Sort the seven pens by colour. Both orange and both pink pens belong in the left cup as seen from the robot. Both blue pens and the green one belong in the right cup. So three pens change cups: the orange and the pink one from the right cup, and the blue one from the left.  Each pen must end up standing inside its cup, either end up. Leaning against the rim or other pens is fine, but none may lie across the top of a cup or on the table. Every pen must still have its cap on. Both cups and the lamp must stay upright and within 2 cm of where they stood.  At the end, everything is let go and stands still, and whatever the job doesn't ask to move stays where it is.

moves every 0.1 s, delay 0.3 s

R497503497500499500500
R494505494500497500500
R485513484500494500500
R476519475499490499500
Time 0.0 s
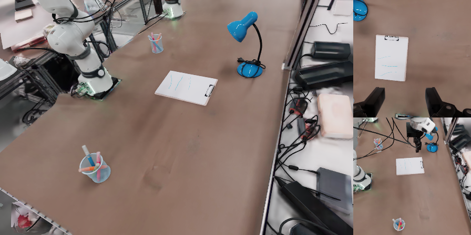C550 R480565421501600506467506406063e374516467

R464529461499486499494
R452536453498482498494
R440542446498479498493
R433546443497476497500
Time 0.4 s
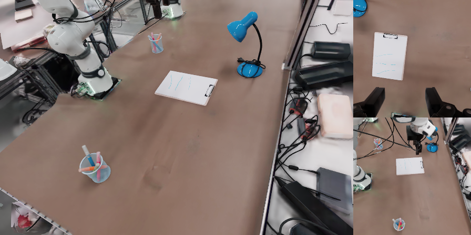C550 R477569416500600507474507404063e373516467

R430548443497475497500
R430549444497474497500
R432549445497474498500
R434549445497473498500
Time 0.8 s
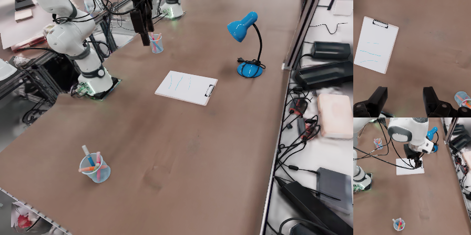C550 R461583397500600506496506400055e368515466

R435548445497473498495
R436547444497473499495
R437547443497474499493
R439548441497474500500
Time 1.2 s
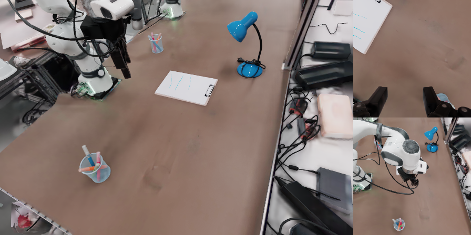C550 R442598379500600505522505403055e363515465

R443548441497475500500
R446548442497476501500
R451544446497478501500
R457541449498479500500
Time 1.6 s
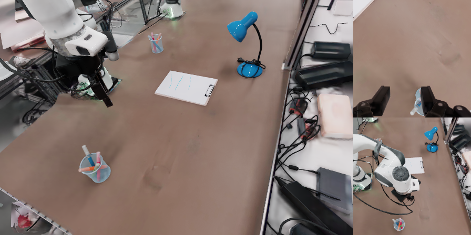C550 R422612362501600503546502411048e363516461

R463537454499481499495
R466533456500483499495
R470527458500485499493
R474524460499487500500
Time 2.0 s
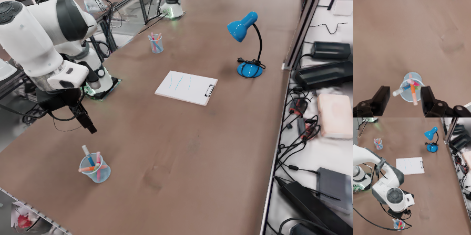C550 R407626347500600501565501424048e369518454

R478520463499488500500
R481517467499490499500
R485513472499491499500
R488510475499493499500
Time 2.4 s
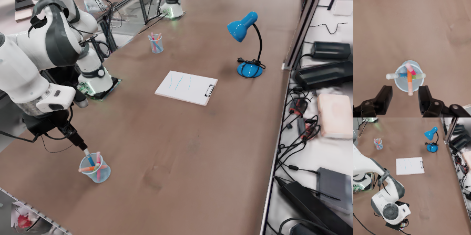C550 R397634338499600501575501434041e375521447

R493506481499495499495
R497503485499496498495
R500501489499497498495
R502499491
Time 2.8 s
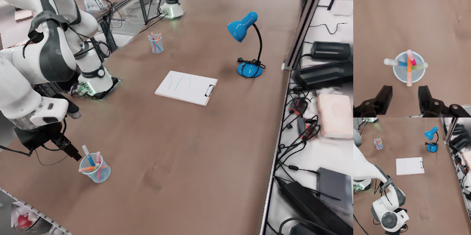C550 R392639332498600501580502439041e379523443

R503498492
R503498493
R503498493
R503499493
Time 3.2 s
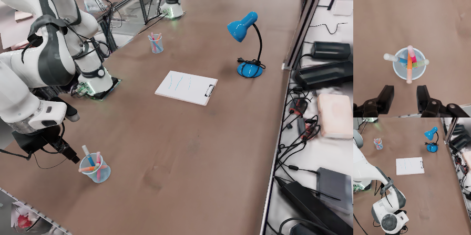C550 R391639331498600500581502441036e379524441

R503499493
R503499493
R503499493
R503499493
R502499494
R501500496
R501500498
hold
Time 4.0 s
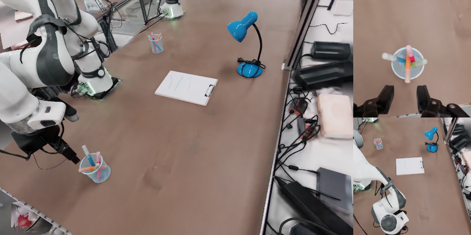C550 R392639330500600500581500441036e379524441

hold
hold
hold
hold
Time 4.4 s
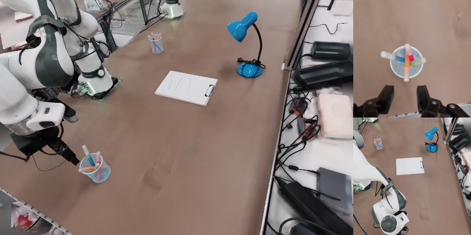C550 R392639329500600500581500441036e380525440

R500504500
R499508500
R497519499
R495530499
R494538499
R494543501
R495540503
R497535504
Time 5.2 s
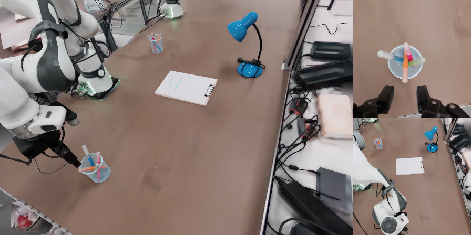C550 R391644328501600500581499441036e382526438

R498527505
R499520505
R499513505
R500508506
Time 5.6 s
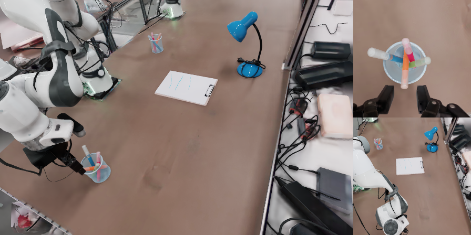C550 R390656327500600500581500441036e385530433

R500504506
R500502506
R499501506
R499501506
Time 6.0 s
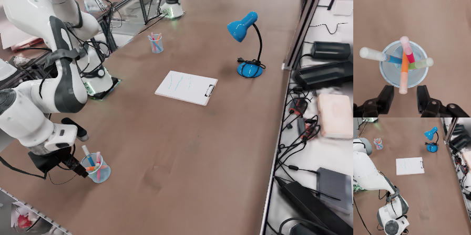C550 R390660327499600500581500441036e386532431

R499500506
R500499506
R501497504
R502496504
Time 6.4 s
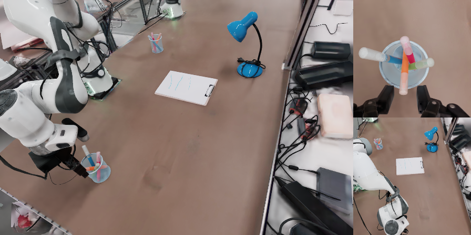C550 R390660327499600500581500441036e386532431

R503495503
R503495503
R503495503
R502495503
R502495503
R502495503
R502496503
R502496503
R502497503
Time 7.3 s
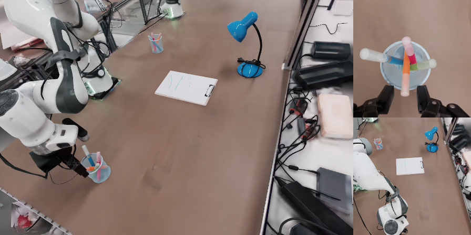C550 R390661328500600500581500441036e386531432

R501498502
R500499502
hold
hold
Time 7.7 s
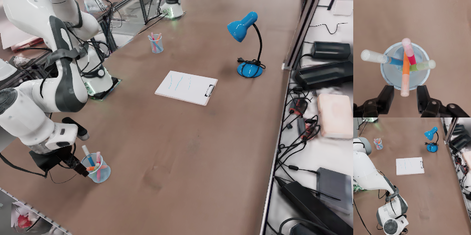C550 R390660328500600500581499441036e385531432

hold
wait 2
R500500499500500501464
R500500499500500501464
R500500499500500501464
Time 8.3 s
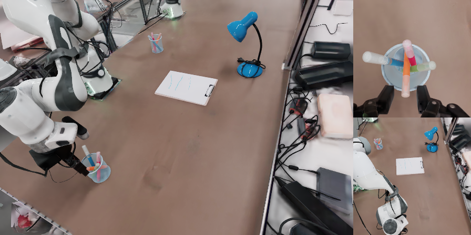C550 R390660329501600500581499441036e385530432

R499500499500500501476
R499500499500500501486
R499500499500500501486
R499495498500500501486
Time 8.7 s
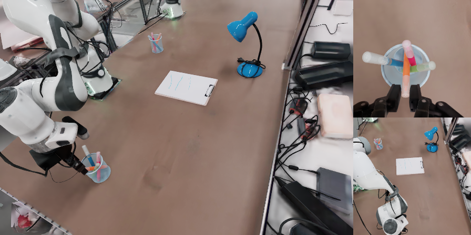C550 R390660329501600500581499441014e385530433

R498490498
R494475492
R490462487
R485445482
R480434478
R481420481
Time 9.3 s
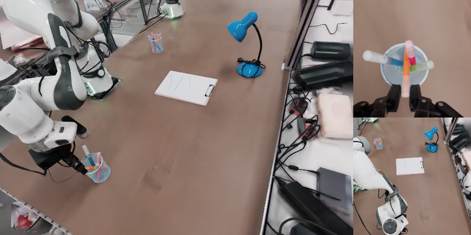C550 R390656328502600499581498441014e384529434

R482411484502501503490
R495416510502504505490
R507424534502508507490
R522451563502511510490
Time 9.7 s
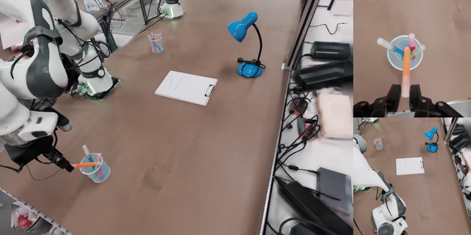C550 R387636323503600499582497443014e379526438

R533473584502513511490
R538492597501513510490
R538502602501513510490
R536503603500514510490
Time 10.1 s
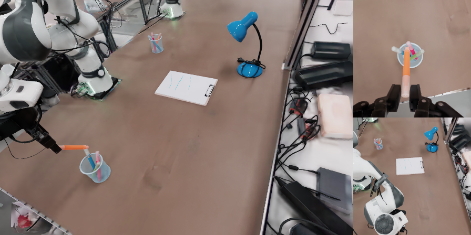C550 R392617334496600501577504436014e372520448

R533501601499514510490
R531499597498514511490
R530498594497514511490
R529498591496514512490
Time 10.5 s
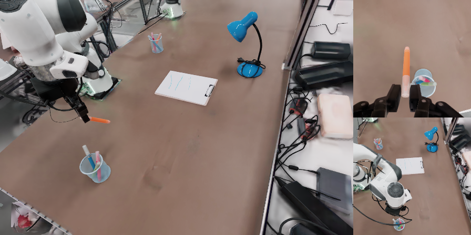C550 R407618364487599505568512428014e362516462

R529498589496514512490
R529498587495514513490
R531498587495514512490
R534498588496515511490
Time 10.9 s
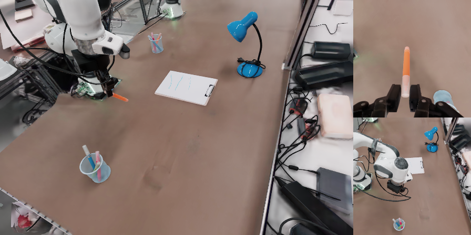C550 R420619395479597507558518420014e355515471

R536498590497515510490
R535498591497516510490
R535499591497516511490
R532500592496515512490
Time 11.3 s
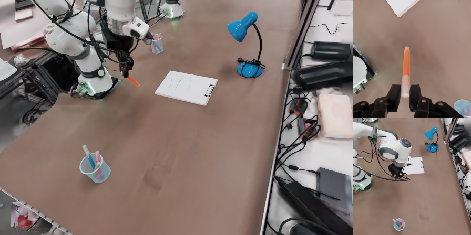C550 R431619423469595506546521414014e354515475

R531500592496515513490
R529500593497515513490
R527499595497515513490
R522499596497515513490
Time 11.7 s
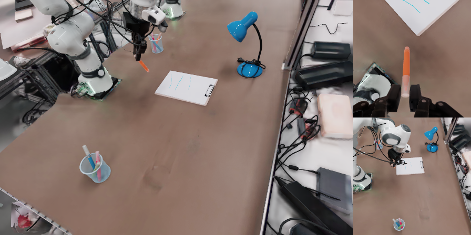C550 R439620452462592507533521408014e358515477

R518498597496514514490
R515498599496514514490
R513498601495514514490
R513498602495513514490
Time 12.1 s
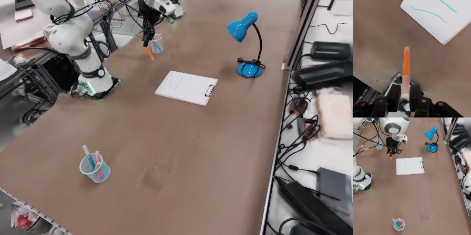C550 R444621482454588509520520404014e366515478

R513498602495513514490
R513498600495513514490
R514499598495512514490
R514499591495511514490
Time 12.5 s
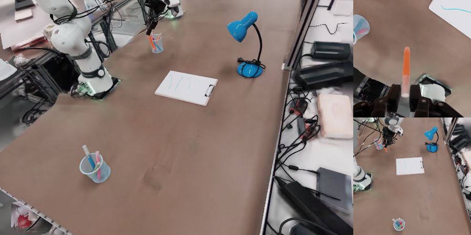C550 R445621513446584510507516402014e376516480

R514499587496511514490
R514498580496510513490
R514498574496510512490
R514497566496509511490
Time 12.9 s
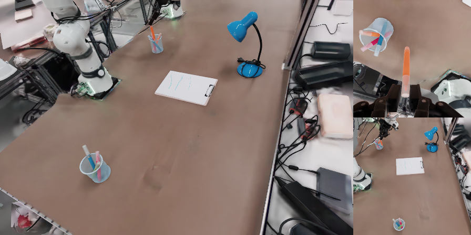C550 R445621540440579511497511401014e389520483

R513497561496508511490
R512497553497507510490
R511497548497506510490
R510498539497506509490
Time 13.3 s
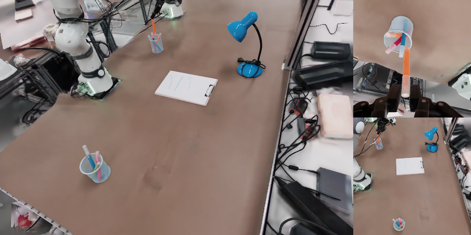C550 R446622560435575512489507401014e400526488

R510497533498506508490
R509497525498505507490
R509497519499504506490
R508497513499504505490
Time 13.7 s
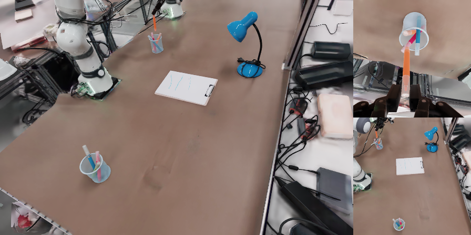C550 R447622572432572513486504401014e408531492

R507497509499503505490
R506497507499503504490
R505497506499503504490
R505498506499503504490
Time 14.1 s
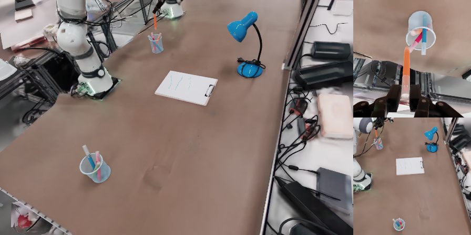C550 R448622575431571513485504401014e410533493

R505498506499503504490
R505498505499503504490
R505498505499503504490
R505498505499503504490
R505498505499503504490
R505498505499503504490
R505498505499503504490
R505499504499502503490
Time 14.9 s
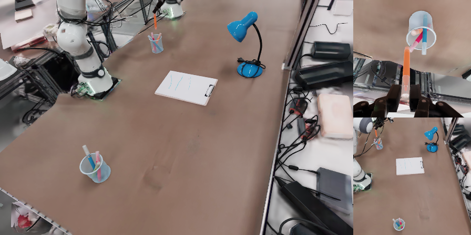C550 R448622575431571513485504401014e411533494

R504500503
R502500502
hold
hold
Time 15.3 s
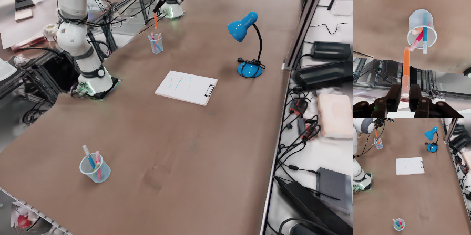C550 R449621576429569514482502402014e412535494

hold
hold
hold
hold
hold
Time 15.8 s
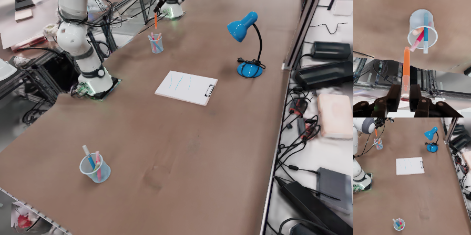C550 R449621576429569514482502402014e413536494

hold
R500501499499500501490
R501502499498500501490
R501503499495499503490
R502505499493499503490
R502514498492498503490
R503524497492498502490
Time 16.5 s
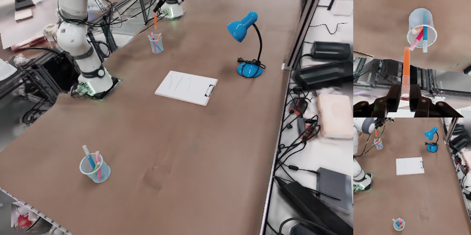C550 R449621576428568514482500402014e414537495

R501535495494498500490
R500542493496498499490
R499546493497498497490
R498548492497498496490
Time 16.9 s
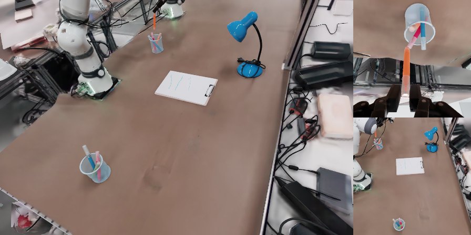C550 R448624577424565510482494402014e417540496

R495549490498497496490
R494549489498497495490
R500500500500500500490
R500500500
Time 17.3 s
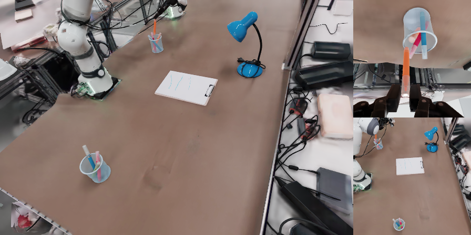C550 R447632578423563510481492402014e420543497

R501495500
R501496500
R501497500
hold
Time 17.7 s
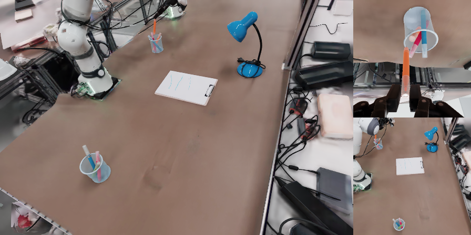C550 R447632578423563510481492402014e420544497

hold
hold
hold
R503499496501499500490e500500499
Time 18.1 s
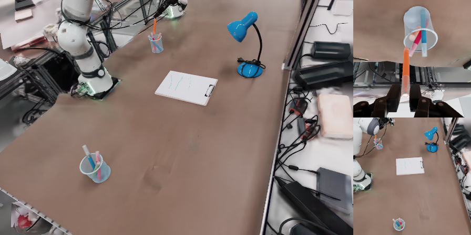C550 R447631578423563510481492402014e420544497

R510495486502498500490e502500496
R513493481503497500490e503501494
R513495483503497499490e503500494
R510498487503497499490
R506501491502497499490
R503503493502497499490
R503503494502497499490
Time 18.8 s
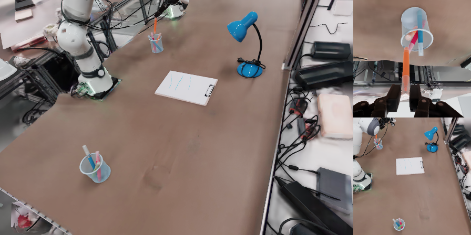C550 R450628575422562511481493402014e420544497

R503503494502497498490
R503503494502497498490
R503503494501497498490
R503503494501497498490
R503503494501497498490
R503503494501497498490
R503503494501497498490
R503503494501497498490
R503502495
R502501496
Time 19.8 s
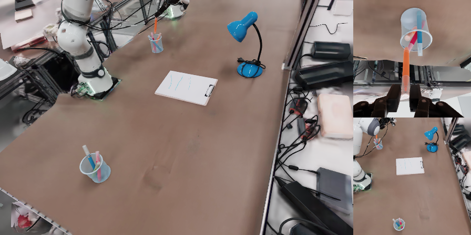C550 R450628575422562510482494402014e421544496

R502501497
R501501497
R501501497
R501501497
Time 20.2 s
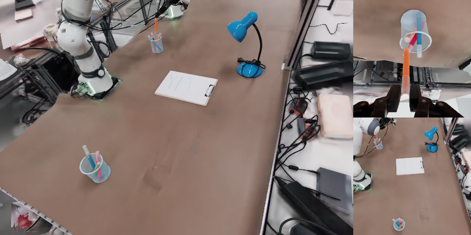C550 R451629574423562510483494402014e421544496

R501501497
R501501497
R501501498
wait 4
R499502500
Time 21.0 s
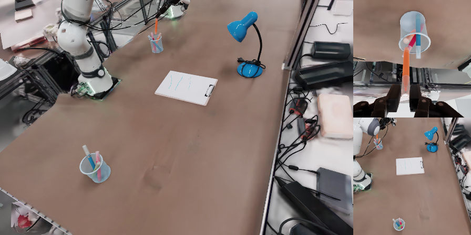C550 R451629573423563509484494401014e421544496

R498505500
R496514500
R494522500
R492531501
R489536501
R488538501
R487538501
R487537501
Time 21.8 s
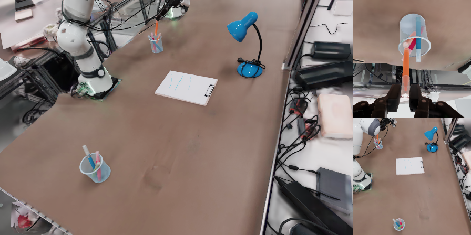C550 R450635573423563509484495401014e422545496

R487536501
R488532500
R489528500
R492521500
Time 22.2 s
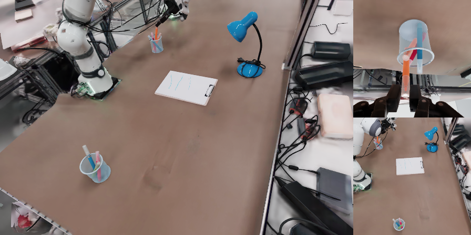C550 R448645573422562509484495401014e423547497

R493516500
R495511500
R496508500
R496507500
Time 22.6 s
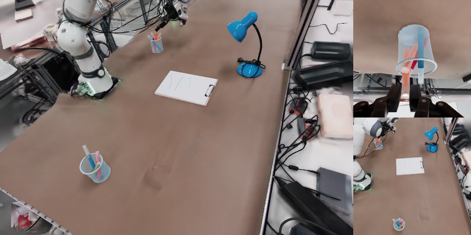C550 R446651574422562509484495401014e424548497

R496507500
R496507500
R496507499
R496506499
R496505499
R497504499
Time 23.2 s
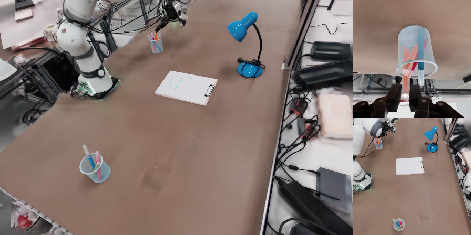C550 R446652574422562509484495401014e424549497

R498503499
R498503498
R498503498
R498503498
R498503498
R498503498
R498503498
R498502498
R499500498
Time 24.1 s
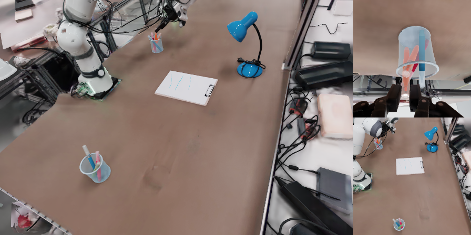C550 R445652574422562509484495401014e424549497

R500499498
R500498497
R500498497
R500498497
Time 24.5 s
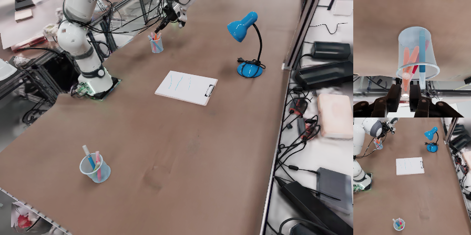C550 R445653574422562509484495401014e424548498

R500498497
R500498497
R500498498
R500498499
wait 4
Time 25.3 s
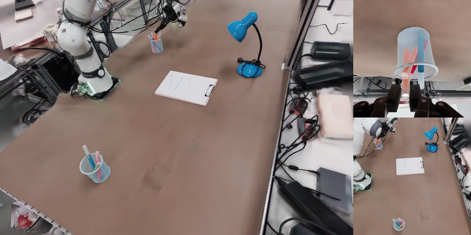C550 R445653574423563509484494401014e424548498

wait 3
R500499500500501501514
R500499500500501501513
R499499500500501501513
R499499501501500501508
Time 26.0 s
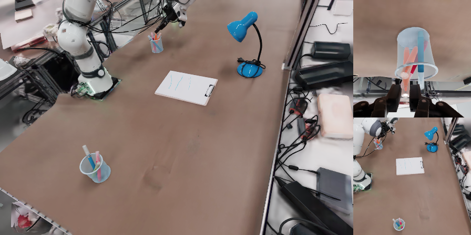C550 R445653573423563509484494401014e423548498

R501495501
R504490501
R508483500500500498500
R511475499500499496500
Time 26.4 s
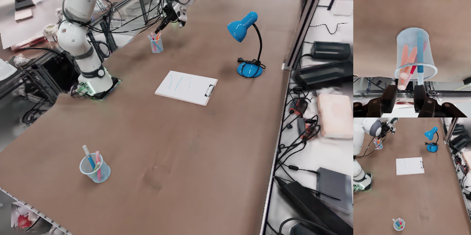C550 R445653573423563509484494401027e423547498

R505478498500497489509
R498483497499495484509
R490491496499492479508
R483496495498491477500
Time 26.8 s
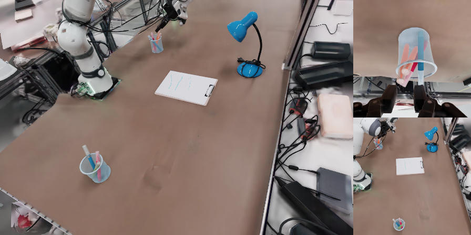C550 R447649573426566509484496401027e420544497

R479499493497490476500
R479499492497490476500
R480499491497490477500
R482499491496491477500
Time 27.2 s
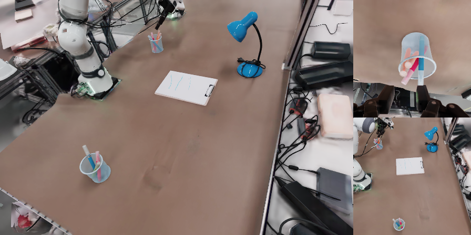C550 R445647574441581504491498400035e410535497

R483499491496491477500
R484499493495492477500
R484498494494492477500
R484498495494493477500
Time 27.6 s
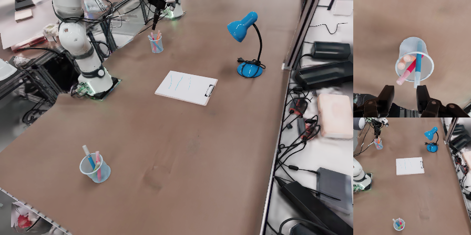C550 R440647573462592496502497400035e396525496

R485497497494493478500
R486497497494494479500
R488496498495494481500
R490496498495495482500
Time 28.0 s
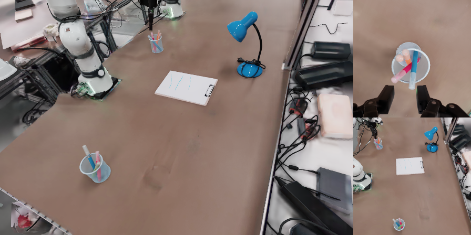C550 R436647571485598488511490401035e384520495

R492496499495496484500
R493496500496497485500
R494496502497498487500
R495496503497498488500
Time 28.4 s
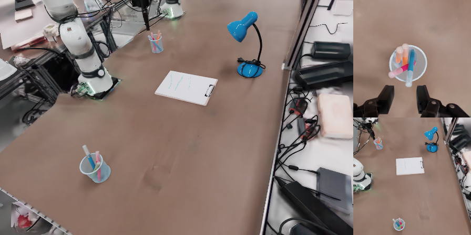C550 R432647570503598482517482403035e376518493

R497496503498499490500
R497496504498500492500
R499496504499501493500
R500496505500501494500
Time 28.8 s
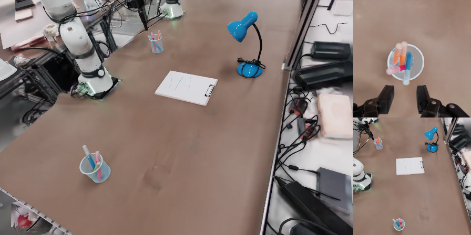C550 R430647569515597479520476405035e372517493

R501496505500501496500
R501496505500502497500
R501495505501502497500
R501495505501502497500
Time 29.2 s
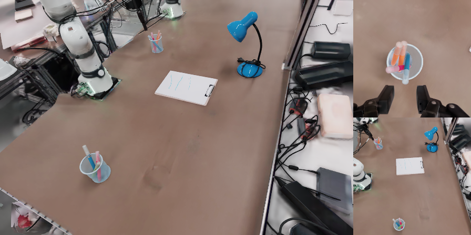C550 R429647569519596478520474406035e371517493

R501495505501502497500
R501496505501502497500
R501496506501502497500
R501496505500502498500
R501497504
R501497504
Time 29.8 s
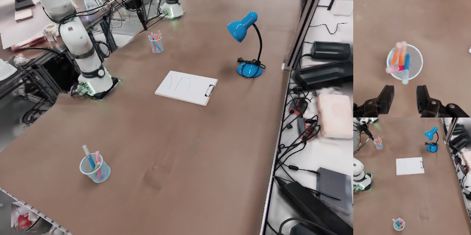C550 R429647569520596478520474406035e371517492

R501497504
R501497504
R501497504
R502497503
R503498502
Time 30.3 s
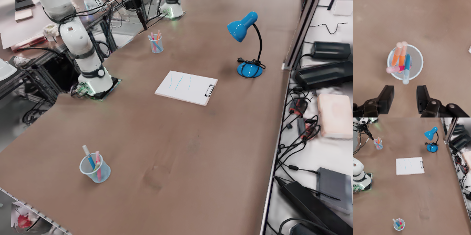C550 R429647569521595478519474405035e370517492

R503498501
R502499500
R502499500
R502499500
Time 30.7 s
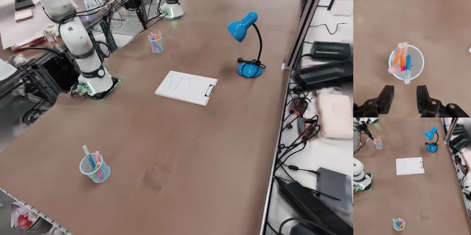C550 R429646570521595478518474405035e370517492

R502499500
R502499500
R502499500
R502500500
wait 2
R500502501
R500502501
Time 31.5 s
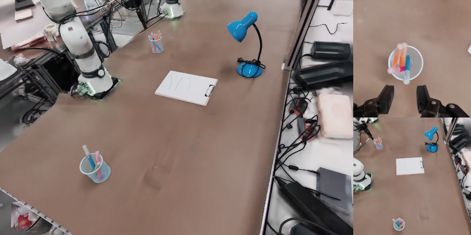C550 R429646570521595478518474405035e370517492

R500502501
R500502501502502501495
R501502500504503501495
R501503499508508502495
R500504499513512503500
R498505496518517504500
R498505491521521505500
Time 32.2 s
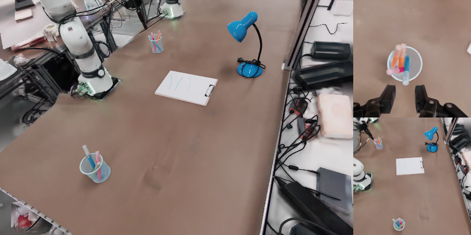C550 R430646570521595478516475405030e370517492

R498503487522523505500
R499502485522524506500
R500500485522524506500
R501500486521523507500
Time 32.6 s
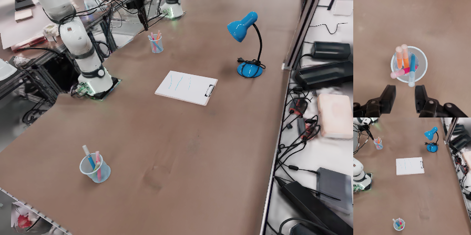C550 R431648571513599492498492400030e368516490

R502500486521523508500
R501500487520523509500
R501500488519522509500
R500500489518521509500
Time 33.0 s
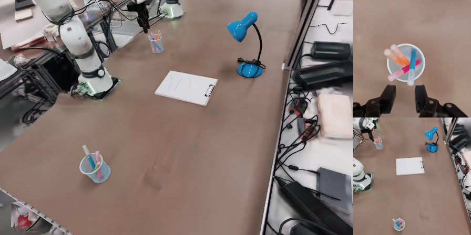C550 R431649568504599510473510404030e364515486

R500500491517519509500
R500501491515517509500
R500509496511512505500
R499517501507507502500
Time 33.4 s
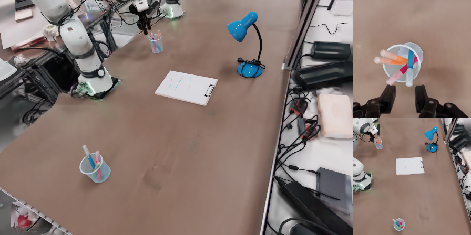C550 R432650566496596527451521416030e363515484

R497522505504503499500
R497526506
R499524505
R501520502
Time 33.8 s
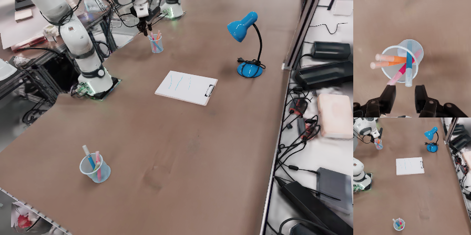C550 R432652566494594535442525422030e365515484

R503513501
R504508501
R504504502
R504503502
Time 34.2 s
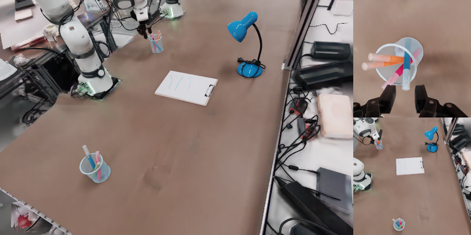C550 R430657567494594534442525422030e368516486

R504503502
R504503502
R504503502
R504503502
R503503501
R502503500
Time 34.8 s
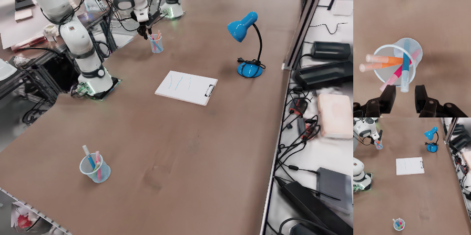C550 R431657567495594535442525422030e369516487

R502503499
R501502499
hold
hold
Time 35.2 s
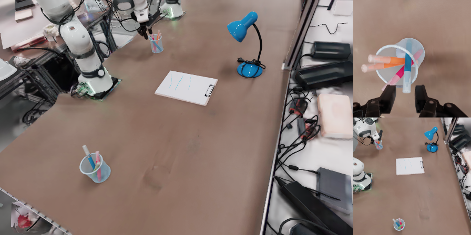C550 R431658568496593536442527423030e370516487

hold
hold
hold
hold
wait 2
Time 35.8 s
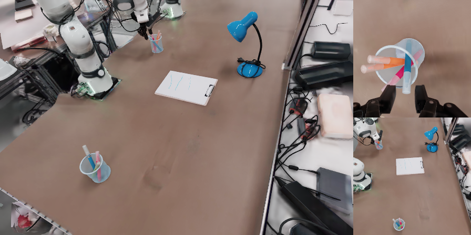C550 R431658568496593536442527423030e370516487

hold
R500499500500500500469
R500499500500500500469
R500499500500500500470
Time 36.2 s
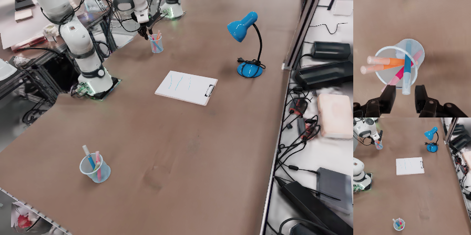C550 R431658568496593536442527423030e370516487

R500499500500500500482
R500499500500500500486
R500499500500500500486
R500495500500500500486
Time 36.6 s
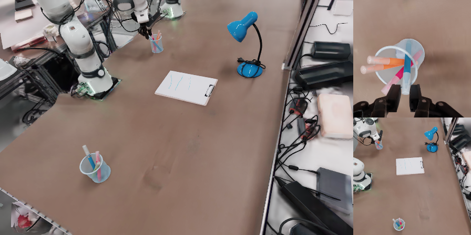C550 R431658568496593536442527423014e370516487

R499490500
R494477501
R489464502
R481448502
R475437501
R474423498
R476415494
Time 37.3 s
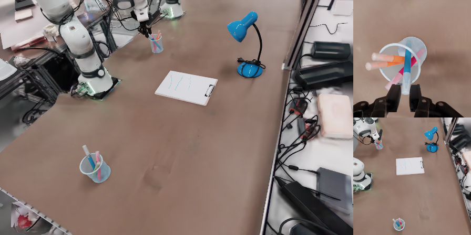C550 R430653570495593537442528423014e365515484

R487419469497500500490
R499428446496499501490
R513452418495498502490
R522472401495498503490
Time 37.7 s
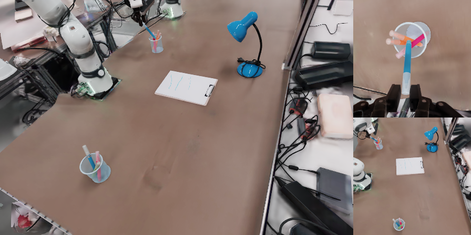C550 R423631573493592539443528423014e351516474

R524488394495496504490
R523499392495495504490
R520503393495494504490
R518502395495494504490
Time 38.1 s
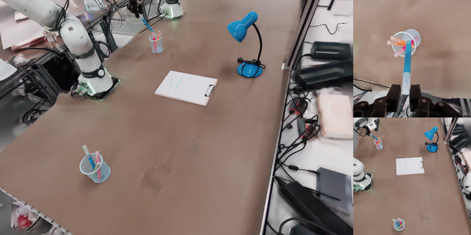C550 R429617551488592538445526421014e339518466

R517500396495494505490
R519496397495494505490
R520495397495494506490
R522497397495493507490
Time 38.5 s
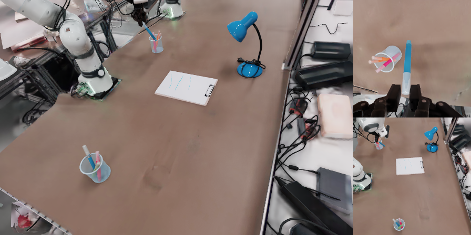C550 R436619522482591537449523417014e338519464

R519499396494493508490
R515500395494493509490
R507500394494493510490
R499499393495492510490
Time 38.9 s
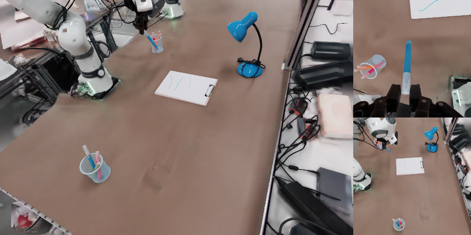C550 R442617494478591536454523414014e342518464

R489498393495492511490
R480497394495493511490
R471496396495493511490
R465495398496493510490
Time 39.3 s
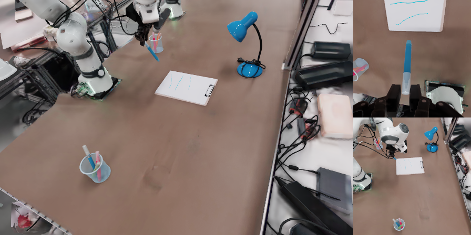C550 R443617465470589534459520411014e353516464

R460494399497493510490
R458493400497493511490
R457493400497493511490
R457493401497493512490
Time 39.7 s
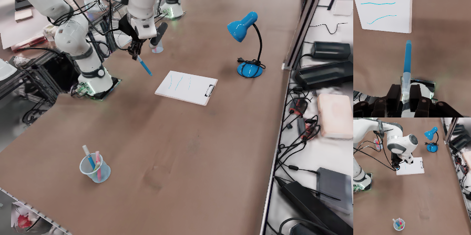C550 R436617437463588531464517408014e361515463

R457493401497493512490
R456492401498494513490
R456492401498494514490
R456491402499494514490
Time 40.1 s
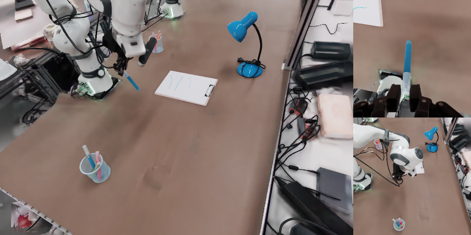C550 R425617410457586528470516406014e370516461

R457491406499494514490
R459491410499494514490
R461490417499495514490
R462490422500495514490
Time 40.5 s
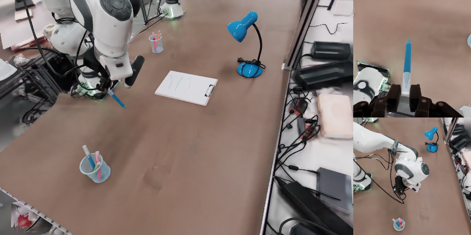C550 R414616383451584526475515404014e383520456

R464489430500496513490
R465489435501497512490
R468488442501497511490
R471489448501498511490
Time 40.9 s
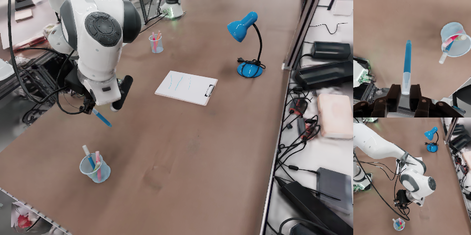C550 R406616361445580523480514403014e395527448

R474489455501499510490
R477490461501499509490
R480491468501500508490
R482492474501500507490
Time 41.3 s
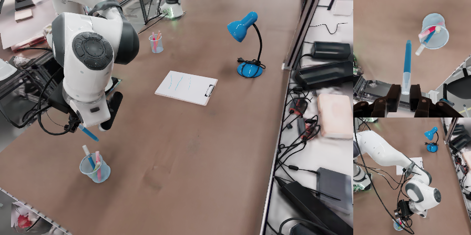C550 R399616346440577521483513402014e402535440

R484493481500501506490
R486493486500501505490
R488493492501502504490
R489492495501502504490
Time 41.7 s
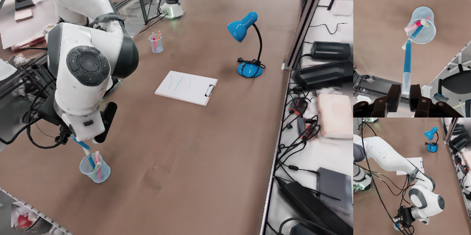C550 R396615338437575520484513402014e405540435

R489493497501502504490
R489494497500502504490
R489494498500502504490
R489494498500502504490
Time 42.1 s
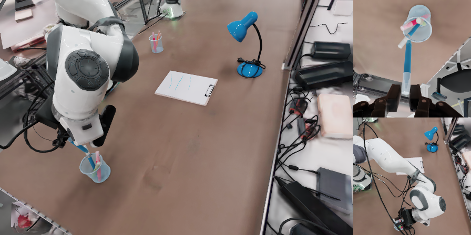C550 R396615336436574520485513402014e406541433

R489494498500502504490
R489494498500502504490
R489494498500502504490
R489495497500502504490
R492496497500501503490
R495498498
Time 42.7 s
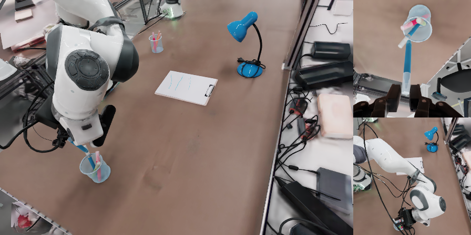C550 R395614336436574520484513402014e405542433

R497498499
R498498500
R499498500
R498498500
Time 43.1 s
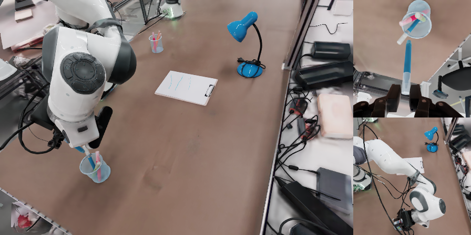C550 R394614336435573521483513402014e405542432

hold
hold
hold
R498502500
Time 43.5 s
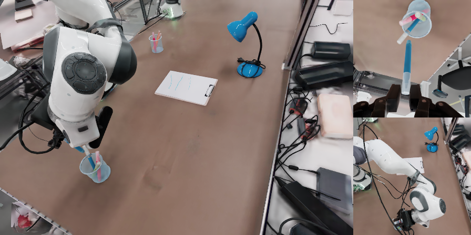C550 R393614336435573521483513402014e405542432

R499504500
R498512501
R498519502
R498528503
R499535504
R500539505
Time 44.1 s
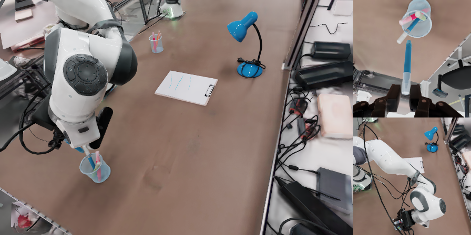C550 R393615336434572521483514402014e405543431

R501540506
R502540506
R502540507498502498490
R503540507498502497490
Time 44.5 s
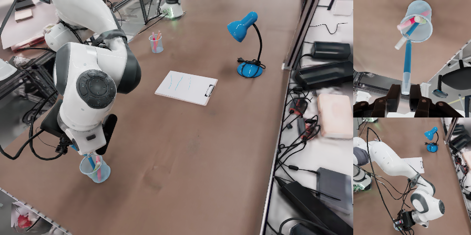C550 R393624336433571521484514402014e407544431

R503540507498502497490
R504541508499502497490
R505541509499502496490
R505541509499503496490
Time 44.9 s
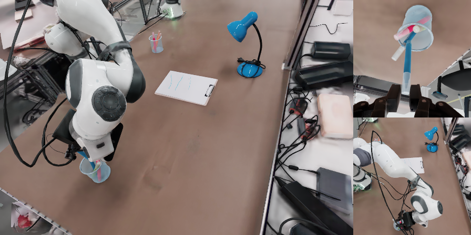C550 R393633337431570521484513402014e408546430

R505541510499503496490
R504536509499503496490
R504531509498503496490
R504524508498503495490
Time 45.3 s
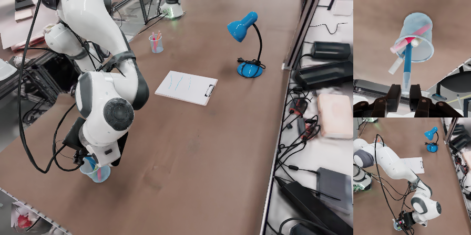C550 R394643338431569520485514402014e410549429

R504518508498504495490
R504513508498504495490
R504510507499504495490
R504509507499503495490
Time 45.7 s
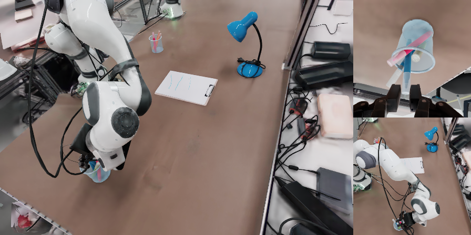C550 R394649338431569520485513402014e411551428

R504509507499503495490
R504509507499503495490
R504509506499503495490
R504509506499503495490
R502507506499503496490
R502506506499502497490
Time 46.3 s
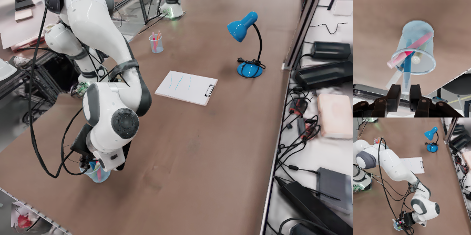C550 R395649338431570521485514402014e411551428

R502505505499502497490
R502505505498502497490
R503505505498502497490
R502504506499502497490
R502504506499502497490
R502504506499502497490
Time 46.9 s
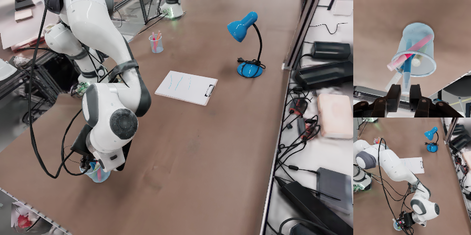C550 R395650338432570521484513402014e411551428

R502504506499502497490
R502504506499502497490
R502504506499502497490
R502503506499502498490
R501500505
R501498504
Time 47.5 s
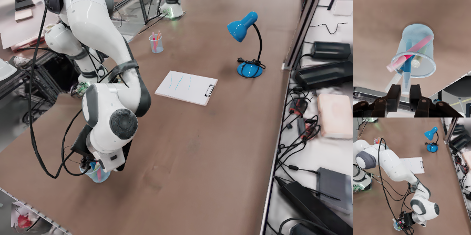C550 R395651338433571521484513402014e411551428

R502497503
R502497503
R501497503
R501497503
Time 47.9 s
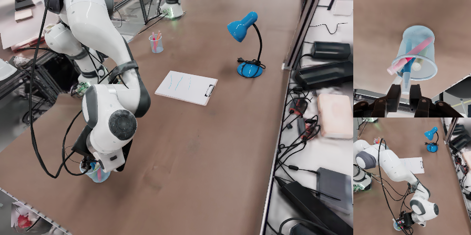C550 R395652339433572521483513402014e411551428

R501498503
R501498502
R501498502
R501498502
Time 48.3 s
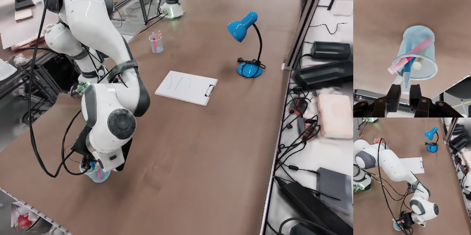C550 R395651339434572521482513402014e410550428

R501498502
R501498502
R501499502
R501499502
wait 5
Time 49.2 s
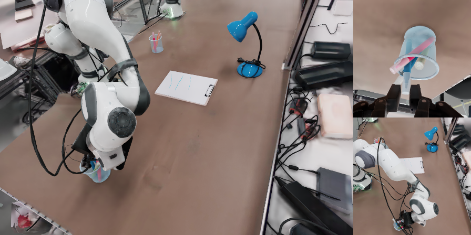C550 R395651340434572521483513402014e410550429

R499499499500500500514
R499499499500500500513
R499499499500500500513
R500499500500500500508
R502495499
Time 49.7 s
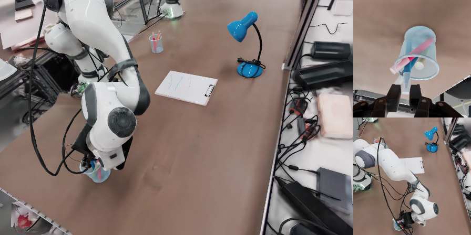C550 R395651340434572521482513402019e410550429

R503491498
R507482498497501499500
R510473497493503499500
R511474501484507497509
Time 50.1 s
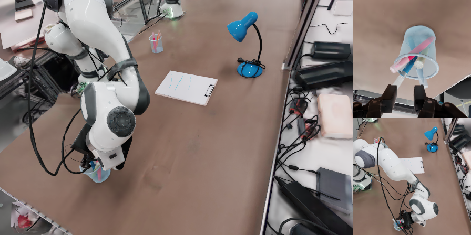C550 R395651340434572521483512402027e410549429

R511479506476511495509
R509487511470514492508
R506491517468515491500
R502492519469515490500
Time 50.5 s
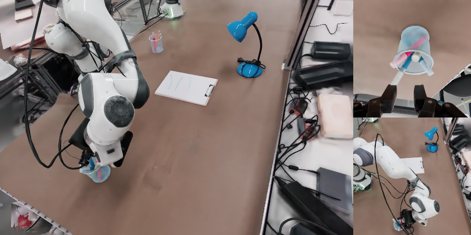C550 R399644338437577515476499403035e408544434

R501491518470514490500
R501491516473513489500
R502490513475512489500
R502490510478511490500
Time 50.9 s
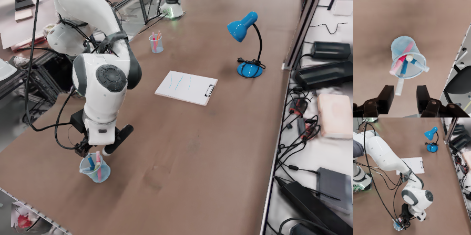C550 R402643341447585498458471414036e402532444

R502489507480510491500
R502489504482508492500
R502488501484507493500
R502488499487505494500
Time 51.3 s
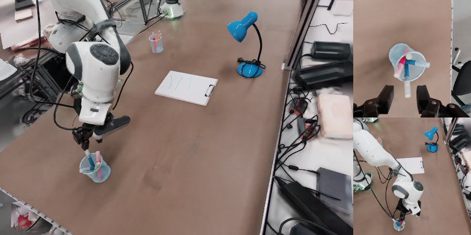C550 R403642345455588484443458430036e391524452

R501487497489504495500
R500487494491502497500
R500486492493501498500
R499487491494499499500
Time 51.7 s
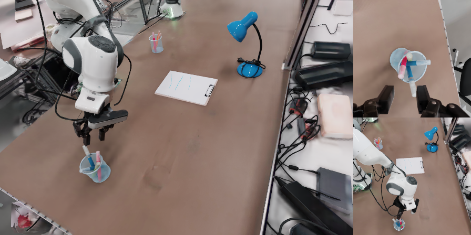C550 R404643348460589476434454441036e384520455

R498486489495499501500
R498486488496498501500
R498486488496498502500
R498486487496498502500
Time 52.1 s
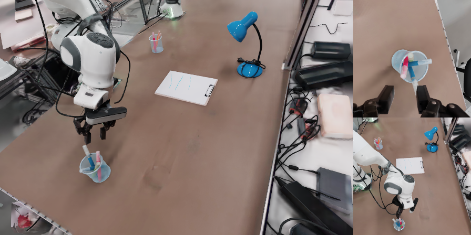C550 R405643349462589474431455444036e380519456

R498486487496498502500
R497486487496498502500
R497486487497498502500
R497486487497498502500
R497486488497498502500
R497486488497498502500
R497486488497498502500
R497486488497498502500
R497486488497498502500
R498487489497499502500
R499489490
R499492493
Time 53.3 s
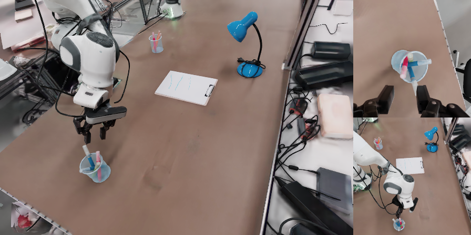C550 R404642348462589473432454443036e379519456

R499495495
R499496495
R499496495
R499496495
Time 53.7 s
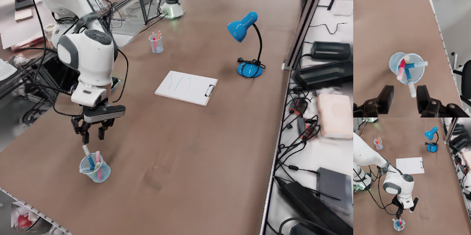C550 R405640347463588472432453443036e378518456

R499496495
R499496495
R498496496
R498497497
R498499498
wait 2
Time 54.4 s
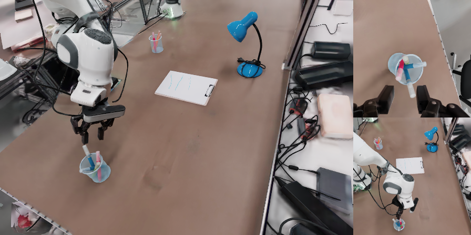C550 R404639346462588471432453444036e378518456

hold
R499503500499500501500
R499505500498499500500
R500512501497497498500
R501520504495495496500
R501528507494493494500
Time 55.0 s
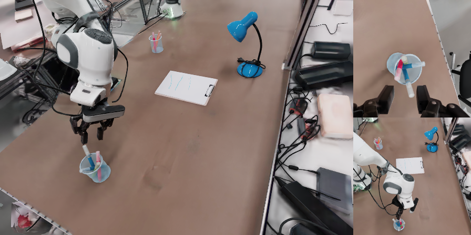C550 R404639346461587470433451444036e378518456

R500533511494492493500
R498534511495492492500
R497533510496493492500
R496531505498495494500
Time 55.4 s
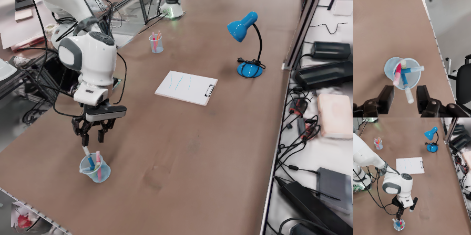C550 R404643345464585462435448444036e378518456

R494530500499497495500
R494527495500498497500
R493525492
R493522493
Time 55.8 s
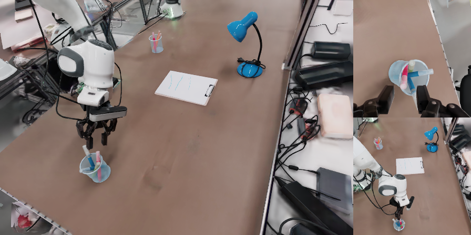C550 R404651347472586457435450442036e378519455

R495518495
R498514497
R500510498
R501508499
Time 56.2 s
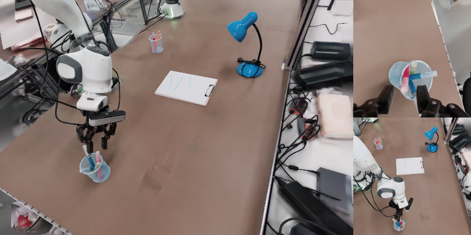C550 R402655345473585456436449442036e382520454

R501507499
R501506499
R501506499
R501506499
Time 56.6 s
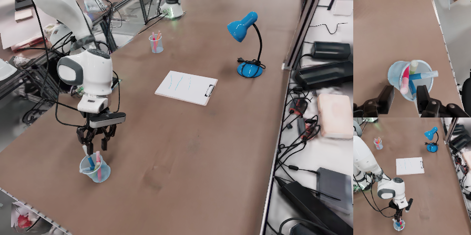C550 R402656345472585455437449442036e384521453

R501506499
R501506499
R501506499
R500506499
R500504499
R500502499
hold
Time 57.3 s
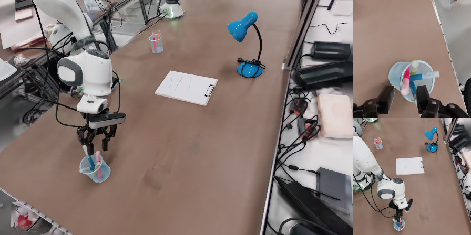C550 R402657345473586456435450443036e385521453

hold
hold
R500500499500499501464
R500500499500499501464
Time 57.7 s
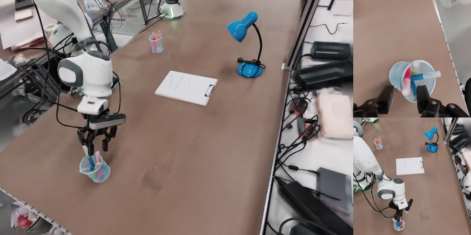C550 R402658345473586456435450443036e386521452

R500500499500499501465
R500499499500499501476
R500499499500499501486
R500499499500499501486
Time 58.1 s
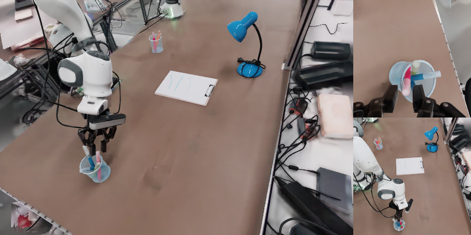C550 R402658345473586456435450443014e386521452

R500495500500499501486
R500490500
R502477506
R503464511
R505447519
R506436526
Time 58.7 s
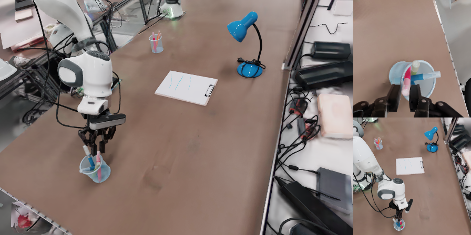C550 R402658344473586456435450442013e383521453

R504422528500500496490
R503414527500500495490
R508413538501499495490
R512416547502498496490
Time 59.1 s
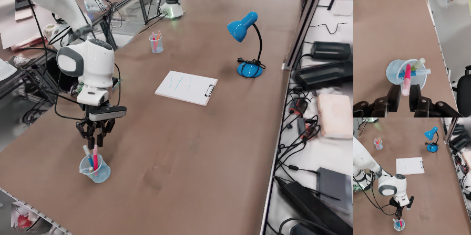C550 R404644347469584456438447442013e369518457

R518439565503497498490
R524461580505496499490
R528484592507496501490
R529498598508496502490
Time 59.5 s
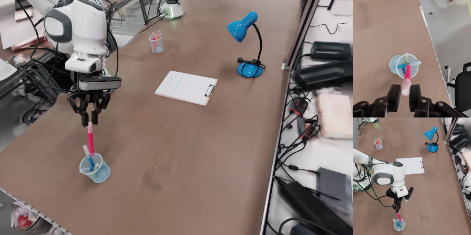C550 R408619358472586458436450441013e345517462

R529504599508497502490
R529504598508498501490
R527502596507499501490
R526500595507499500490
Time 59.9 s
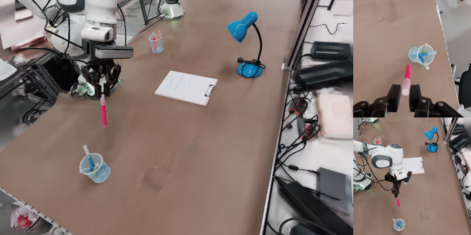C550 R420615385473589464440455434013e337519465

R525499593507499500490
R525499592506499501490
R524499591506499501490
R524499590506499502490
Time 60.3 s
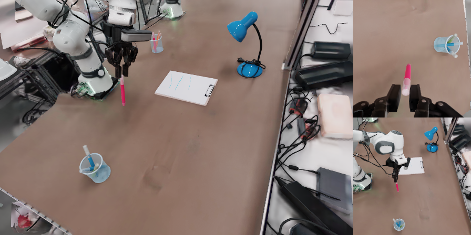C550 R431616414473592471443461428013e339518466

R523499590506499503490
R522499589506500503490
R519498590505500504490
R516498590505500504490
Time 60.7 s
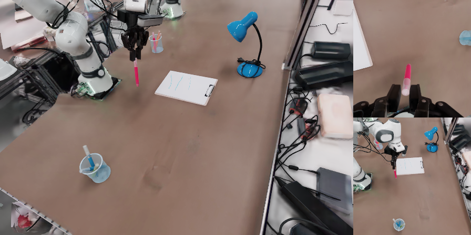C550 R440617443475595479446469422013e343517466

R510497591505500504490
R506497591505499504490
R502497592505499503490
R499497592504499503490
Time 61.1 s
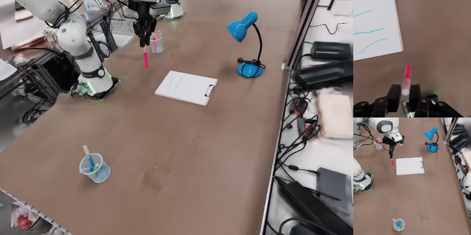C550 R447618472475596487449475417013e350516468

R498497592504500502490
R499498591505500502490
R500498587505500501490
R501499583505500501490
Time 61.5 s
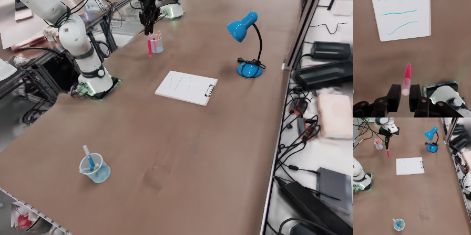C550 R447618501473596493453481414013e356515471

R502499577504500501490
R502500573503500501490
R502499567503501501490
R502499562503501501490
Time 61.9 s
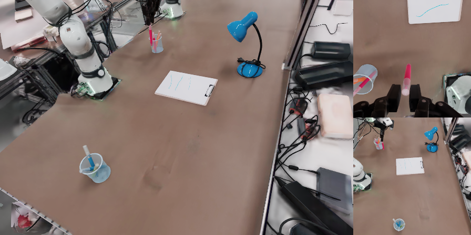C550 R447618528473596500456488411013e363515476

R502499555
R502499549502501501490
R501498543
R501498538501502501490
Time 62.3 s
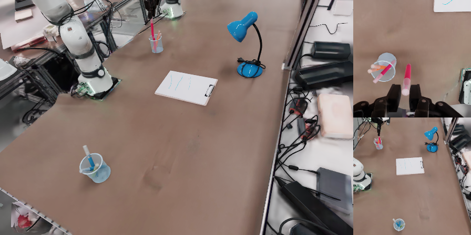C550 R447618548473596505458493410013e369515481

R500498530
R500498525500502500490
R500498518
R500498513
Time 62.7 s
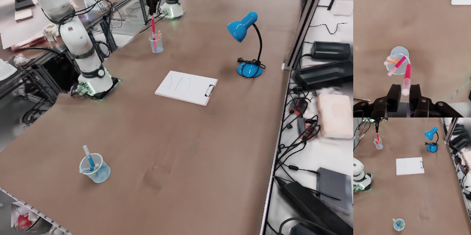C550 R447618560472596507459495409013e374516485

R499497508499503500490
R499497505499503501490
R498497503498503501490
R498498502498503500490
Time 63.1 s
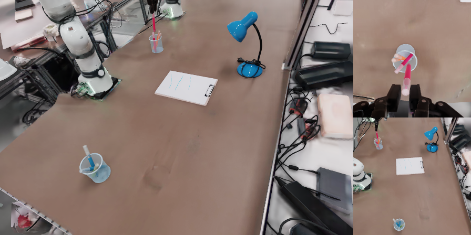C550 R448618564472596508460496408013e376517486

R498498501498503500490
R498498501498503500490
R498498501498503500490
R498498501498503500490
R498498501498503500490
R498498501
R499498500
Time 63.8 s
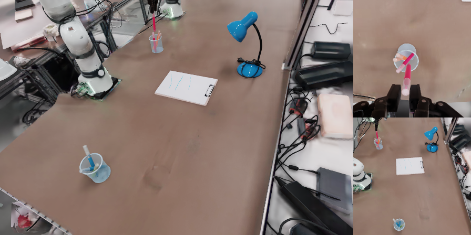C550 R448618565472596509459496409013e377517487

R500499498
R501499496
R501500495
R501500496
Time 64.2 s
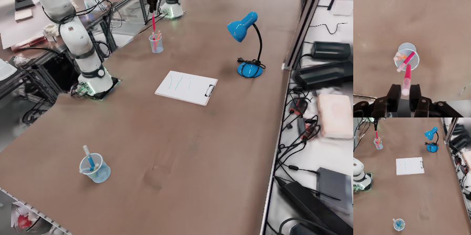C550 R447618566472596509457496410013e376517487

R501500496
R500500496
R500500496
R501502496
R501505496
R502513496
R503520496
R503529496
R502536495
R500540494
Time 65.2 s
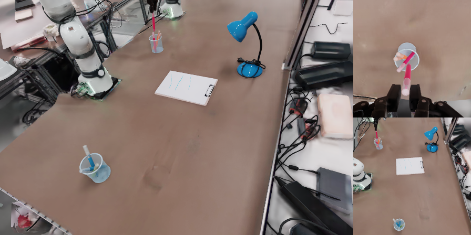C550 R447619566472596508457495410013e377517487

R499540494
R498539494
R498538494
R498538494500497499490
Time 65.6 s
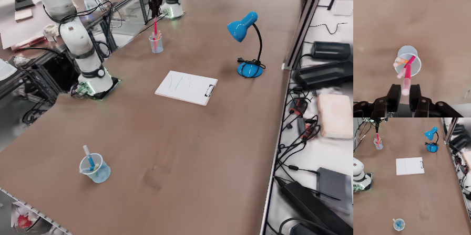C550 R449629566472596508456494411013e381518489

R498538494501496499490
R497536494501496499490
R497535494501496499490
R496530495501497500490
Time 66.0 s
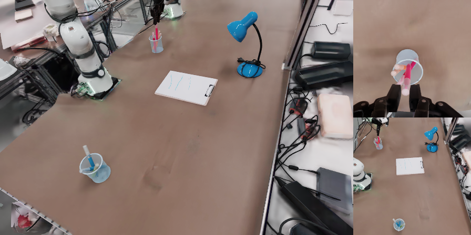C550 R449639566472596508455494411013e384520492

R496525495501497500490
R496518496501497499490
R496513496501496499490
R496508496501496499490
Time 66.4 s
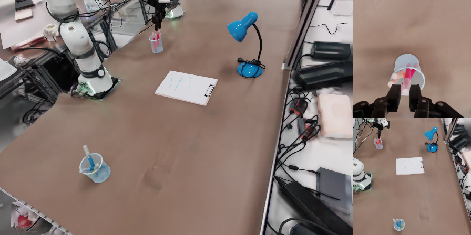C550 R449648566472596507455493411013e388521494

R496505495501496499490
R496504495501496499490
R497503495502496499490
R497503495502496499490
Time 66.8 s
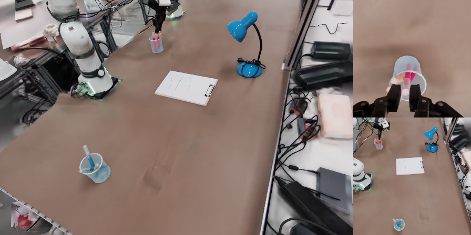C550 R449650566471596507455493411013e389522495

R496503495501497499490
R496503495501497499490
R496503495501497499490
R496503495501497499490
R496503495501497499490
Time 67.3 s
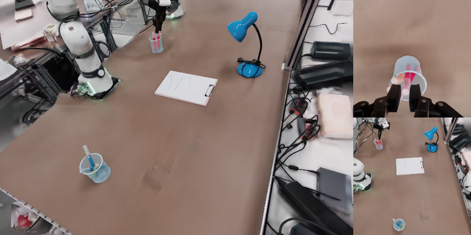C550 R449651566472596507456494411013e389522495

R496503495501497499490
R496503495501497499490
R497501495
R498499496
R499497496
R499497497
R499497497
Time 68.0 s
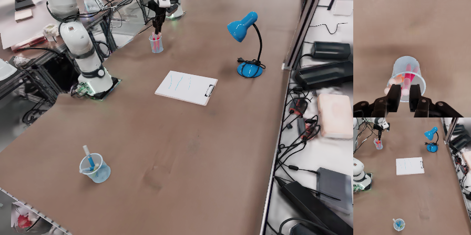C550 R448652565472596507457494410013e389522495

R499497497
R499496497
R499496497
R499496497
R500496497
R500496497
R500496497500500500514
R499497497500500500513
R499497497500500500513
R499497497500500500508
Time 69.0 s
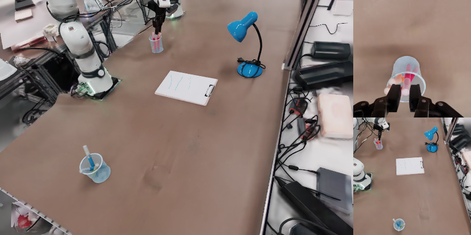C550 R448652565472596507458494409013e389522495

R500493496
R501489496
R503477496
R503466496
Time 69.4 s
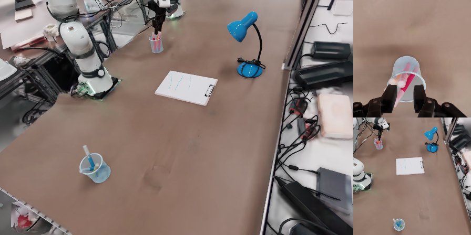C550 R448652565472596507458495409026e388522495

R502457496500500501507
R503452498500500501507
R502455499499500501507
R502460500
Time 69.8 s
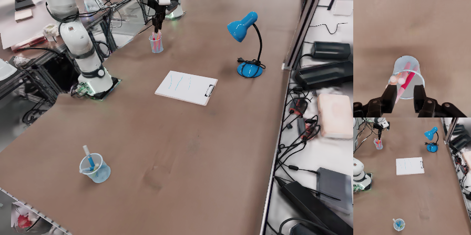C550 R449646565473596508458495410027e386520493

R501469500
R502475500
R502482499
R502486499
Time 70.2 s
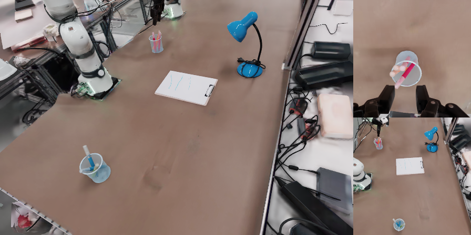C550 R449634565473596509459497409034e382518490

R502490499
R502493499498502501500
R502494499498502501500
R502494499498502501500
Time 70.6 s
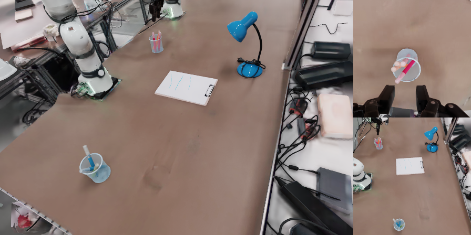C550 R449631565473596509459497409034e380518489

R502494500498502501500
R502494500498502501500
R502495500
R502496500
R502496499
R502496499
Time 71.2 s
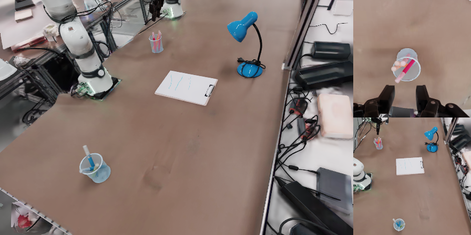C550 R449630565473596509459497409034e380518489

R502496499
R502497500
R502497500
R502497500
R502498500
R502499499
R502499499
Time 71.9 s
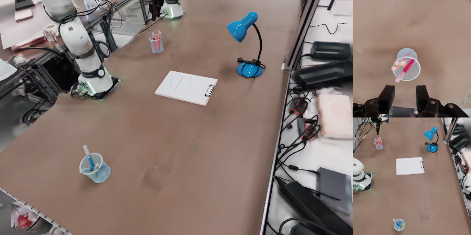C550 R449629565473596509458496409034e380518489

R502499499
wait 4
R502501500
R502502500
R501502500
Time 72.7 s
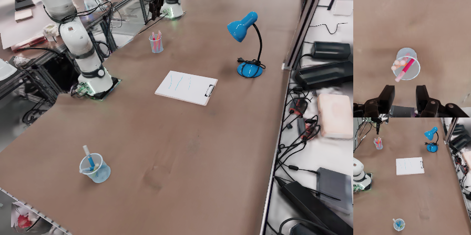C550 R449628564472596508457495410034e380518489

R501502500
R501502501
R501502501
R501502501
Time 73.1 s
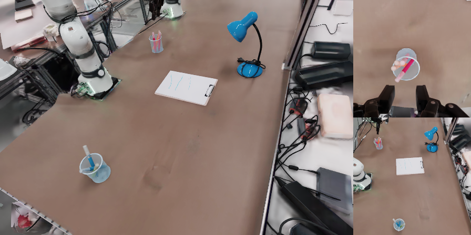C550 R449629564472596508458495410034e380518489

R501502501
R501502501
R501502501
R501502501
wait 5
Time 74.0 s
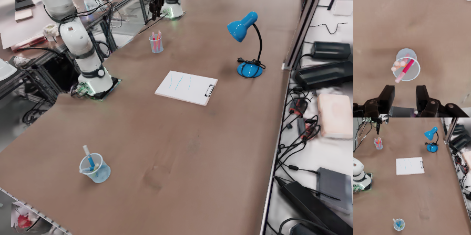C550 R449629565472596507458495410034e381518489

done
